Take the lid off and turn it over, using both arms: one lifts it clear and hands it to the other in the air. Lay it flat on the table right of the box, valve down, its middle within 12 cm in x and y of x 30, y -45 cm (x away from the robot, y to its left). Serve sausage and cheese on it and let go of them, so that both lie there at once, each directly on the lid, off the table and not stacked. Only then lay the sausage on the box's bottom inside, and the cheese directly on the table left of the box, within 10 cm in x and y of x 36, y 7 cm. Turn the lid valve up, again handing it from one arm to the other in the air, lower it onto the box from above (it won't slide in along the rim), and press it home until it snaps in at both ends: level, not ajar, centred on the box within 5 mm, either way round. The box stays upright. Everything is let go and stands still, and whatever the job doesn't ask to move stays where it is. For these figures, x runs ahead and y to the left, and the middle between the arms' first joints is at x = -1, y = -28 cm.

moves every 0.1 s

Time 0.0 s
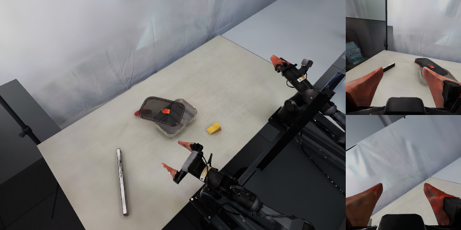C554 R621661452454486588572552546099 L493681338422516561560489579099

L500501501499500497460
L500502502498500495460
L499505506496501488460
L499506510495502482460
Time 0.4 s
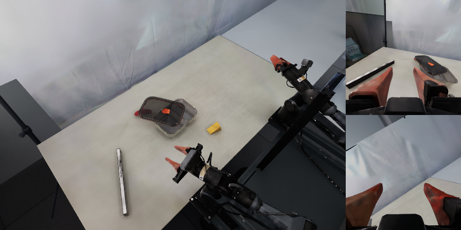C554 R621661452454486588572552546099 L493683340425524561560487579043

L499507516494504475473
L499509521494505471491
L498509526495506468500
L498509530497507467500
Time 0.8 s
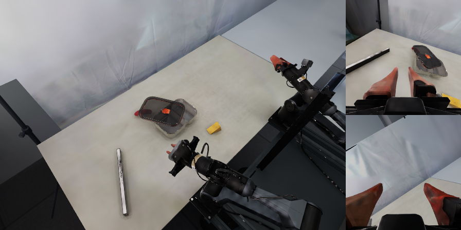C554 R621661452454486588572552546099 L492688346440552561557474578025

L497509535499508467500
L495508539501509467500
L490508543504509467500
L487508545506509468500
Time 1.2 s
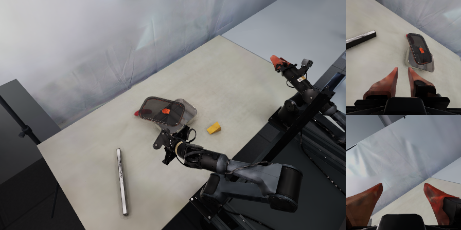C554 R621661452454486588572552546099 L490693359470570565549453573025

L481509547510508469500
L478510549512507469500
L471513550516505470500
L466514550519504471500
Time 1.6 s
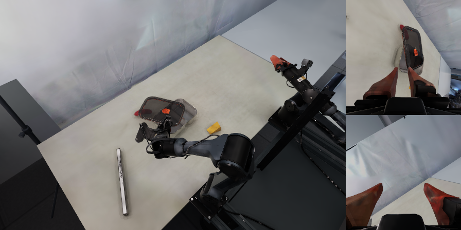C554 R621661452454486588572552546099 L482700375500568573532430564025

L459520547522501473500
L455524545524499475500
L457525536523497480500
L461523528521496485500
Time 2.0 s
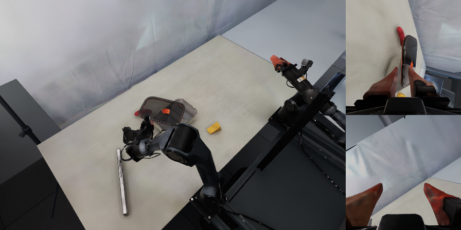C554 R621661452454486588572552546099 L469712388515548586507413548025

L472514518516497491500
L481507512512498495500
L490499507508499498500
L495494504505500499500
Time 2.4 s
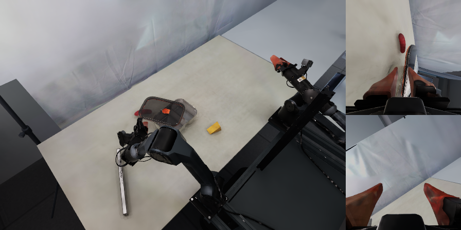C554 R621661452454486588572552546099 L463717392515539591500408540025

L497493503504500500500
L498493502504500500500
L499494502504500500500
L499494502503500500500
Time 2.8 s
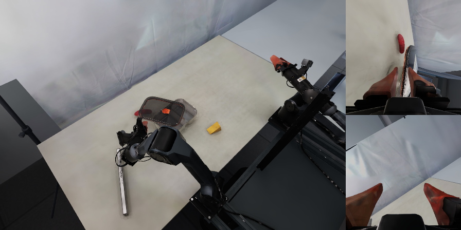C554 R621661452454486588572552546099 L463716392515538591499408538025

L499495501
L499497501
L499498500
hold
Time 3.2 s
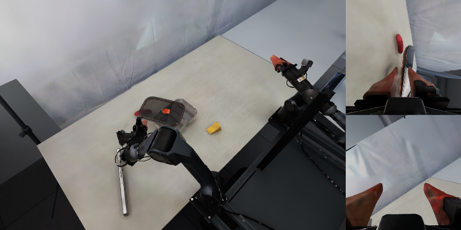C554 R621661452454486588572552546099 L463716393515537592499407537025

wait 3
L500500505
L499501510
L500503516500500501500
L501506521
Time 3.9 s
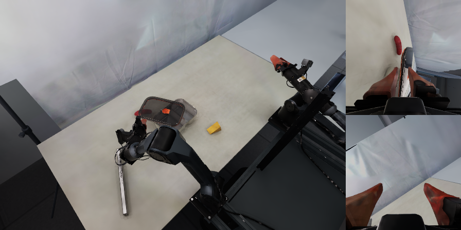C554 R621661452454486588572552546099 L462715395515535592500407536025

L503508521
L503510520
L502509515
L501507511
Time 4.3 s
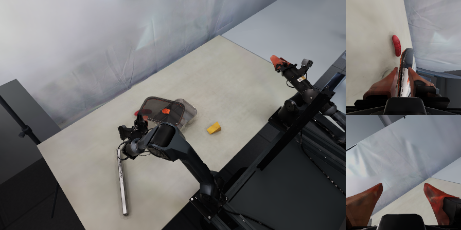C554 R621661452454486588572552546099 L462717401515535592500407536025

L501505506
L501504503
L501504502
L501504502
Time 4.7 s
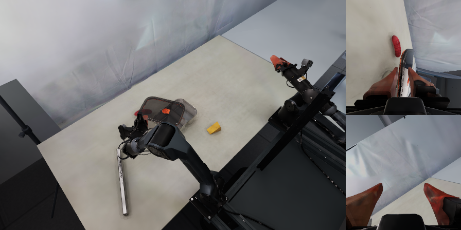C554 R621661452454486588572552546099 L462717402515535592500407536025

L501504502
L501503502
L500502501
hold
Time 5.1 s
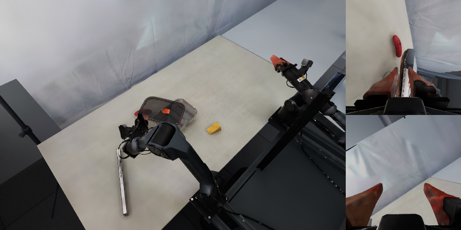C554 R621661452454486588572552546099 L463718402515537592500407537025

hold
hold
hold
L500500500500500500475
L500500500500500500475
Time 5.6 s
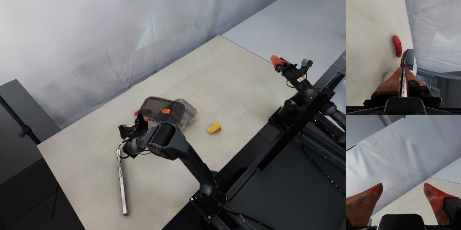C554 R621661452454486588572552546099 L462718402514537592500407537009

L500500500500500500491
L501501500499501500493
L501500500500500500493
L500500499500500500493
L501501499
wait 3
L501497500
L501494500
L501487501501501501493
L501479502502501502493
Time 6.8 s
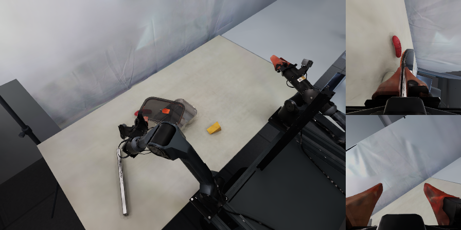C554 R621661452454486588572552546099 L462717402514537592502407537008

R498497501500500499500 L502469504502501503493
R496494503500499498500 L503461507503501503493
R487485509500498495460 L504458509501501502493
R479475513501496492460 L504457510498501502493
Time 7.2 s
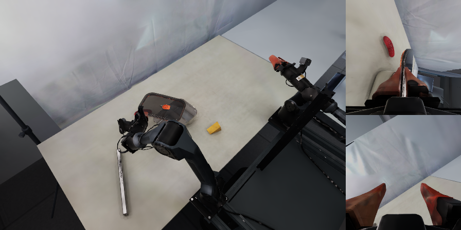C554 R618661454452491587573551545074 L463708404514538592506407537008

R462465519504493489460 L504456510496500501493
R448463523506491487460 L505455509495499499493
R435469522507488487471 L510460510496496491493
R428475520508486488489 L514465511497494485493
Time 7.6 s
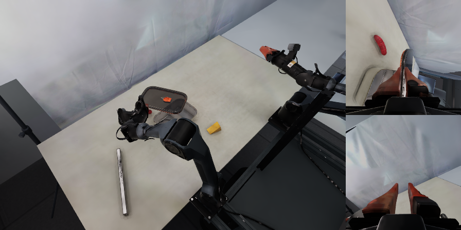C554 R601652462442497581574539555023 L465697407514543589502410543008

R424486514507484489500 L521473513497491477493
R420494509506482491500 L525478515497490473493
R420503502506481493500 L528482516497489471493
R421509498505481494500 L530485515496489469493
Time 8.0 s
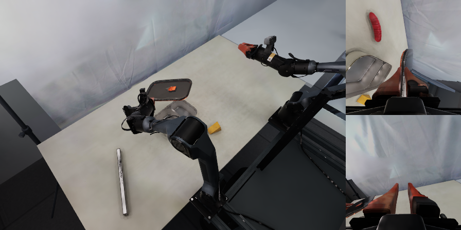C554 R576654466427503569567527569023 L474692411517543588473416546008

R423515491504481495500 L530486514496488468493
R424522487503481495500 L530485513496487468493
R429524481503480497500 L530484512496487468493
R432528478502480497500 L530484512495488468493
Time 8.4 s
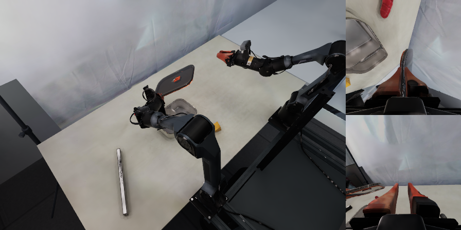C554 R552664463415509552553521582023 L485690415520544588441434546008

R442527477501482498500 L530485511495488468493
R451525477500485498500 L531485510495488468493
R467516482500489500500 L531485509494488468493
R477509487501492501500 L531485508494488468493
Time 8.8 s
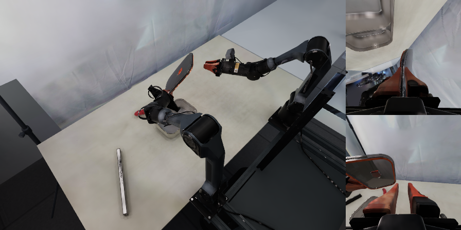C554 R538674456409514539541520589023 L496687418524543587418462542008

R486501492501495502500 L531485507493488469493
R491496496501497502500 L531485506493488469493
R494494497501498502500 L528486505494489472493
R495495498 L525487504494490475493
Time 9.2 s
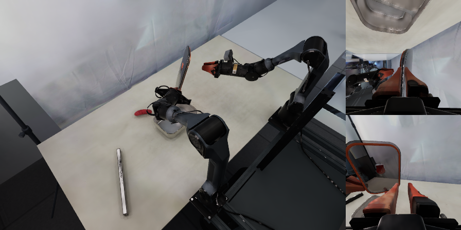C554 R536675455408514537539520590023 L507685420527544586406493533008

R495495498 L517489503496493481493
R495495498 L512490502498494486493
R496496498 L506491501500496492493
R497498499 L503491501501498496493
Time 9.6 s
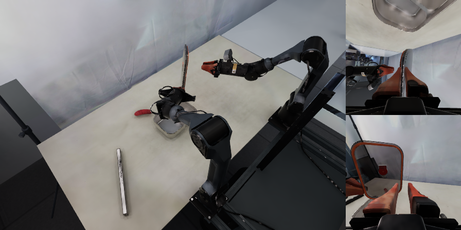C554 R535674455408512536538520590023 L511684420528544585404507528008

L501491501501498498493
L501491501
L501491501
L501491500
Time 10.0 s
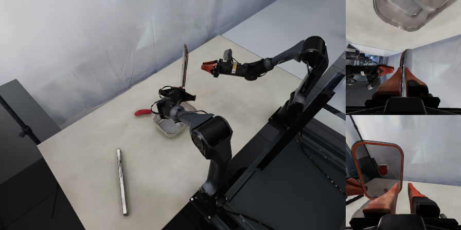C554 R535674455407512536538520590023 L511683420528544586404508527008

L501493500
L500495501
L500497501
hold
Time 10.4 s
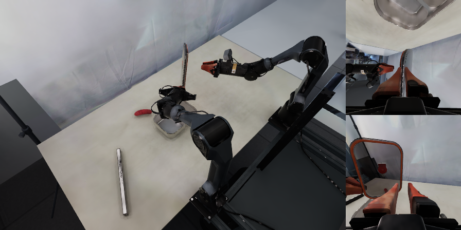C554 R535674455407512536538520590023 L511682420528543586404508527008

hold
R496500501500499501500
R491500501500498502500
R483501503499495504500
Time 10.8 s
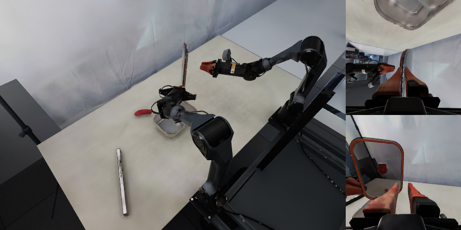C554 R533674455407511534536521591023 L511682420528543586404508527008

R477501504499493506500
R474501506498493507500
R474501507498493507500
R477500507499495505500
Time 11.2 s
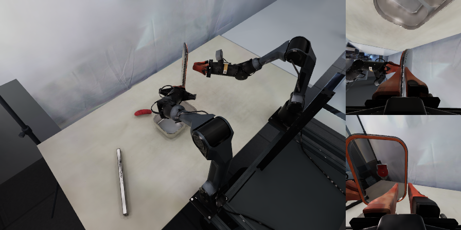C554 R523675456403505525526525593023 L511682420527543586404508527008

R480499507500497503500
R483499507
R485499507
R489501506
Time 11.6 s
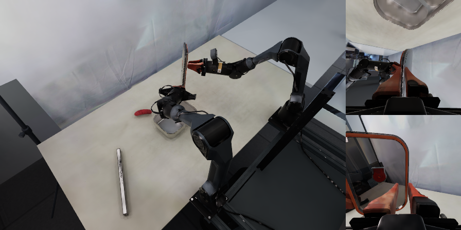C554 R517674458403501523523525594023 L511681420527543586404508527008

R492503504
R496503502
R498503501
R500503501
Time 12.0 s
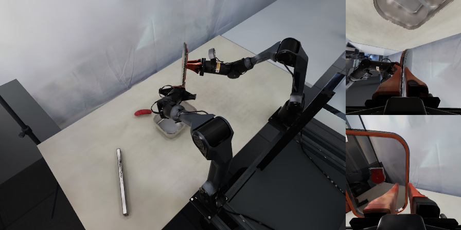C554 R515675458403501523522525594023 L511681420527543586404508527008

R500503502
R500503502
R500503502
R501502502
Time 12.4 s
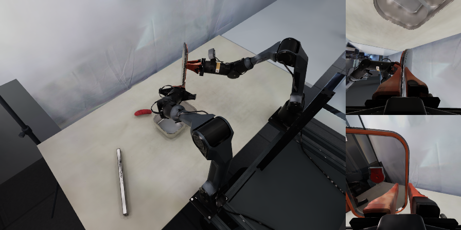C554 R515675458403502523523525594023 L511681420527543586404508527008

hold
hold
hold
R500500501500500500477
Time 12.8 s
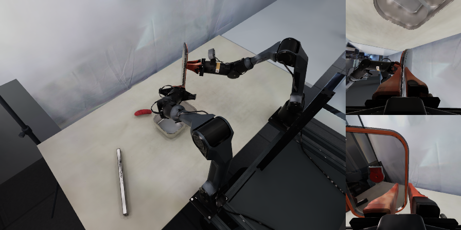C554 R515675458403503523523525594015 L511681420527543586404508527008

R500499501500500500477
R500499501500500500492
R500499501
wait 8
R500500499500500500522
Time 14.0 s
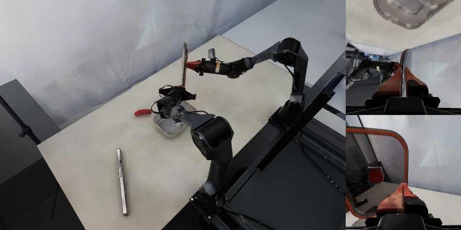C554 R515675458403503524523525594004 L511681420527543586404508527008

R500500499500500500522
R500500500500500500514
hold
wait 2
R493500504
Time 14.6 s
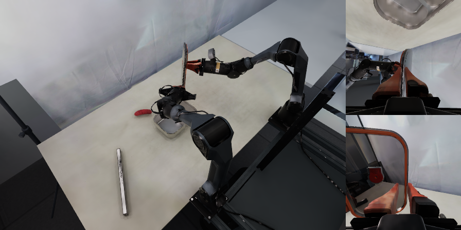C554 R515675458403503524523525594021 L511681420527543586404508527008

R487500509
R488501508
R494504505
R498505502
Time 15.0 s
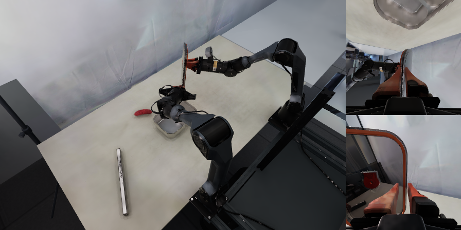C554 R512674460403502524523525594021 L511681420527543586404508527008

R499505501
R500504501
R500504501
R500503500
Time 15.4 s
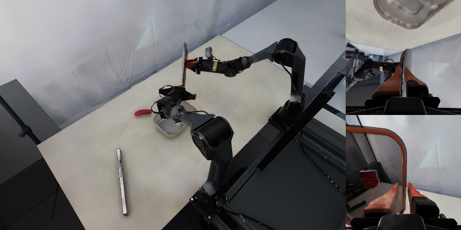C554 R512675461403503524523525594021 L511681420527543586404508527008

hold
hold
R500500500500500500478
R500500500500500500478
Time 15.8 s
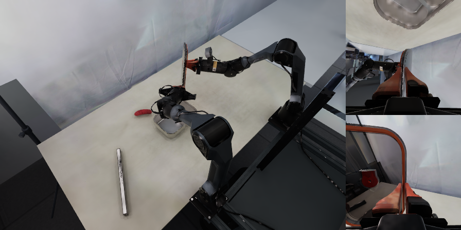C554 R512675460403503523523525594005 L511681420527543586404508526008

R500500500500500500493
hold
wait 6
L500500500500501500517
L500500500500501500517
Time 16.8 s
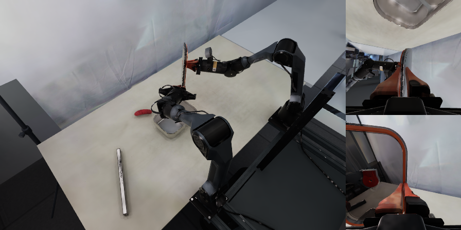C554 R512676460403504523524525594003 L511681421528542586404508527017

L500501499500500500512
R500497499 L499504499
R500496499 L499504499
R500496499 L499505498
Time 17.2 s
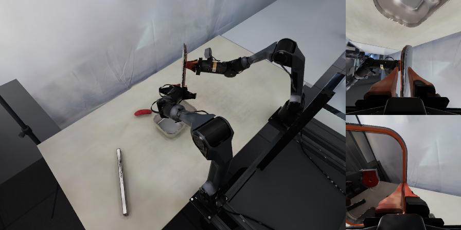C554 R512677461403504524524525594003 L512680421528541587404508527024

R500496499 L499504496
R500496499 L498502494
R500496499 L495497487
R500497499 L492492480499501501500
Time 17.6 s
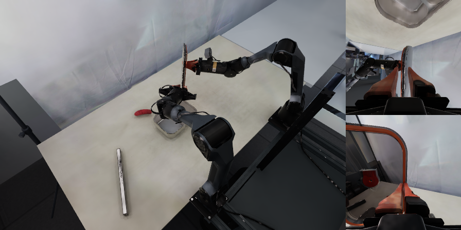C554 R512676461403504523524525594003 L511679419528542587404507527024

R501499502500501500498 L491493476498505504524
R501502505500503498498 L492496476496508507524
R505509514500507493498 L492505486492513513512
R508515521500511487498 L491510495490517518500
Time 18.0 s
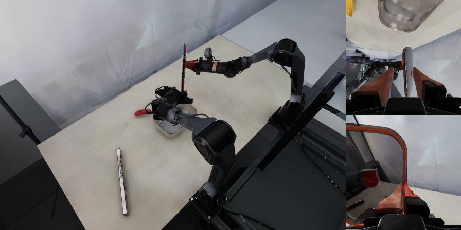C554 R512678463404507527528524593003 L508678412532548582407499537048

R514524528498514480498 L487518502488519522500
R520529532497516476498 L484525504486520523500
R527532530496516474498 L479528505485519524500
R532533527495516473498 L476529505484519525500
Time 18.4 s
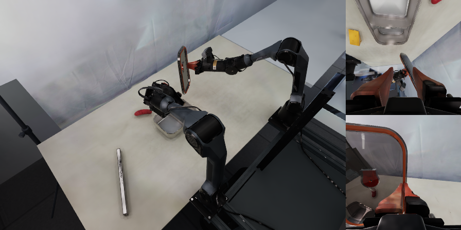C554 R519688471415532541548517586003 L501685413532567567420482557048

R536533519492513472498 L470528505484517527500
R540533512490511471498 L465527504484516528500
R543534502487509471498 L459526504483514528500
R544533494486506472498 L456525504483513528500
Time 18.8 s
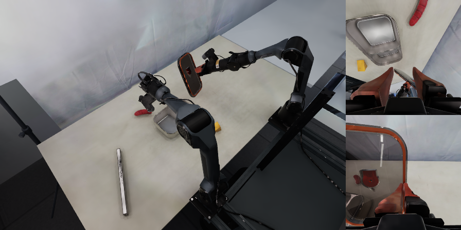C554 R533700474436562545562508578003 L488693415520585549440471574048

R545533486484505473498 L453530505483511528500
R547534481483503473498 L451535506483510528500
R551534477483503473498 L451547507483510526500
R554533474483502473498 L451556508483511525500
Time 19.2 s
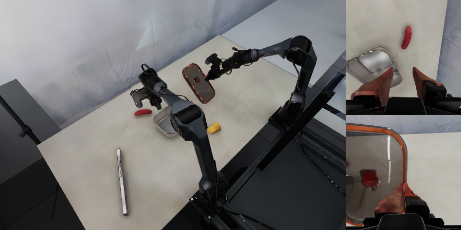C554 R548710468459585533567504574003 L472705416499595530458472587048

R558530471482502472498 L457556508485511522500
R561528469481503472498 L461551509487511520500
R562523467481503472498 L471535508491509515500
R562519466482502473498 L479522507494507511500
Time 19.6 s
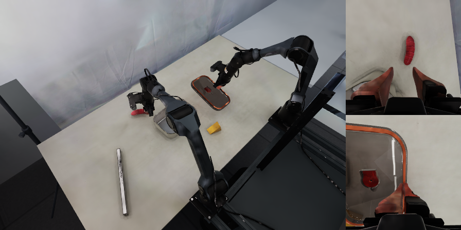C554 R565718458486598517570497572003 L462722417485598516472480594048

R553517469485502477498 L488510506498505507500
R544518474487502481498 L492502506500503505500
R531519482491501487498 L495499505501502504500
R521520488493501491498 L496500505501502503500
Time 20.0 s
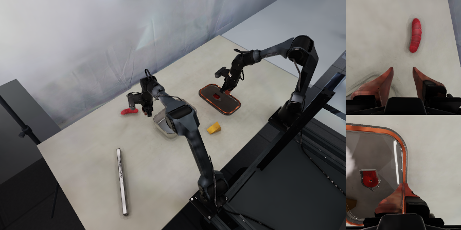C554 R576723452502600506570494571003 L460723417483597515475481595048

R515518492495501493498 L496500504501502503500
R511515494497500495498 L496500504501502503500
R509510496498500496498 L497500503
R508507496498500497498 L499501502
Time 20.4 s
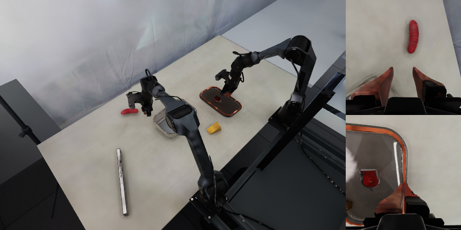C554 R578726451504600505570494571003 L459723418481597516476479595048

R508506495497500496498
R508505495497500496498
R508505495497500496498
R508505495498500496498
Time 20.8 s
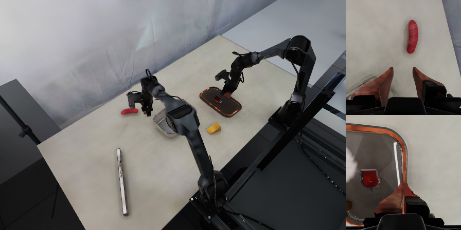C554 R578726451505600504570494571003 L459723418480597516477479595048

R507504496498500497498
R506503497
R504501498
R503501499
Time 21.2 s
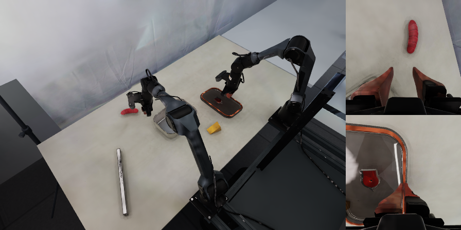C554 R579727450507600503570493571003 L459723418480597516477479595048

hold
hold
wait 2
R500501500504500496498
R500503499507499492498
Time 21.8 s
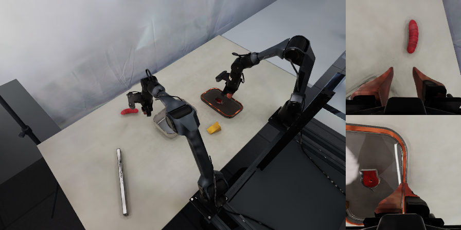C554 R580728450509600504570491571003 L459723418480597516477479595048

R499504499510500490498
R497503500512499490498
R496504502509499494498
R495505503506500497498
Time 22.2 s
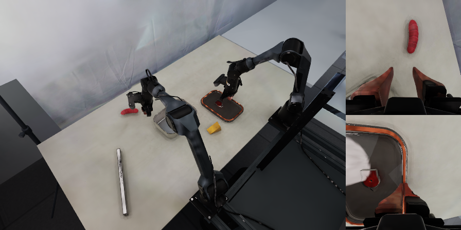C554 R580729449519597513568477570003 L459723418480597516477479595048

R495503503
R496505502
R497508502
R500500500500500500498
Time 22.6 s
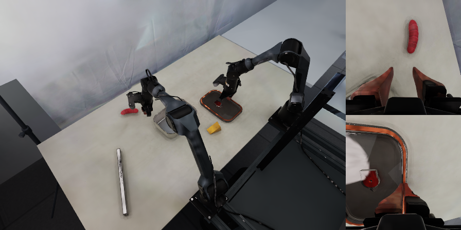C554 R580730450519597514568477569003 L459723418480597516477479595048

R500500500
hold
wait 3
R500500500500500500514 L495496500499499503500
R500500500500500500513 L490493501498499505500
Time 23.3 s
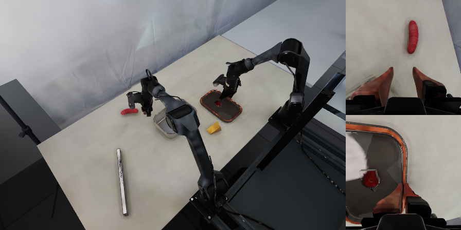C554 R580730449519597514568477569010 L458723418479597516478480595048

R500497500500500500508 L478490503497497512500
R499494501 L469489503496495518500
R498485501 L465491504497494521500
R496475501 L464495504497494522500
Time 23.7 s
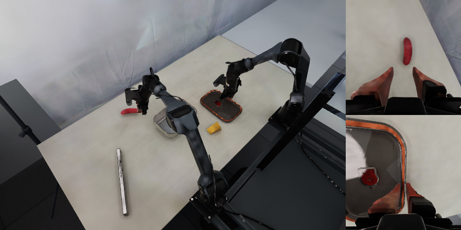C554 R581729449521597513568476569014 L449721419460591510479480596048

R491466495500495502537 L472499505499495518500
R486462490500490503537 L480501506500497513500
R478465479498481503521 L489499505501498508500
R472470470497475503500 L494496504502499504500
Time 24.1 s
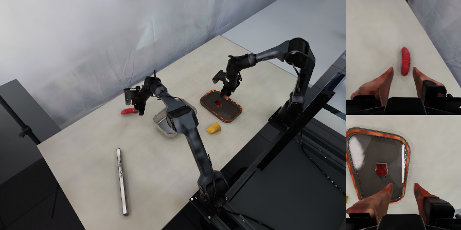C554 R576719446519597514559477578050 L443723420448585507480480596048

R468476461496469503500 L497494503502499502500
R467479456495467503500 L498494503
R469484452495465503500 L498494502
R471487451495465503500 L498494502
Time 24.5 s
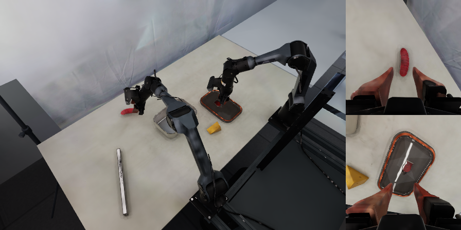C554 R566714432513598513527484595050 L442722421448585508480479596048

R474495449495465503500 L499496500
R476501447495465503500 L499498500
R479508445495465503500
R480511444495465503500
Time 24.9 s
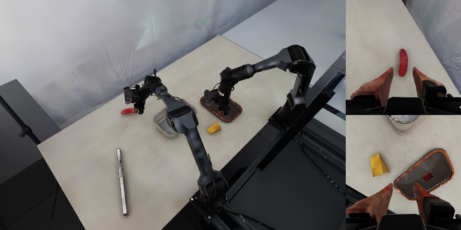C554 R559715415508599511488490599050 L442721421447584509480477595048

R483511450495469504500
R485509455496473504500
R488505468497481504500
R490503478498487504500
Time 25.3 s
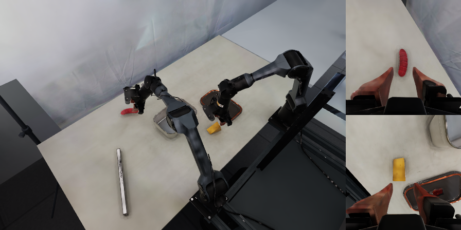C554 R556718402505600508461494592050 L442721421447584509480477595048

R492500488499493504500
R493499493499496504500
R494498495499498503500
R494498496499499503500
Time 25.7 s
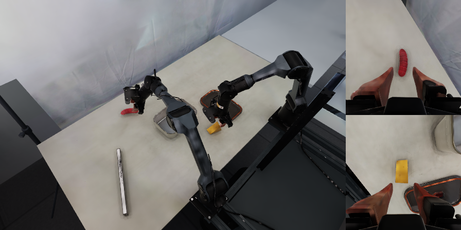C554 R555719401504600507458495591050 L442721421447584509480477595048

R494498496500499503500
R494499496500499503500
R495499497
R497499498
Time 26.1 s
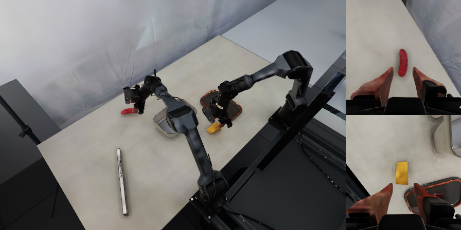C554 R554719400502600507457494590050 L442721421447584509480477595048

R498499499
hold
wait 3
L499502500
L497505500
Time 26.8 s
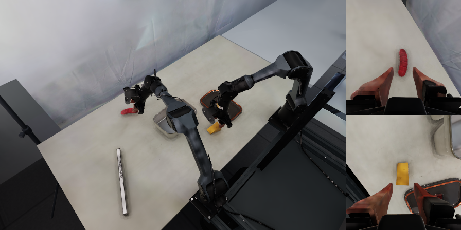C554 R554719400501600507457494590050 L442722421447584509480478595048

L496507500
L495508501
L496506501
L494505501
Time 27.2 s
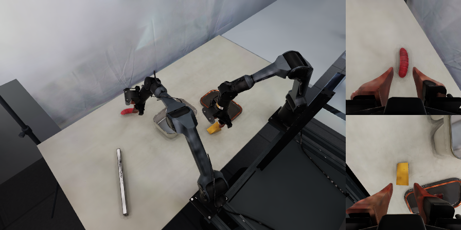C554 R554719400501600507457494590050 L442724421447585508480478596048

L493505500
L492506500501499500500
L492507500
L493505501
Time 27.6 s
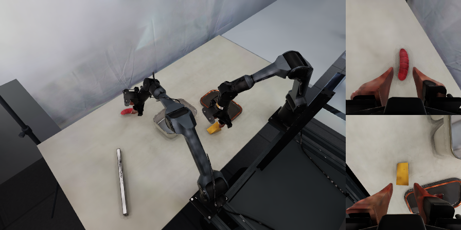C554 R554719400501600507457494590050 L440726421447585508479478595048

L494505500
L494506501
L493507500
L492507501
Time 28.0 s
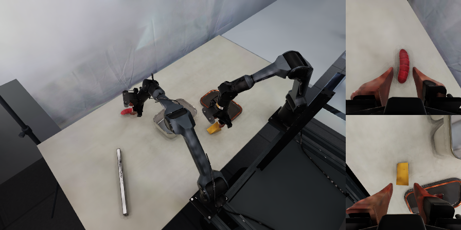C554 R554719400501600507457494590050 L439729421447585507478478595048

L493505501
L493505501
L494506501
L493507501501500500500
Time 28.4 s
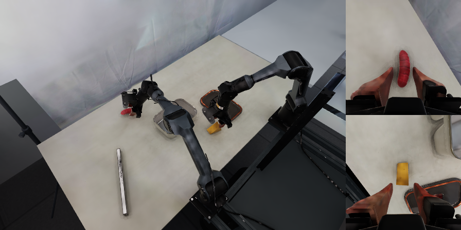C554 R554719400501600507457494590050 L437731421447585507478478595048

L493507502
L494505502
L495505501
L497505500
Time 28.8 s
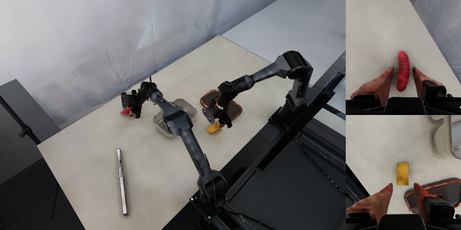C554 R554719400501600507457494590050 L436733422447584507478478595048

L497505500
L497506500
L497507501
L497507501
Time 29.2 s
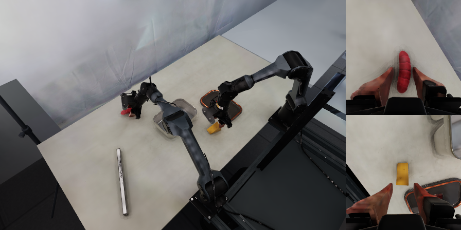C554 R554719400501600507457494590050 L436734422447585507478478595048

L497507501501500500466
L497508501501500500466
L498507501501500500481
L498506500501500500487
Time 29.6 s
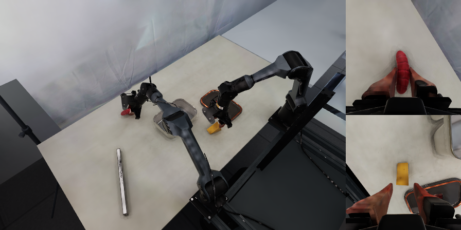C554 R554719400501600507457494590050 L436734422447584507478478595028

L498506500501500500488
L498506500500500500488
L499506498
L499506498
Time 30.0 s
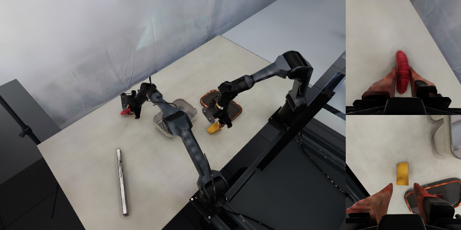C554 R554719400501600507457494590050 L435734423446584508478477595027

L500506498
L500505498
L500500500500500500490
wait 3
R500503500
R499507499500501500500
R498515498
R499523498499502500500
R501530499
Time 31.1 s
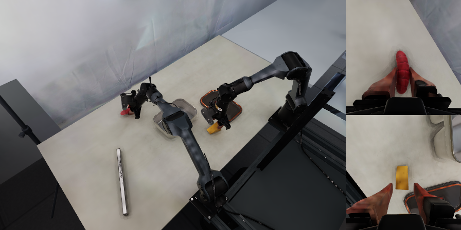C554 R552722399499600507458493590050 L435734423446584508478477595027

R504533500
R505529500
R505524500
R505517500
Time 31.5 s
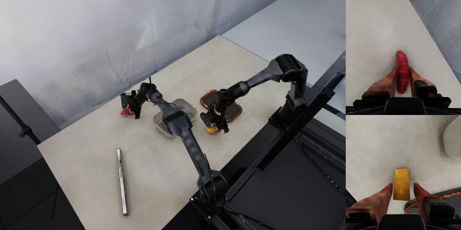C554 R552729399499600507458493591050 L435734423446584508478477595027

R505511500
R506508500
R506507500
R506507500
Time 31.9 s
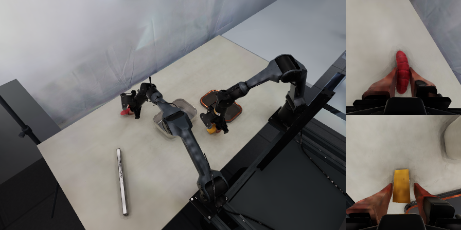C554 R552730399499600507458493591050 L435734423446584508478477595027

R506507501
R505506501500500498471
R503503500500500498471
R501501500500500499485
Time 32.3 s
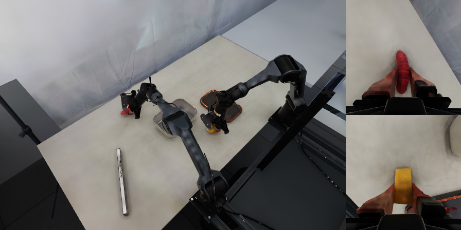C554 R553731399500600506458494591033 L435734423446584508478477595027

R501501500500500499489
R501501500500500499489
R501501500500500499489
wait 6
R500496500 L501497500
R500491500 L502494500
R498481506500499500490 L506487501
R496470511500498501490 L510480501500501500490
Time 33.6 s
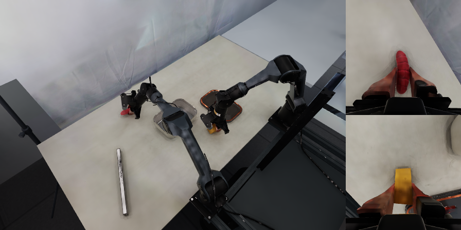C554 R553730400503600506458495591033 L435734422446584508478477595027

R492462529500495502490 L522471507499506500490
R489457544500492503490 L530461515499510500490
R489463562501488503490 L543455528500517500490
R492469573501485502490 L554453536499522500490
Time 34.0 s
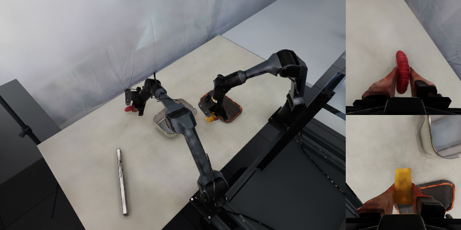C554 R550721414502600505451496587033 L444727425449585511487480597027

R498481580501483502490 L562456538498526501490
R502490582501483502490 L566459536498528501490
R508504577501483501490 L568461533498528501490
R512512571501484501490 L567460531499528501490
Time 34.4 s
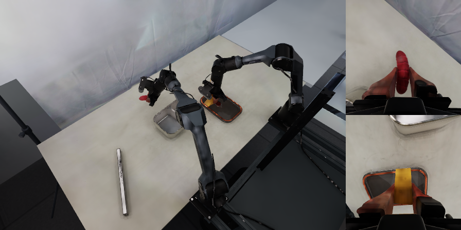C554 R551720439500600504438497578033 L464719436454587520516486598027

R511517555501487501490 L559462527500525501490
R508519542501490502490 L551465522501522501490
R503517525502494503490 L537471515501516501490
R500516513502496502490 L526476510502511501490
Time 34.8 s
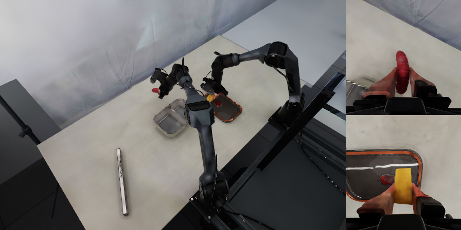C554 R554728451500600504431497572033 L479713443460587527537488592027

R500511506501498502490 L514480507502506501490
R500507504 L508482505503504501490
R501502504 L506482505503503501490
R501500504 L505482505503502501490
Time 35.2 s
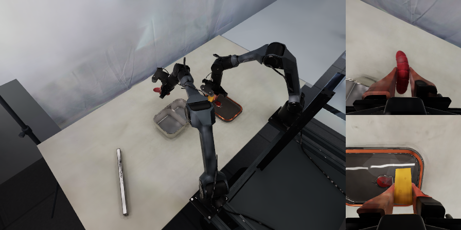C554 R554731451500600504430497571033 L480713443460588527539489592027

R501500503 L505481506504502501490
R501500503 L504481505504502501490
R501499503 L503483505503502501490
R501499503 L503488504
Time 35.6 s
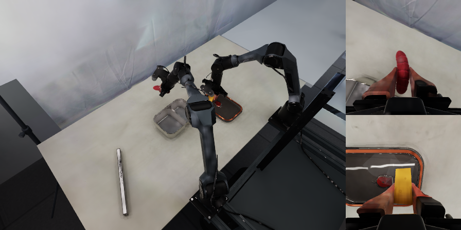C554 R554731451499600504430497571033 L480710443460587530540487591027

R501500503 L503494503
R501499503 L502498501
R501499503
R501500503
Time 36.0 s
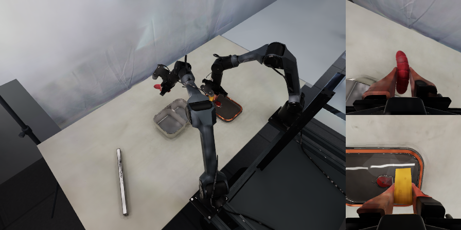C554 R554731451499600504430497571033 L481709444460586531540486590027

R501500503
R501499503
R501499503
R501499503501500501519
R501499503501500501519
R501497503501500501512
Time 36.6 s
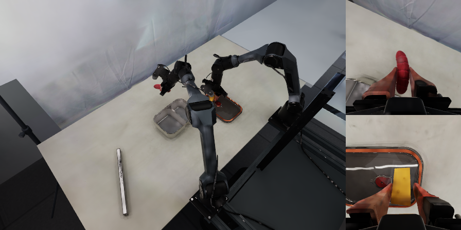C554 R554731452498600504430496571050 L481708444460586531540486590027

R501494502
R501485502
R501476502
R502464504501503500500
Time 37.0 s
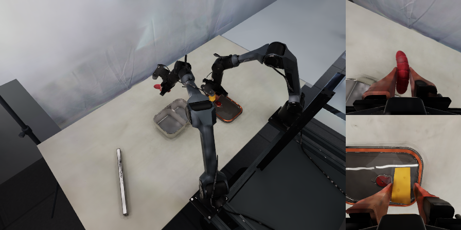C554 R554729452499600504430497571050 L481708444460586531540486590027

R503455507501506501500
R509457512501514501494
R515464516501522501494
R521473520501529500500 L503501501500501500490
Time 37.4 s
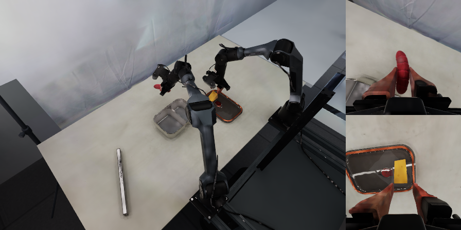C554 R557719456499600504442496581045 L481708444460586531540487590027

R524478522501534500500 L506500501500502500490
R528483521501536500500 L520501504499508500490
R530484520501536500500 L534501507499513500490
R530485519501536500500 L553501510499520501490
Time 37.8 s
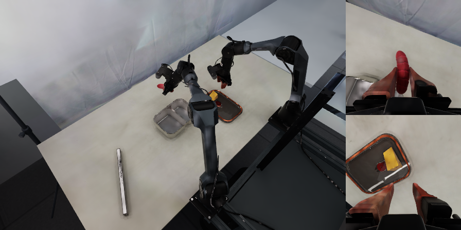C554 R567715463501600504478496597045 L487708445463587532548488587027

R529485519501536500500 L567501512499526501490
R530485517501537500500 L575501509499529502490
R531485516501537500500 L579502506498531502490
R531486515501537500500 L579502500499531502490
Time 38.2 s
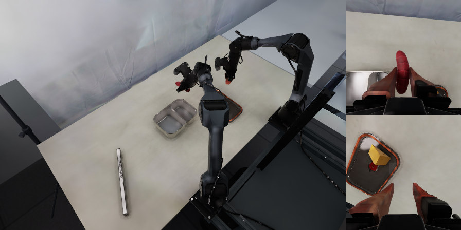C554 R577712469503600504519496598045 L512709448473588540574492567027

R531486514501536500500 L579502496499531502490
R532487512501536500500 L578503490500531503490
R532487511501536500500 L577503487500531503490
R532487510501537500500 L574508482501530503490
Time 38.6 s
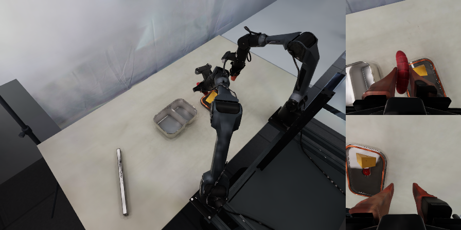C554 R588710473504600502557496582045 L538709445486588546593495537027

R531488509501537500500 L571513479501529502490
R531488508501536500500 L567522475501528502490
R531488507501536500500 L563528472501527502490
R528489505501532500500 L553529472501523501490
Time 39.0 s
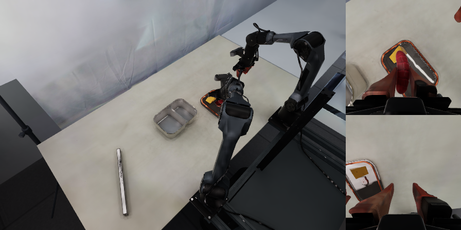C554 R598708475505600500585496553045 L561716437499588547600498506027

R525490503501528500500 L544526474502520500490
R518492502501520500500 L529518482502514500490
R512492501501514499500 L519511488502509499490
R507493501501507499500 L510504495502505499490
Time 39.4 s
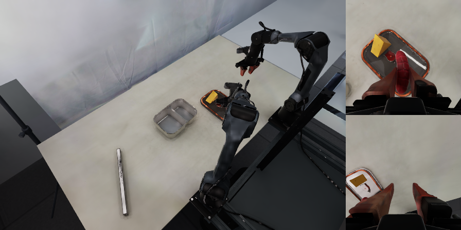C554 R603707475505600499594496533045 L571723431506588547600498491027

R504493500501504499500 L504501498
R504494500
R504494500
R503494500
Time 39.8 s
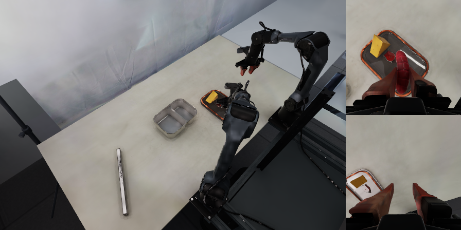C554 R603707475505600499595496531045 L571723430507588548599498490027

R503494499
R503495499
R502496500
R501498500
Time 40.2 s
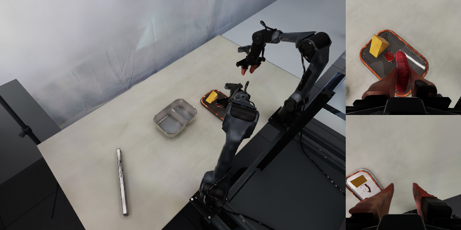C554 R604706475506600499595495531045 L571723430508587548599497489027

hold
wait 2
L500502501
L500505501
L501511502
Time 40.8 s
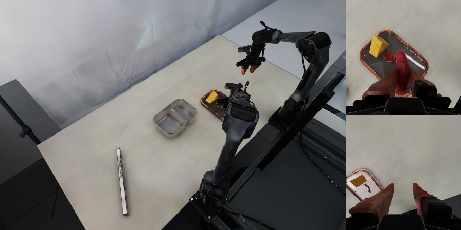C554 R604706475506600499595495531045 L572723431508587549599497489027

L501517503
L501522502
L501524502
L501520501
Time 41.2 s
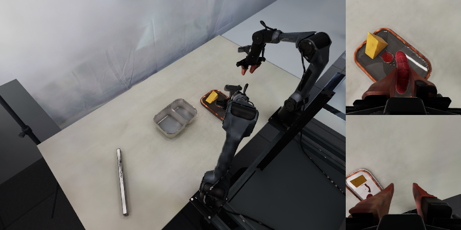C554 R604706475506600499595495531045 L572728432508587549599498488027

L500515500
L500510500
L500507499
L500506499
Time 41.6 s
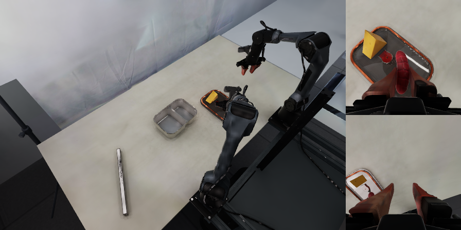C554 R604706475506600499595495531045 L572730432508587549599498488027

L500505499
L500505499
L500506499
L500505499
L500502500
L501501500
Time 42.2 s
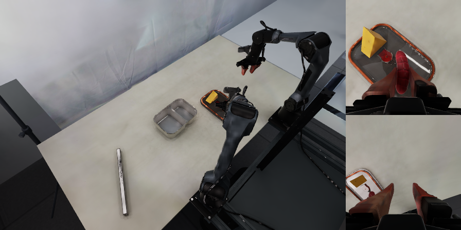C554 R604705475506600499595495531045 L572731432507587548599498489027

hold
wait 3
L500499500500500500522
L500499500500500500522
L500498500500500500514
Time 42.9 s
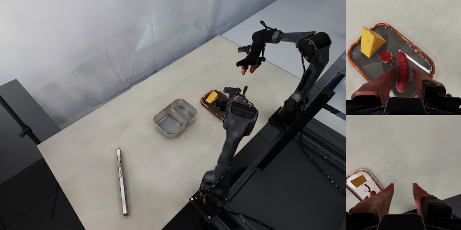C554 R604705475506600499595495531045 L572731432507587548599498489047

L500497500
L499492497
L498487495499500501500
L494482495495498503500
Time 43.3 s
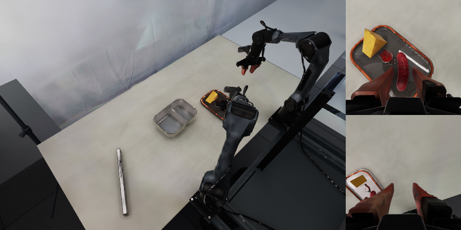C554 R604705475506600499595495531045 L572729431507587548599498489047

L491479496491497505500
L493479498484497505500
L494480499479497504500
L499485494477500502500
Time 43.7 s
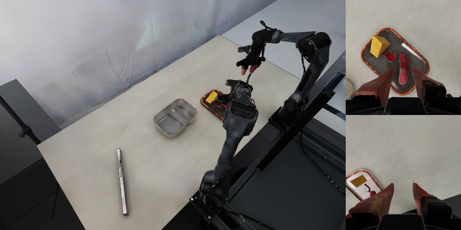C554 R604705475506600499595495531045 L572722432501594535600502492047

L501490488476502500500
L501495487481503499500
L501496489486503498500
L499499493492501499500
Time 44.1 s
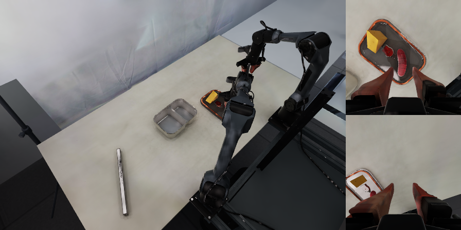C554 R604705475506600499595495531045 L573720429502598517599499489047

L497500496495500499500
L497500497
L497500498
L497500498
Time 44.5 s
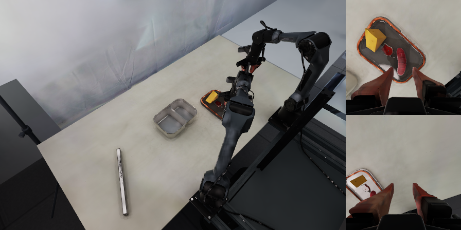C554 R604705475506600499595495531045 L573720429503599515599499490047

L497500498
L497500498
L498500499
hold
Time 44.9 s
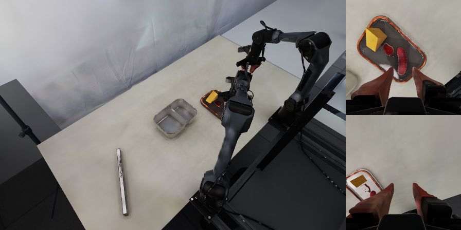C554 R604705475506600499595495531045 L572720429503599514599498490047

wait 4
L500502501
L499505502501499500500
L499508503500498500500
L499510504501497500500
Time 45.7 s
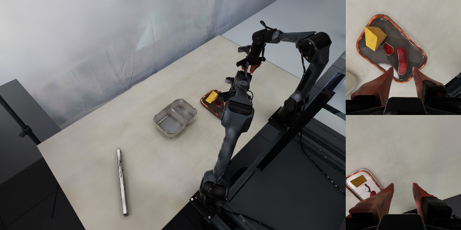C554 R604705475506600499595495531045 L572721429503599513599498490048

L499509504501497500500
L499508505501496500500
L499509505501496500500
L499510506501496500500
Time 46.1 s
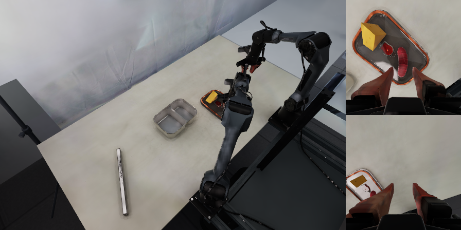C554 R604705475506600499595495531045 L572724429503599512600498493048

L499509507502496500500
L499507507502496500500
L499507507502497500500
L499507506502498500500
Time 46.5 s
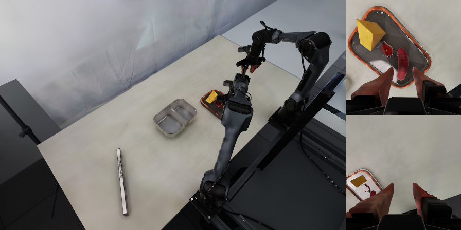C554 R604705475506600499595495531045 L572727429502599512600498496048

L499508506
L499508506
L499509505
L499509505
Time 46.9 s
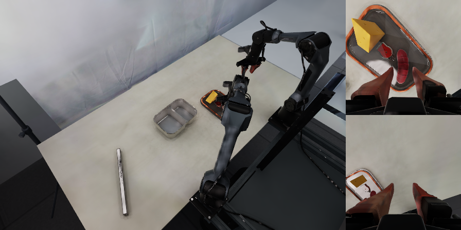C554 R604705475506600499595495531045 L572730430503599512600498496048

L499510505
L499510504
L499510504
L499509504
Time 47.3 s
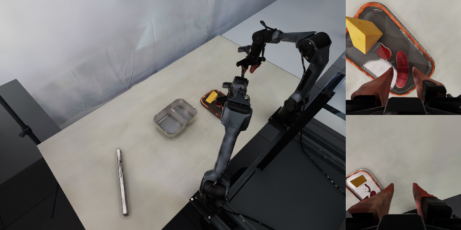C554 R604705475506600499595495531045 L572732431503599513600498496048

L499509503
L498508503
L498508502
L498508502
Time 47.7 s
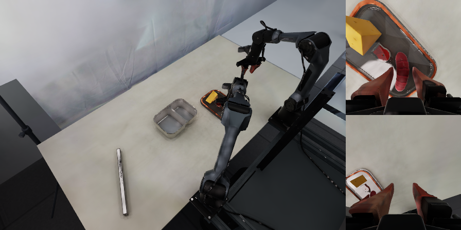C554 R604705475506600499595495531045 L572734431503599513600498496048

L498508502
L498508501
L498507500501499501467
L498506500501499501467
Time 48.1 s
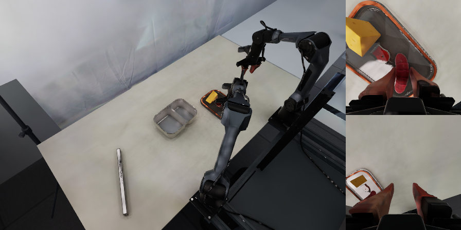C554 R604705475506600499595495531045 L572735432503599514600497496031

L500500500500500500481
L500500500500500500487
L500501500500500500488
L499501500500500500488
L499496499
L499491499
L493480499500498501490
L489468499501497500490
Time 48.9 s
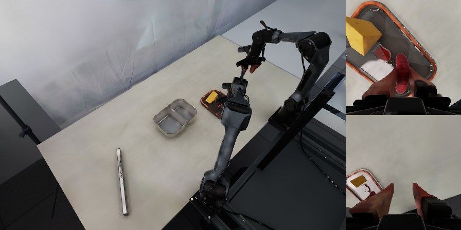C554 R604705475506600499595495531045 L571732431503599513600498497027

L473458500502493500490
L459454501502490500490
L442456498502485501490
L430461494501482501490
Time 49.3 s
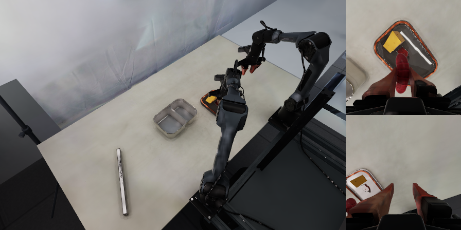C554 R604705475506600499595495531045 L558718432502599516600497508027

L426464488500480501490
L424466484500479501490
L425473478500479501490
L426480474500479502490
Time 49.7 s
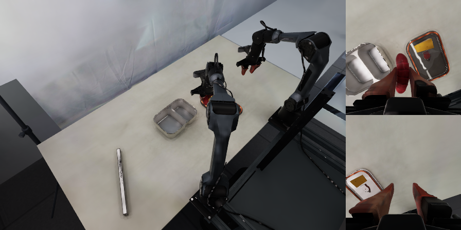C554 R604705475506600499595495531045 L532707427498599516595497531027

L427493469499478502490
L427503466499477501490
L430511462500477501490
L431515459501477502490
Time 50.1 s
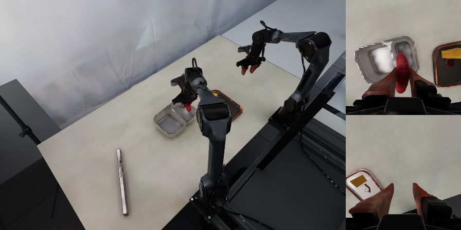C554 R604705475506600499595495531045 L508708414494599512584498555027

L442515460501480502490
L451513463501482502490
L467509474501487501490
L479505483502491501490
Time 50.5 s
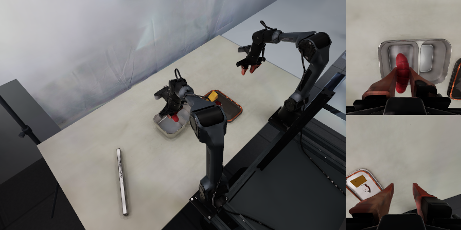C554 R604705475506600499595495531045 L493712402492599510572499570027

L490501492502496502490
L496500497502498502490
L498499500
L498499500
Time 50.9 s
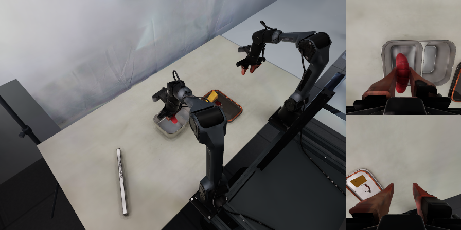C554 R604705475506600499595495531045 L491713400491599510570499571027

L498499500
L498499500
hold
hold
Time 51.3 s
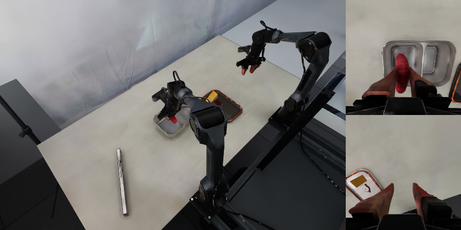C554 R604705475506600499595495531045 L491713400490599511570499572027

hold
hold
hold
L500504500
L499507500
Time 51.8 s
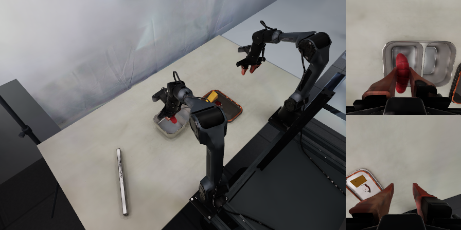C554 R604705475506600499595495531045 L491713400490599512570499572027

L498517501500499500490
L497526502499498499490
L496535501
L496540500
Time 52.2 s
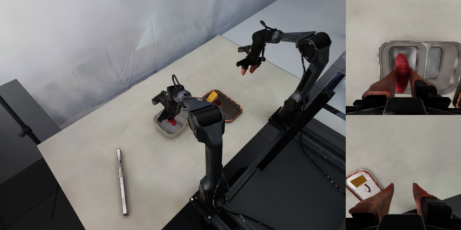C554 R604705475506600499595495531045 L490720401490599511569499572027

L497539499
L498537500
L499529500
L499524500
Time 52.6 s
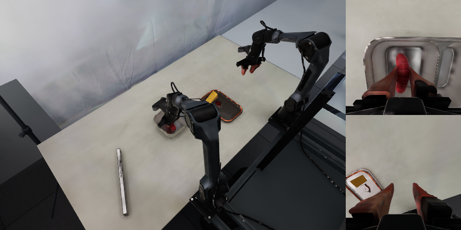C554 R604705475506600499595495531045 L490731401490599511569499573027

L500516499
L500512499
L500508499
L500506498
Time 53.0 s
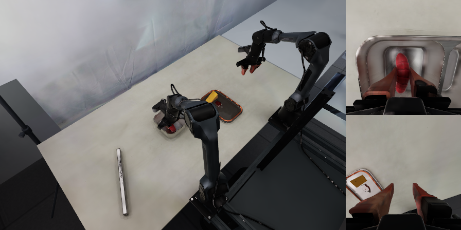C554 R604705475506600499595495531045 L490733401490599512569499573027

L500505498
L500505498
L500505498
L500505498
L500504498
L500502499
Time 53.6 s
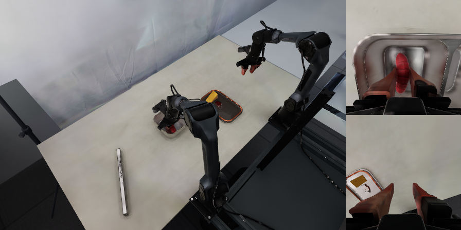C554 R604705475506600499595495531045 L490734401490599511569499573027

hold
hold
hold
L500500500500500500514
L500500500500500500512
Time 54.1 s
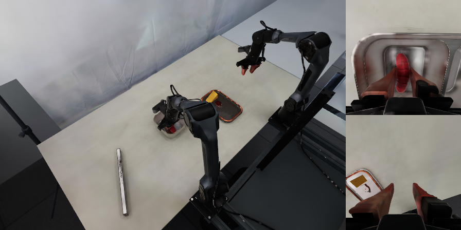C554 R604705475506600499595495531045 L490734401490599511568499573034

L500498500500500500507
L500497500
L500488500
L500479500
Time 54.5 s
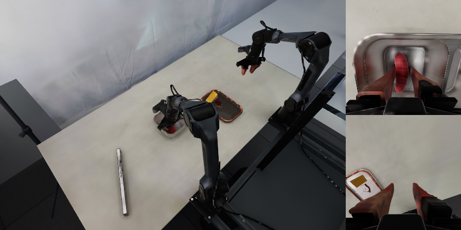C554 R604705475506600499595495531045 L490733400490599511568499573038

L500465501
L500453503
L505451509501505500513
L510453514501510499513
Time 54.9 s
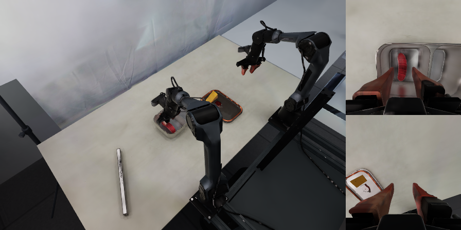C554 R604705475506600499595495531045 L489721402489599511570500572047

L520462524502519497507
L528468531503525496500
L537474538504532495500
L541479541504535495500
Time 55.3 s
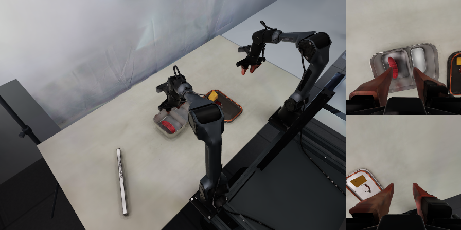C554 R604705475506600499595495531045 L496711413496599517586495551051

L545482539505537495500
L547482537505537496500
L548486535506537496500
L549490534507537496500
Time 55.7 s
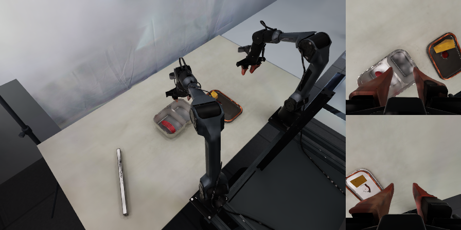C554 R604705475506600499595495531045 L510706427508597522599489513051

L550500532508537496500
L552507531509537497500
L553514530510536497500
L553517531512536498500
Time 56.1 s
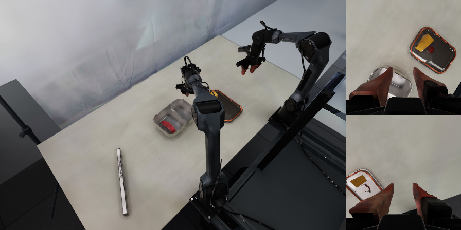C554 R604705475506600499595495531045 L525711437521595523595486472051

L553518532514535498500
L554519531516535498500
L550516527515531499500
L546513523515527499500
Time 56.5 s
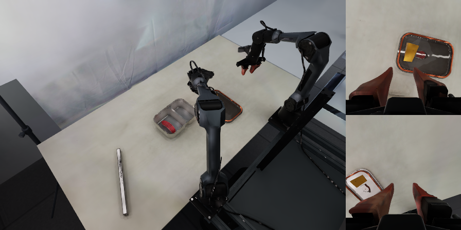C554 R604705475506600499595495531045 L542719445532591526578490438051

L534507517511520499500
L525502513509514499500
L516497509506508499500
L510495507504504499500
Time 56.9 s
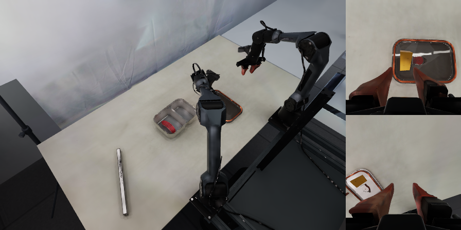C554 R604705475506600499595495531045 L548722448537589527568494427051

L508493505503502499500
L507494504
L507494503
L508494503
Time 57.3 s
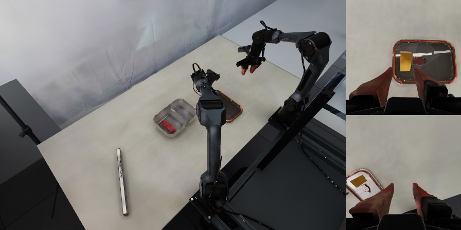C554 R604705475506600499595495531045 L549722449537589528568495427051

L506495503
L505495502
L502497501
L500498501
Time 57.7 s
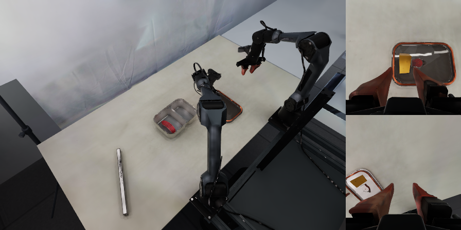C554 R604705475506600499595495531045 L550721449538588529567495426051

L500498501
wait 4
L502502501
L505504502
L509511505
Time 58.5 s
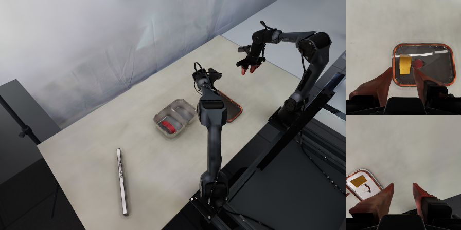C554 R604705475506600499595495531045 L551720450538588529567496426051

L513518507500501500500
L513526508
L512529508
L510526508
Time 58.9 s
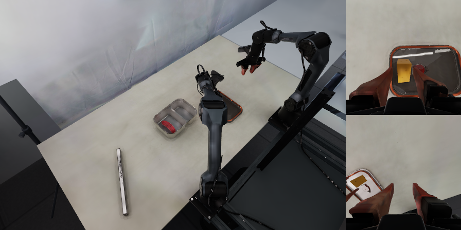C554 R604705475506600499595495531045 L555727453538588529565497424051

L508522507
L505515504
L503509502
L501506501
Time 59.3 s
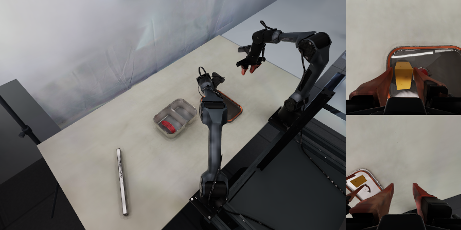C554 R604705475506600499595495531045 L557731454538588529565497424051

L500504501
L500505500
L500505500
L500504500499499500470
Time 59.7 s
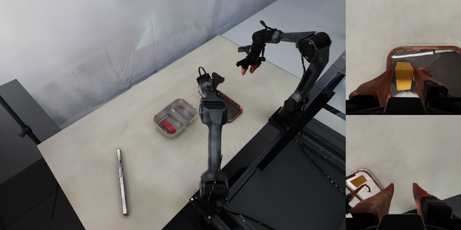C554 R604705475506600499595495531045 L557731454538588529566496425044

L500503500499500500470
L500502499499500500484
L500502499499501500489
L500501498499501500489
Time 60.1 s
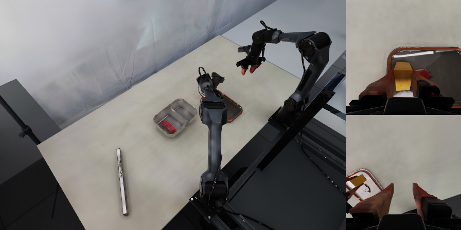C554 R604705475506600499595495531045 L557732455538588529566496425033

L500501498499501500489
L500501498
L499501498
hold
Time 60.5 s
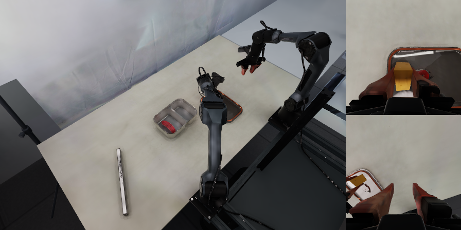C554 R604705475506600499595495531045 L557732455538588529566496425033

hold
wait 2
R494502497500497500475 L499496498
R488505493500495500475 L498492497
R474512482500489500488 L493479496500499500490
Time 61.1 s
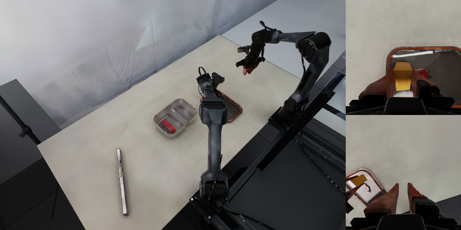C554 R603706474506600500594495533021 L558731454539588528565495425033

R463518472500484499500 L487467495
R455526459499478499500 L473451495501496500490
R451532450499475498500 L462441495501494500490
R458532449498476498500 L447442493502491500490
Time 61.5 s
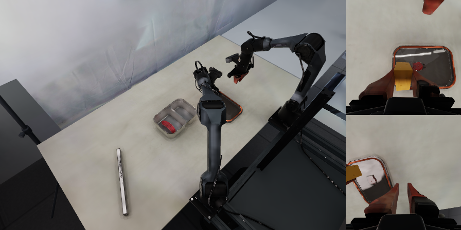C554 R587712462506600502583494556021 L550718451539588528567494426033

R465529451498479498500 L439445491502489500490
R478522463499485499500 L430459486502487501490
R486517473499490499500 L426471481501486501490
R494512485499495499500 L423484475501485501490
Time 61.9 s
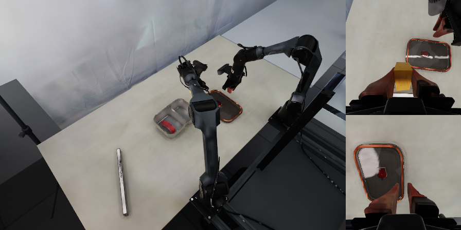C554 R579717451506600503572493569021 L528706447534588533577494436033

R498509491 L423491470501485500490
R501508494 L424494464502485501490
R501508495 L426493463503484501490
R501508495 L429492459504483501490
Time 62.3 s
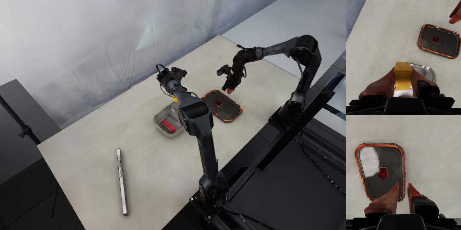C554 R579717451506600503571493570021 L502705434529588537586493450033

R501508495 L432493456504483501490
R501506496 L436494450504483502490
R501503497 L440495446503483502490
R500501498 L444496441503482502490
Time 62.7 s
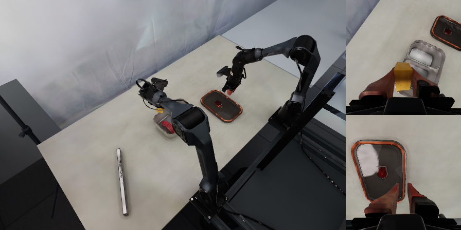C554 R579719450507600502571493570021 L482705416522588542594493467033

L448497438503482503490
L454501435503481503490
L459504433502481503490
L467515437502483502490
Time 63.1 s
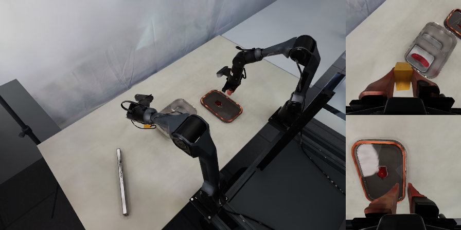C554 R579719450507600502571493570021 L467707393512588546599493487033

L472525441503484502490
L480537451502486503490
L485545458501488504490
L489544470500491504490
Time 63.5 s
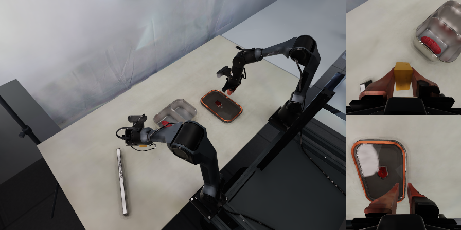C554 R579719450507600502571493570021 L461719377505587549600494501033

L492543478499493503490
L494534486499495502490
L496526492500497502490
L496517495
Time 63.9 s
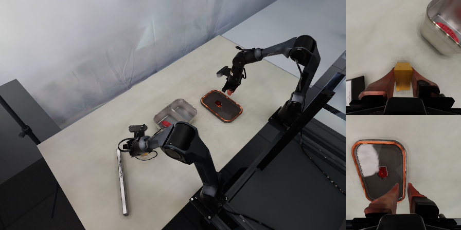C554 R579719450507600502571493570021 L460730373502587549600495505033

L496512496
L497507496
L498504496
L498502496
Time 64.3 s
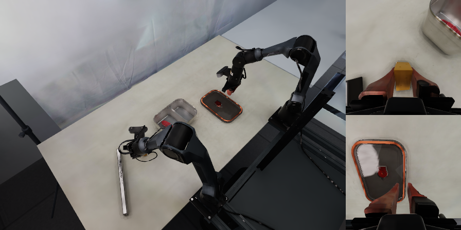C554 R579719450507600502571493570021 L460731373501587549600496505033

L499502496
L499502496
L499502496
L499501498
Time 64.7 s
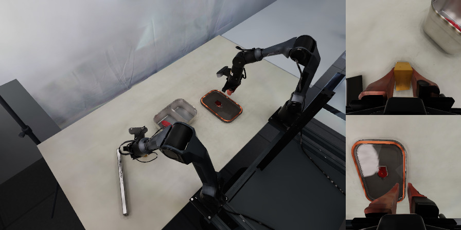C554 R579719450507600502571493570021 L460732372500587549600496506033

hold
hold
hold
R501506500 L500500500500500500519
R501512499501501502500 L500500500500500500519
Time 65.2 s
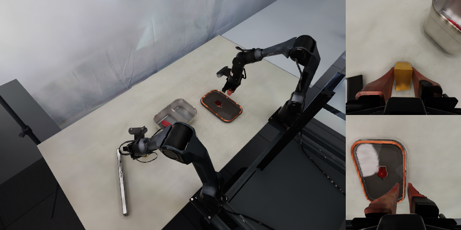C554 R579720450507600502571493570021 L460732372500587549600497507044

R501520498501501503500 L500499500500500500512
R501525498502501503500 L500498500
R500525500 L500491496
R498522501 L500484492
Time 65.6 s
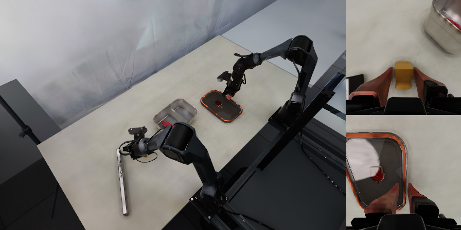C554 R580728449505600504572494569021 L459731371499587549600497507050

R498516501 L502474486
R498511501 L504468482
R499506501 L505472485
R499502500 L506480489
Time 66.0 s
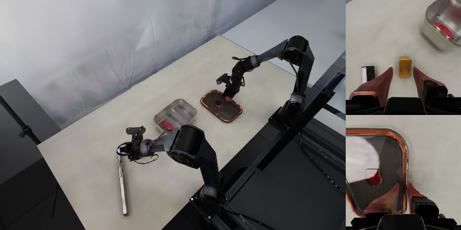C554 R580731449505600504572494569021 L459722366498587549600498507050

L505489495
L503494498
L502496499
L502496500
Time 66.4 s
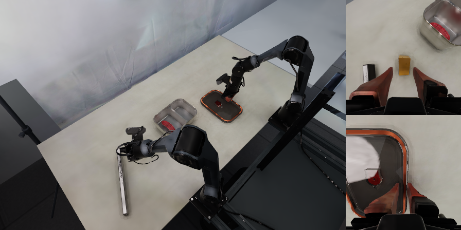C554 R580731449504600504572494569021 L459721365499587549600497507050

L502497500
L502497501
L501497501
L500498501
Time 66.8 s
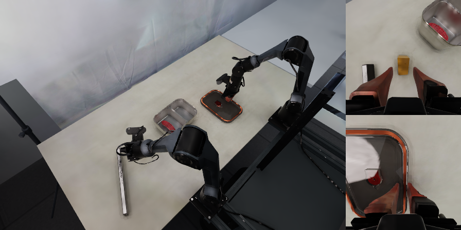C554 R580731449504600504572494569021 L460721365500587549600496507050

hold
L498498501
L498499501
hold
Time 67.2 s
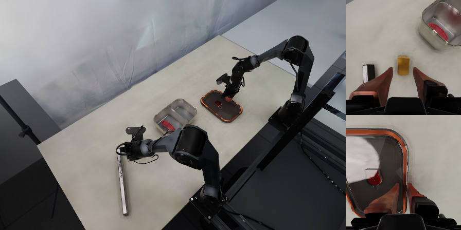C554 R580731449504600504572494569021 L460720365500587549600496506050

hold
R500500500500500500480
R500500501500500500480
R500500501500500500494
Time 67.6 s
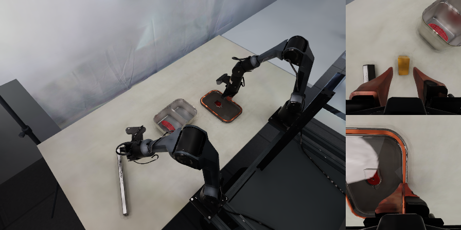C554 R580731449504600504572494569002 L460720365500587549600497506050

hold
hold
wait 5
R500496500 L501498502500498498474
R500492500 L501497504501495497474
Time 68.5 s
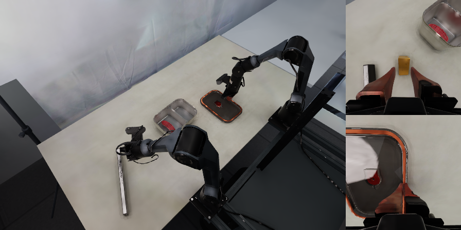C554 R580731449504600504572494569002 L460720365500587549600496508032

R498482501500501501499 L503493510503488493486
R496473503 L506489515505484489500
R487463509504500507499 L508484522507478485500
R480459514508500511499 L509481526508474482500
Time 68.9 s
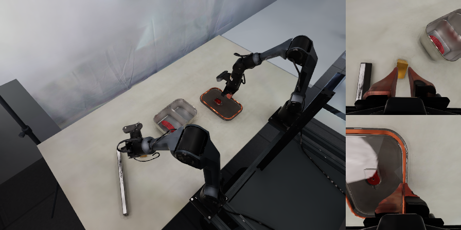C554 R578725449502600505572495570002 L461717369500585553595484526025

R468457522513499517499 L511479528509472480500
R458457528516499522499 L511478528509472478500
R449452531519498526499 L512478528509473477500
R445447531520498529499 L513478527509473477500
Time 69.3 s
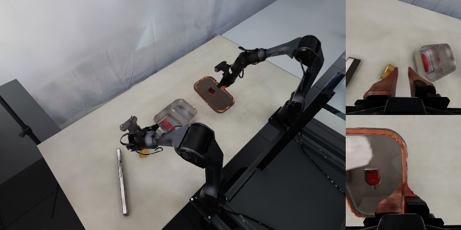C554 R566714457481596520572500569002 L464711377502580560576460551025

R446443528521497530499 L514477527509474476500
R447441526521497531499 L515477526509474475500
R448444521520496531499 L516476526509475475500
R449447518520496532499 L516476525508476474500
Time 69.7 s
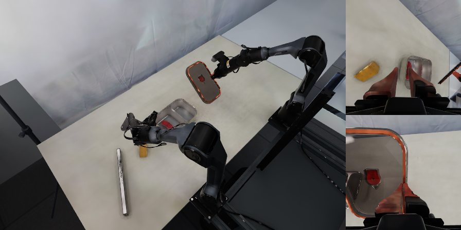C554 R550701465453580537569507572002 L468705384503574568544438565025

R451453508517494533499 L517476525508477474500
R453459499515491533499 L517476525508477473500
R457464486511488532499 L519475524507478472500
R460466477508485532499 L519474523507478471500
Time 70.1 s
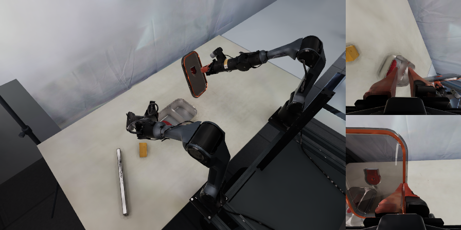C554 R536690466427553543558517579002 L474699392506567574506426567025

R468468471504484529499 L520474522507479471500
R474470468502484526499 L521474522506480470500
R482475473501487519499 L522474521506482470500
R488480479501491514499 L522473521506482469500
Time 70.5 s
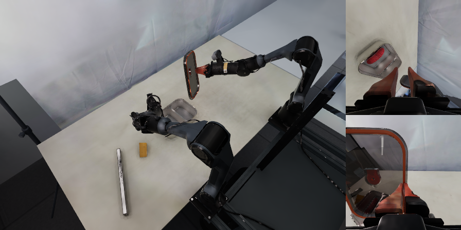C554 R528684457411533531541527587002 L481692398509560579466427559025

R493485488500495509499 L523473519505483469500
R496489493500497506499 L524473519504484468500
R497491496500498504499 L525473518504485468500
R498492496500498503499 L525473517504485467500
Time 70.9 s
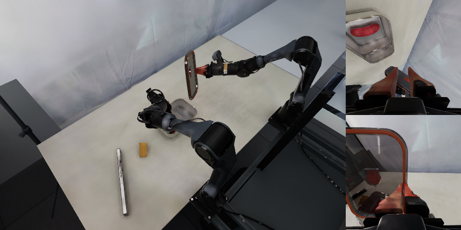C554 R527683456409530529538528588002 L490684404513553584432443547025

R498492497500498503499 L526472516503486466500
R498492497501499503499 L526472515502487466500
R499493498 L527471514502488466500
R499494499 L528471513501489466500
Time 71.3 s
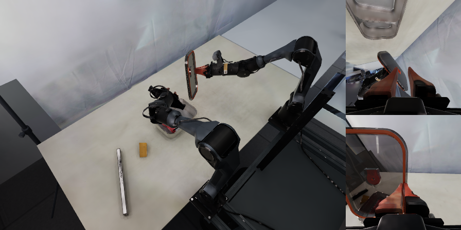C554 R526682455408528528536529589002 L499675409518546587410473533025

R500496500 L528471512501490465500
R500497500 L528471511500491465500
R500497500 L526474509500493468500
R500498500 L524476507499494472500
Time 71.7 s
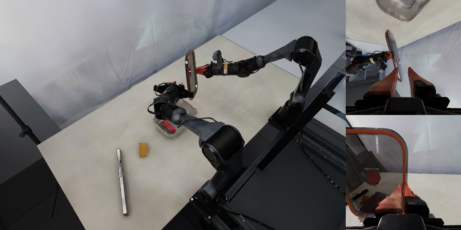C554 R526682455408528528536529589002 L507667413523539589403507522025

L518482505499496479500
L513487503500498485500
L508491502501499492500
L505494501501500496500
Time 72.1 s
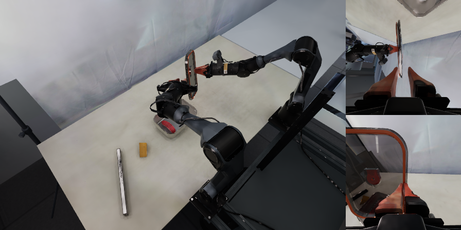C554 R526682455408528528536529589002 L511663414526536589404522519025

L504496500
L504497500
L503497500
L503497500
L503498500
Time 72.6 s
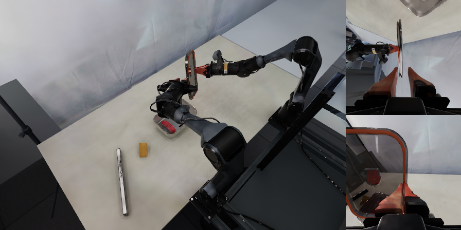C554 R526682455408528528536529589002 L511662414526536590405523519025

L502498500
L501499500
hold
hold
L502502504
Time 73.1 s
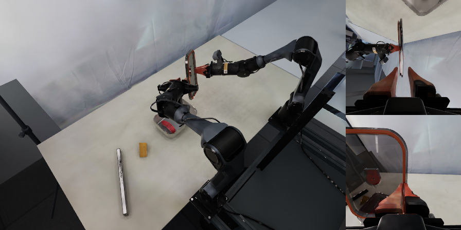C554 R526682455408528528536529589002 L512662414527535590405523520025

L504504507500500499500
L507508513499500498500
L506512518499500497500
L504514521
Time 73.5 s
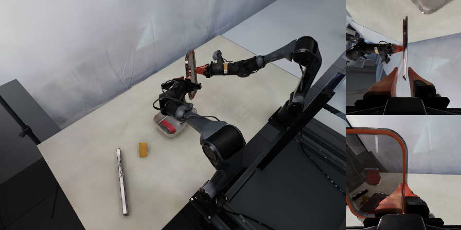C554 R526682455408528528536529589002 L516663418530534589406527522025

L502513521
L501511519
L500510518
L498509514
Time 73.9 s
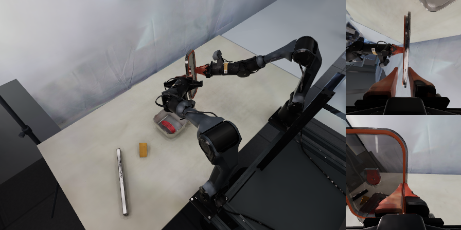C554 R527682455408528529537529588002 L518666423531534589406528521025

L497507511
L497507507
R499499497 L497507505
R499499497 L497507504
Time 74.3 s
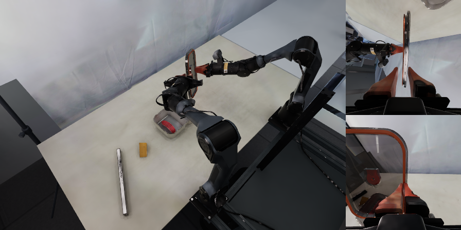C554 R527682456409528530538529588002 L518666424530534589406528521025

R499499497 L497507504
R499499497 L497507504
R499499497 L498506503
R498498497 L498505502
R498497496 L498504502
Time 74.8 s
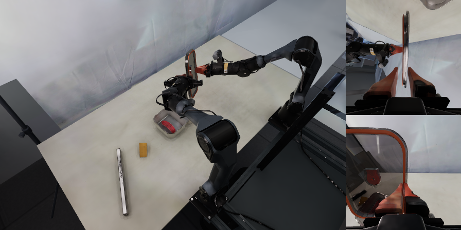C554 R527683457409529530539529587002 L518666425530534589406527521024

R498497496 L498503501
R498497496 L499503501
R498497497 L497503500
R498497496 L494502499
R498497496 L493503501
R498497496 L492504502
L494502501
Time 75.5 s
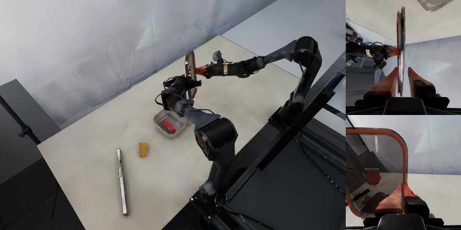C554 R526681453408527527535529589002 L517668426530535589406527521024

R503502508 L496498499
R502502507 L496498498
R502502507 L496498498
R502502506 L497497498
R502502505 L497497497
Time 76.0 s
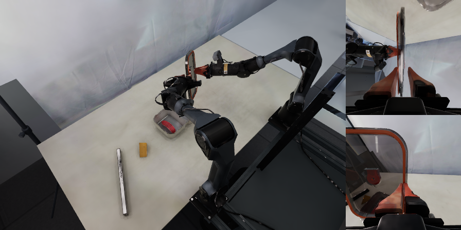C554 R526681454408527527535529589002 L517669426530535589406527521024

R501501505 L496497498
R501501504 L497497498
R501501502 L498497498
L498498498
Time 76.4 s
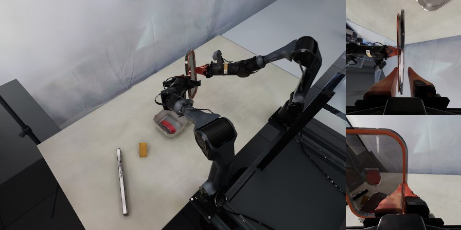C554 R526682455408527528536529589002 L517669426530535589406527521024

L499498498
L499498499
L499498499
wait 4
L499499497
L499497494
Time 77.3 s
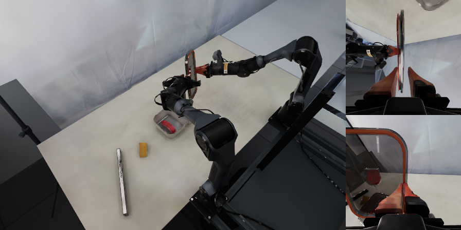C554 R526681455408527528536529589002 L516668426530535589406526521024

L499498495
L501501496
L504504498
L506505499
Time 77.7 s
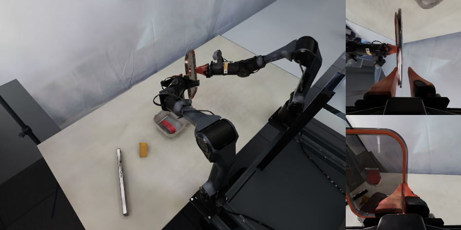C554 R526682455408527529536529589002 L514666425528534590405525520024

L506505499
L506505499
L506504499
L505503499
L504502500
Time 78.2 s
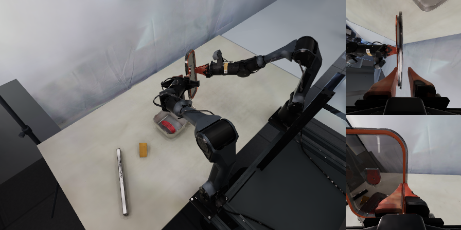C554 R526682455408527529536529589002 L514667424528535589405526520024

L503500500
L502500500
hold
hold
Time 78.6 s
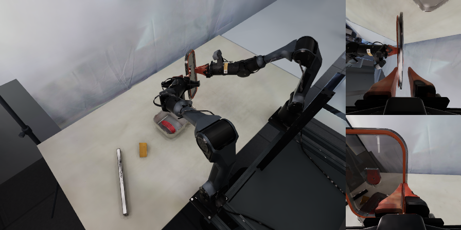C554 R527682455408527529536529589002 L515667424529535589406527520024

hold
L502500502
L503501503
L502501503
L499501502
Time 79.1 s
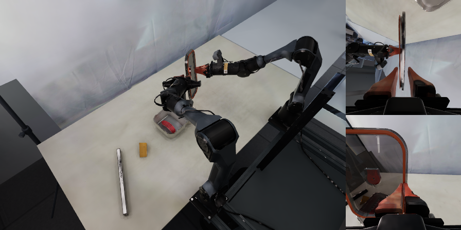C554 R527682455408528529536529589002 L516667424530535589406527521024

L498501502
L497501502
L497501502
L497501502
L497501502
L497501502
L498500501
L498499501
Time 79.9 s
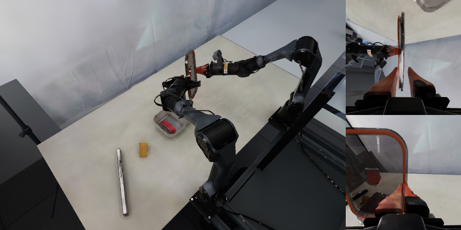C554 R526682455408528528536529589002 L516668425529535589406527520024

hold
hold
hold
L500499500500500500476
L500499500500500500476
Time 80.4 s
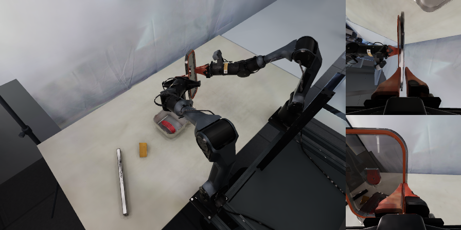C554 R526682455408528528536529589002 L516668425529535589406527520008

L500499500500500500491
L499499500500500500495
L499499500500500500495
L499499500500500500495
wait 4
R499500500500500500517
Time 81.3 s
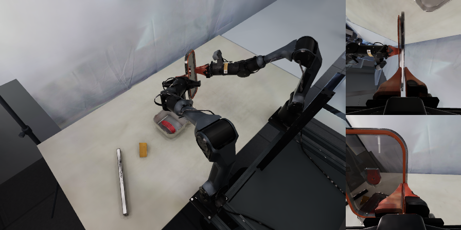C554 R526682455408528528536529589005 L516668425529535589406526521006

R500500500500500500517
R503500499500500500510
R506501499
R517499497 L501498500
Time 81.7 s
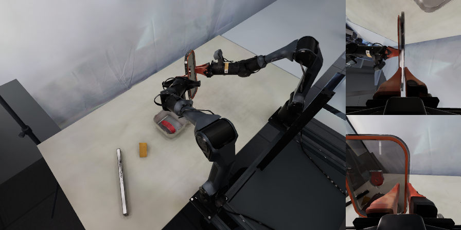C554 R527680454408526528535529589018 L516668425529536589406527520006

R528498496
R542495494 L502497501499499503495
R552493492 L503495503498498505495
R550495492 L505494508499496512495
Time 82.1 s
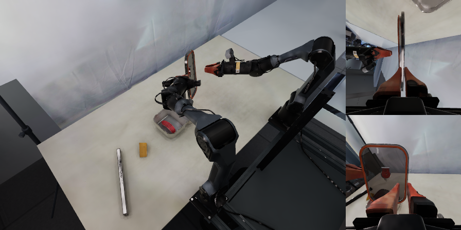C554 R541676451407525528535529589018 L516668426527538589405524519006

R543498493 L506491511501494518495
R527502496 L506494513503492525495
R515505499 L505498513504490529495
R507506501 L503507508502490533495
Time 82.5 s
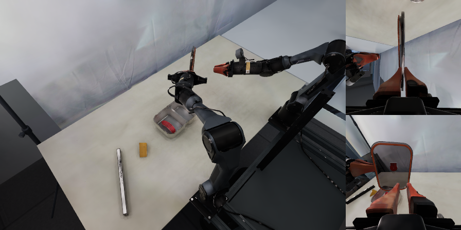C554 R549674449407525528534530589018 L519667431511540591401499512006

R505506503 L501516502500490534495
R502507505499502497500 L499520495497491534495
R501507508500502496500 L498521490495491534495
R495512518500506491482 L497520483492492534495
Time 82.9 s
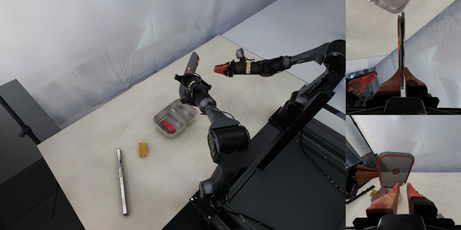C554 R549674449407525528535529589011 L519675430488543589407464505006

R489517529501510487482 L496519479490492534495
R482527538499514479500 L494518473487493534495
R479536543497517472500 L493518469485493533495
R479544534493515467500 L492516465483494532495
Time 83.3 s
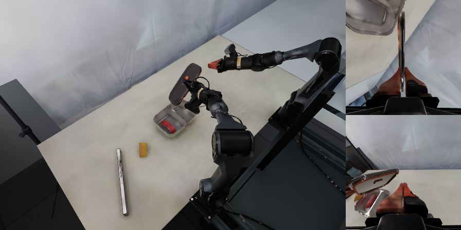C554 R543678460419542541552521582000 L518681422466547582424435505006

R482549523490513464500 L492515463482495532495
R485551504487507463500 L491517460481496532495
R488550489484503463500 L490520459480496532495
R491546470480497465500 L490524462483497530495
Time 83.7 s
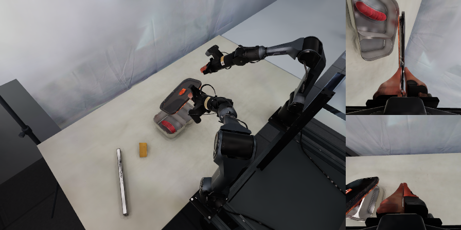C554 R536691462444573538565511575000 L516688410448548570447417518006

R494543458478493466500 L490526466485497529495
R498535453479490470500 L492526476490499524495
R501529452481488474500 L494523484494500519495
R503521462485490481500 L496515491497501512495
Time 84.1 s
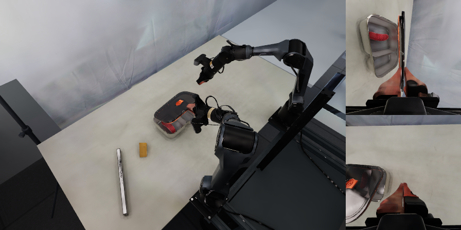C554 R533699447464592516560510580000 L514697402437544564464410526006

R505516472489493486500 L496509495499501508495
R505511485494496491500 L496502497499501507495
R505509492497497494500 L496500498499501506495
R505509496498498495500 L496498497499501506495
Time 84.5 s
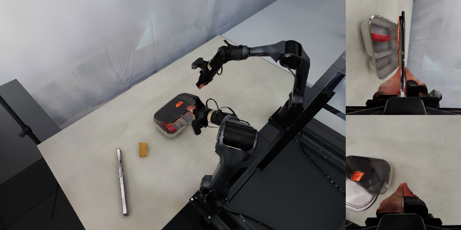C554 R533700443470595509557510582000 L514698402437543565465410526006

R504509497498499496500 L496498497499501506495
R504508498498499496500 L496498497499501506495
R504508498498499496500 L496498497498501506495
R504507498499499496500 L497499498499500505495
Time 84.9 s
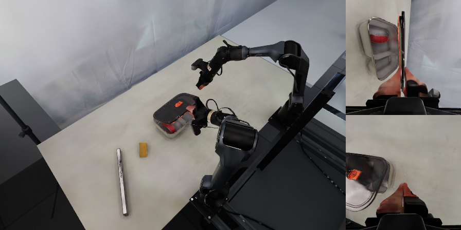C554 R533701442472596508557510582000 L513698401436541565468409527006

R503504499 L498499499499500503495
R501502500
hold
hold
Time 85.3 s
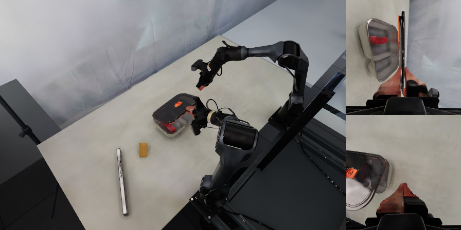C554 R534702442473596507557510582000 L513698401435541565470409527006

L500504499500500501495
L500508498501500502495
L501515498504499503495
L501519498506498504495
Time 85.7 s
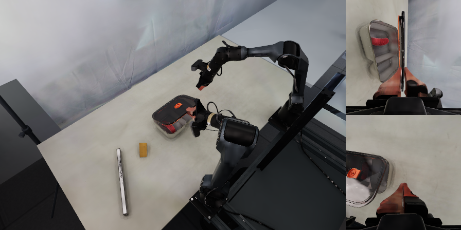C554 R534702442473596507557510582000 L513701400434538565474407527006

L502520498507498504495
L501518498507498503495
L501514499505498502495
L499511500504499500495
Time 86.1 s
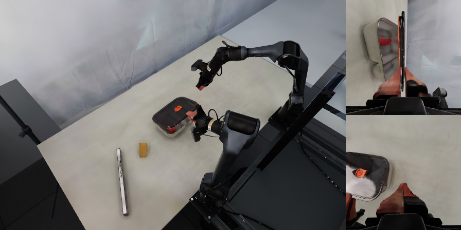C554 R534702442473596507557510582000 L513707400432531566478405522006

L499508500
L499507499
L498504499
L498502498
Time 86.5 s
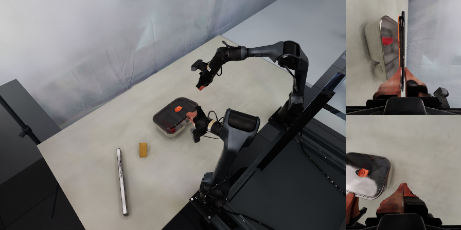C554 R534702442473596507557510582000 L514709400432531567478405521006

L498501498
L498501498
L498501498
L498501499
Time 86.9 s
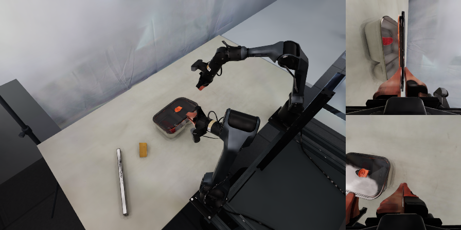C554 R534702442473596507557510582000 L514709400432530567477405520006

hold
hold
L500504499499499499508
L500507499498499498500
L501512499497499498500
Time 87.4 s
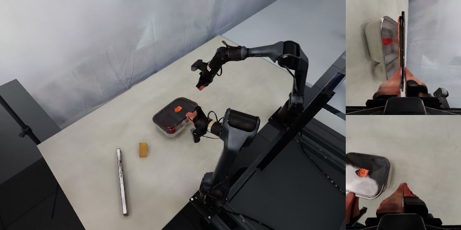C554 R534702442473596507557510582000 L514709400432530567477405520006

L502517498497500497500
L503521498497500496500
L504524497496500496500
L504528496495500495500
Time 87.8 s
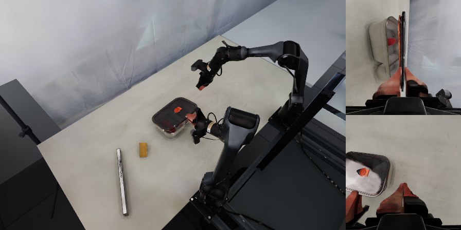C554 R534702442473596507557510582000 L513712400431530566477405520007

L504529496494500494500
L504526496495500495508
L504524496495500495500
L503520497495500495500
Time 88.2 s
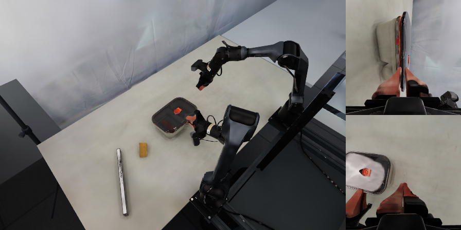C554 R534702442473596507557510582000 L514716400431532565476405521008

L503515497496501496500
L503514497496501496500
L503513497496501496500
L503513497496501496500
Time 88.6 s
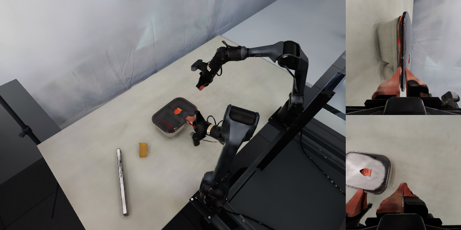C554 R534702442473596507557510582000 L514717400432532566476405521008

L504513497496501496500
L504512498496501497500
L503510498496500497500
L502509498497500497500
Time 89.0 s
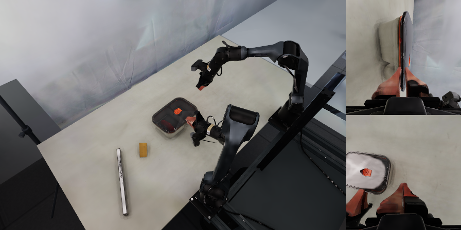C554 R534702442473596507557510582000 L514718399432533566475406522009

L502508498497500498500
L502507499498500498500
L502506498
R495502495498501500500 L501506498498500498514
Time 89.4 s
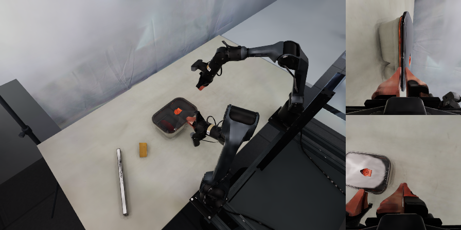C554 R534702442473596507556510582000 L514719399433535565474406523012

R491504491497502500500 L501505498498500498506
R480509478493505500500 L499498499
R471514467490507500500 L498491500502499503500
R468517459488508500500 L501490498503499503500
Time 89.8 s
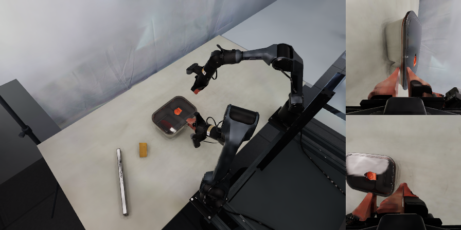C554 R527706436474596503560514579000 L515721399434538565471408526016

R469519456487509499500 L503488496503499503500
R478514466490508499500 L506485493503500502500
R486509476492506499500 L508481490503500501500
R494503489496504500500 L504477490504501495495
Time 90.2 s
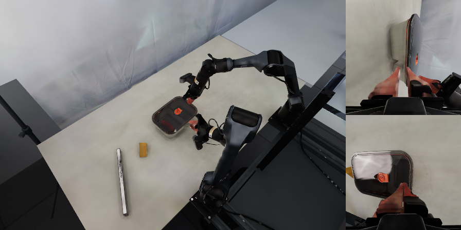C554 R520711425475597496566520572000 L518721395436542564468409528014

R498500495497502500500 L499472493506501490495
R499499498 L490469497507503483495
R499499498 L481468500507504478495
L475467502506506477495
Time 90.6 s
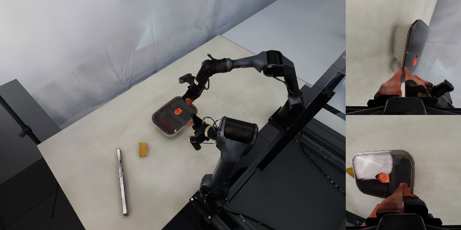C554 R519711424475597495566521572000 L517717393450556567446420527002

L474467502505508479500
L472470502500510483500
L469473502495511487500
L466477505489512492500
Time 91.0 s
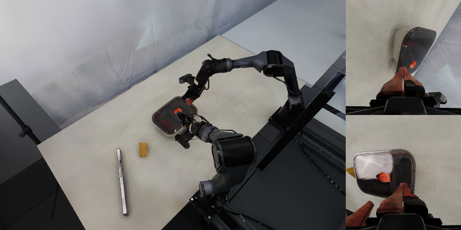C554 R519711424475597494567521571000 L511713391475571566430440539000

L462480506485514496500
L459486503480513499500
L459492502476514501500
L460496502475513503500
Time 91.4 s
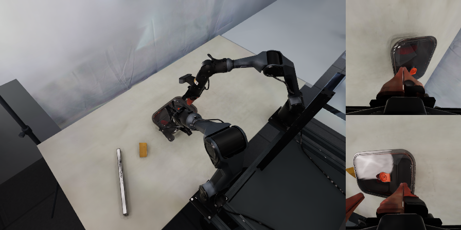C554 R519711424475597494567522571000 L501712389492589545436461566000

L460498502475513504500
L463497503478511505500
L466496505482509506500
L473494507489506507500
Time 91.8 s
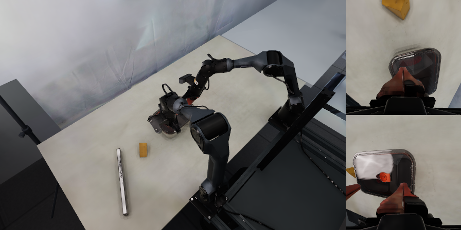C554 R519711424475597494567522571000 L492714386497599516446484583000

L479493508495503506500
L484491510501502506500
L488490512504501505500
L490489514506500505500
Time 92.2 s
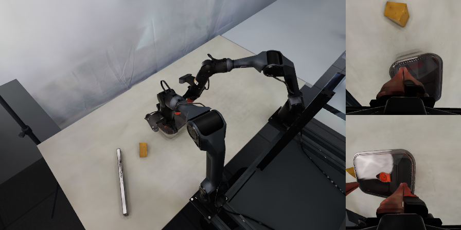C554 R519711424475597494567522571000 L490715385496600509448490585000

L490489515507500505500
L490489515508500505500
L490489515508500505500
L492490513507501504500
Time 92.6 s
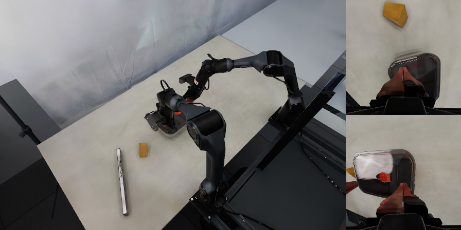C554 R519711424475597494567522571000 L489714386495599511448488584000

L493492510505501504500
L496494507504501503500
L498497503
L499498501
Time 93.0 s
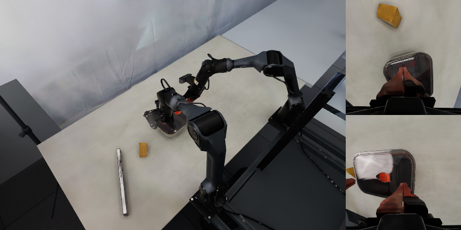C554 R519711424475597494567522571000 L487712389492598515448483584000

hold
L501501499
L501501499
L501501499
L501501499
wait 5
R499503500 L500505500
R497506499 L498510501
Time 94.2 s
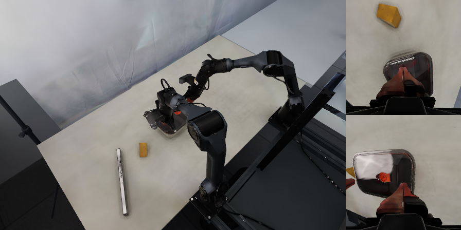C554 R519711424475597494567521571000 L487713389492598515449483584000

R497510499 L497515502
R496511498 L497519502
R496511498 L498520501
R497512498 L498518501
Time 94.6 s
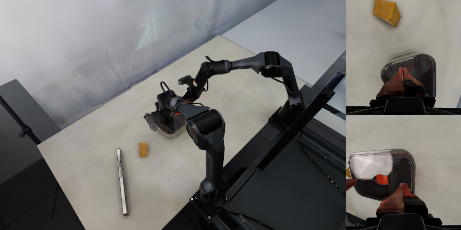C554 R519714424475597494567521571000 L487717389491598516449482584000

R499512497 L498516501
R500513497 L499516500
R500512497 L500516499
R501513497 L500517499
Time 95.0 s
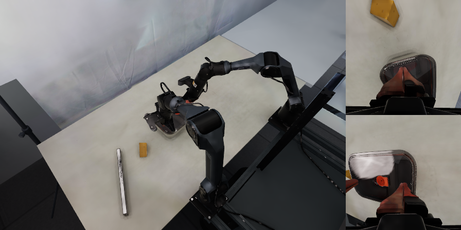C554 R518715424474596494568523570000 L486718390490598517449480584000

R502512497 L500517498
R503512497 L501517498498499498500
R504512496 L501517497497499498500
R504512496 L501517497497499498500
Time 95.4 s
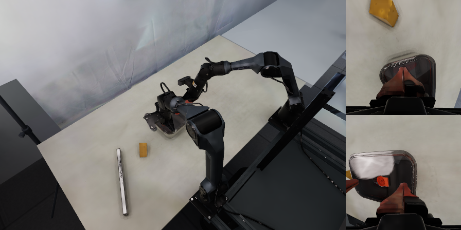C554 R517715424473596494568523570000 L486718390490598518449480584000

R504512497 L501517497497499498500
R504511497 L501517497497499498500
R504511497 L501517497497499498500
R504511497 L501517497497499498500
R504513497 L501518497497499498500
R504514497 L501520497497499498500
R504515497 L501521497497499498500
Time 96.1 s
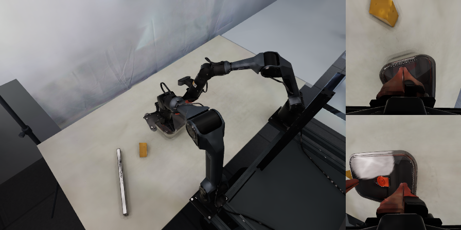C554 R517715424472596494567523570000 L486718390490598518449480584000

R504517497 L501522497497499498500
R504517497 L501522497497499498500
R505516496 L502522496497499498500
R506516496501499497500 L502522496497499497500
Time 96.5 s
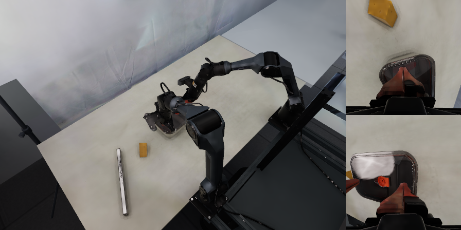C554 R517715424471596495567524570000 L486718391489598518450479584000

R506516496500499497500 L503522496497499497500
R506516497500499497500 L502522495496499497500
R506516496500499496500 L502522495496499497500
R506516496500498496500 L502522495496499497500
R506516496500498496500 L502522495496499497500
R506518496500499496500 L503522495496499497500
R506521496500499496500 L503522495496499497500
R506523496500498496500 L502522495496499497500
R506524496500498496500 L503522495496499497500
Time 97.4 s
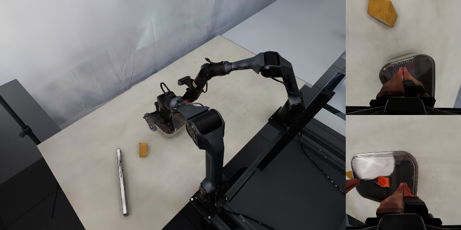C554 R516715424471595495567524570000 L486718391489598519450479584000

R507524496500499496500 L502522495496499497500
R507524496500499496500 L502522495496499497500
R508524497500499495500 L503522495496499497500
R508524497500499495500 L503522495496499497500
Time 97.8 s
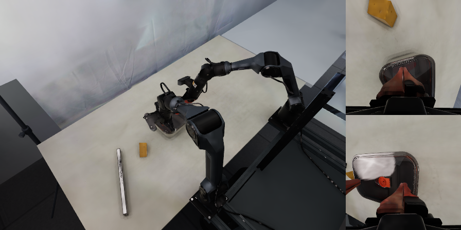C554 R516715424469595495567525570000 L486718391489598519450479584000

R508524496500499495500 L503522495496499497500
R508524496500499495500 L502522495496499497500
R508524496500499495500 L502522495496499497500
R509524496500499495500 L502522495496499497500
R509520497500499495500 L503518495496499497500
R509515496500499495500 L503515495496499497500
R509512496500498495500 L502512495496499497500
R509508496500498494500 L503509495496499497500
R509508496500498494500 L503509494496499497500
R509509495500499495500 L504510494496499497500
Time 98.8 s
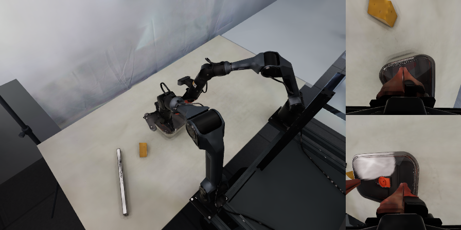C554 R516715424470595495567525570000 L486718391489598518450479584000

R509509495500499496500 L504510493497499498500
R509509495500499496500 L505510493497499498500
R510509494500499496500 L506510492497499497500
R511509494500499495500 L507510491496499497500
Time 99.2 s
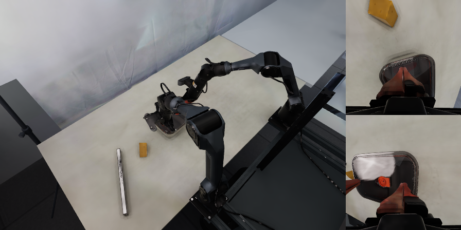C554 R516716424470595494567525570000 L486718390489598518450479584000

R511509494500499495500 L506509491496499497500
R509507495500499496500 L505508493497499498500
R508507495500499496500 L504507494497499498500
R508506495501498496500 L503507495497499498500
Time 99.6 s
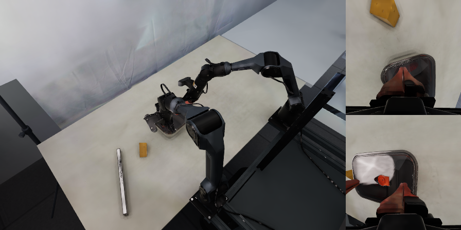C554 R517716424471596494567524570000 L486719389490598517450480584000

R508505496501498496500 L503506495498499498500
R506504497 L503505496
R506504497 L503505496
R505504497 L503505496
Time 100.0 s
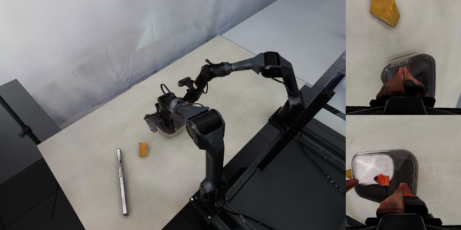C554 R517717424472596495566523571000 L486719389490598517450480584000

R505504498 L503505497
R504504498 L502505497
R503503499 L502504497
R503503499 L502504497
R503507499 L502507497
R503510499 L502510497
R503513499 L502513497
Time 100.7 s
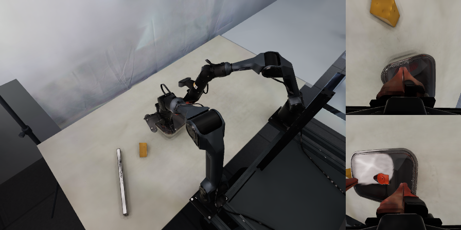C554 R518717423472596495566523571000 L486719389490598517450480584000

R504516500 L502515497
R504519500 L501517497
R504522499 L501519497
R504522500 L502519497
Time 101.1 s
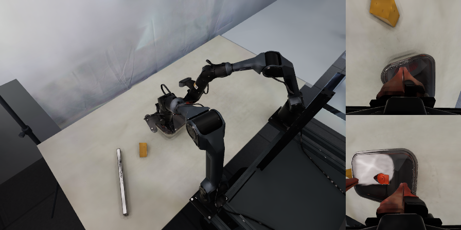C554 R518717423471596496566523571000 L486719389489598518450479584000

R504521500 L502519497
R504520499 L502519497497500498500
R504520500 L502519497497500498500
R504520500 L502518497497500498500
R504520499499500497500 L501518497497500498500
R504521499499500497500 L501519497497500498500
R504520500 L502519497497500498500
R504517500499500497500 L502515497497500498500
R504513500499500497500 L501512497497500498500
R505503500499500497500 L501503496497500498500
R506494501499500497500 L502495495497500498500
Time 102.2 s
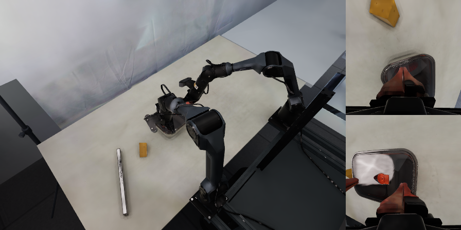C554 R518717423471596496566523571000 L486719389489598518450479584000

R514482503499500497540 L501483487497500498540
R520469506499500498540 L500470480498500498540
R530460512500500500538 L497460470500500500537
R535452519501501504518 L495453466503500502517
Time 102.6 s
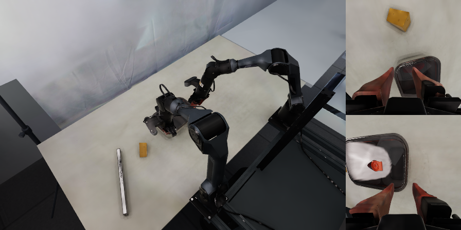C554 R530712422481598492568518571047 L488713380494599512448486584047

R533453521502501507505 L495457467504501503505
R531458519502501508500 L497464469504501503500
R520468514502501508500 L498473479504501503500
R510475511501501508500 L497479487504501503500
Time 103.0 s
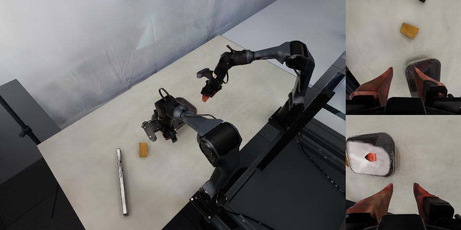C554 R543703426481598493567518572049 L488704368494599512447486584050

R499479508501501508500 L496484497504501503500
R492482507501501508500 L495487502504501503500
R489483507501501508500 L494488505504501503500
R489484507501501508500 L494488505504501503500
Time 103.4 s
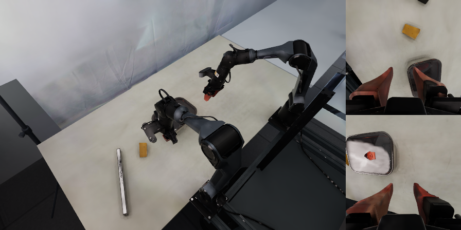C554 R545703426481598493567518572049 L489704367494599512447487584050

R489484507501501508500 L494488505504501504500
R489484507501501508500 L494488506504501504500
R489486506501501507500 L494490506504501503500
R491489505501501505500 L495492505503501503500
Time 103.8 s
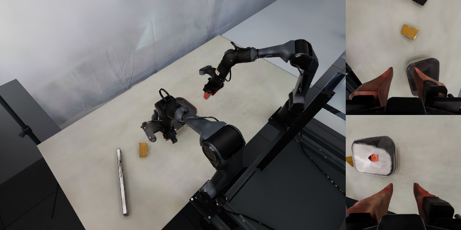C554 R543700427477597493567521571049 L488702367493599514448485584050

R493493503501501503500 L496495504
R496496502 L498497502
R498498501 L499499502
hold
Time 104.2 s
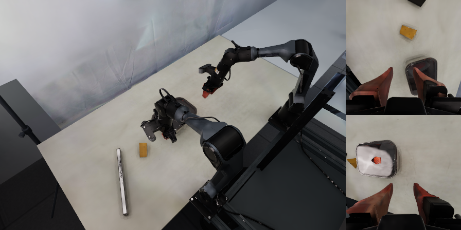C554 R542699428475597494567522571049 L488701368492599515449483584050

hold
hold
hold
hold
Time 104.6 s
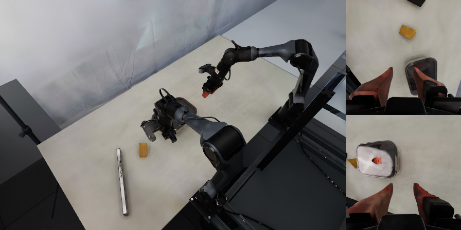C554 R542699428475597494567522571049 L488701368492599515449483584050

hold
hold
hold
hold
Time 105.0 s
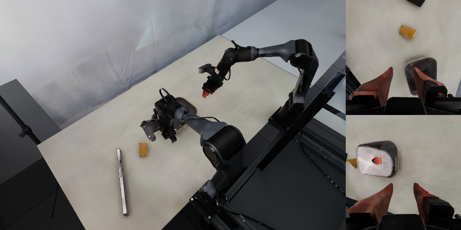C554 R542699428475597494567522571049 L488701368492599515449483584050

hold
hold
hold
hold
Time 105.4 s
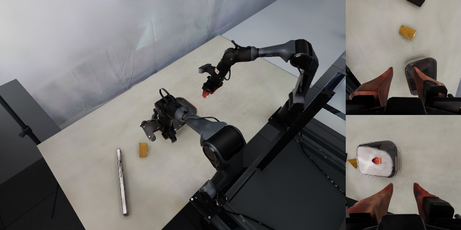C554 R542699428475597494567522571049 L488701368492599515449483584050

done
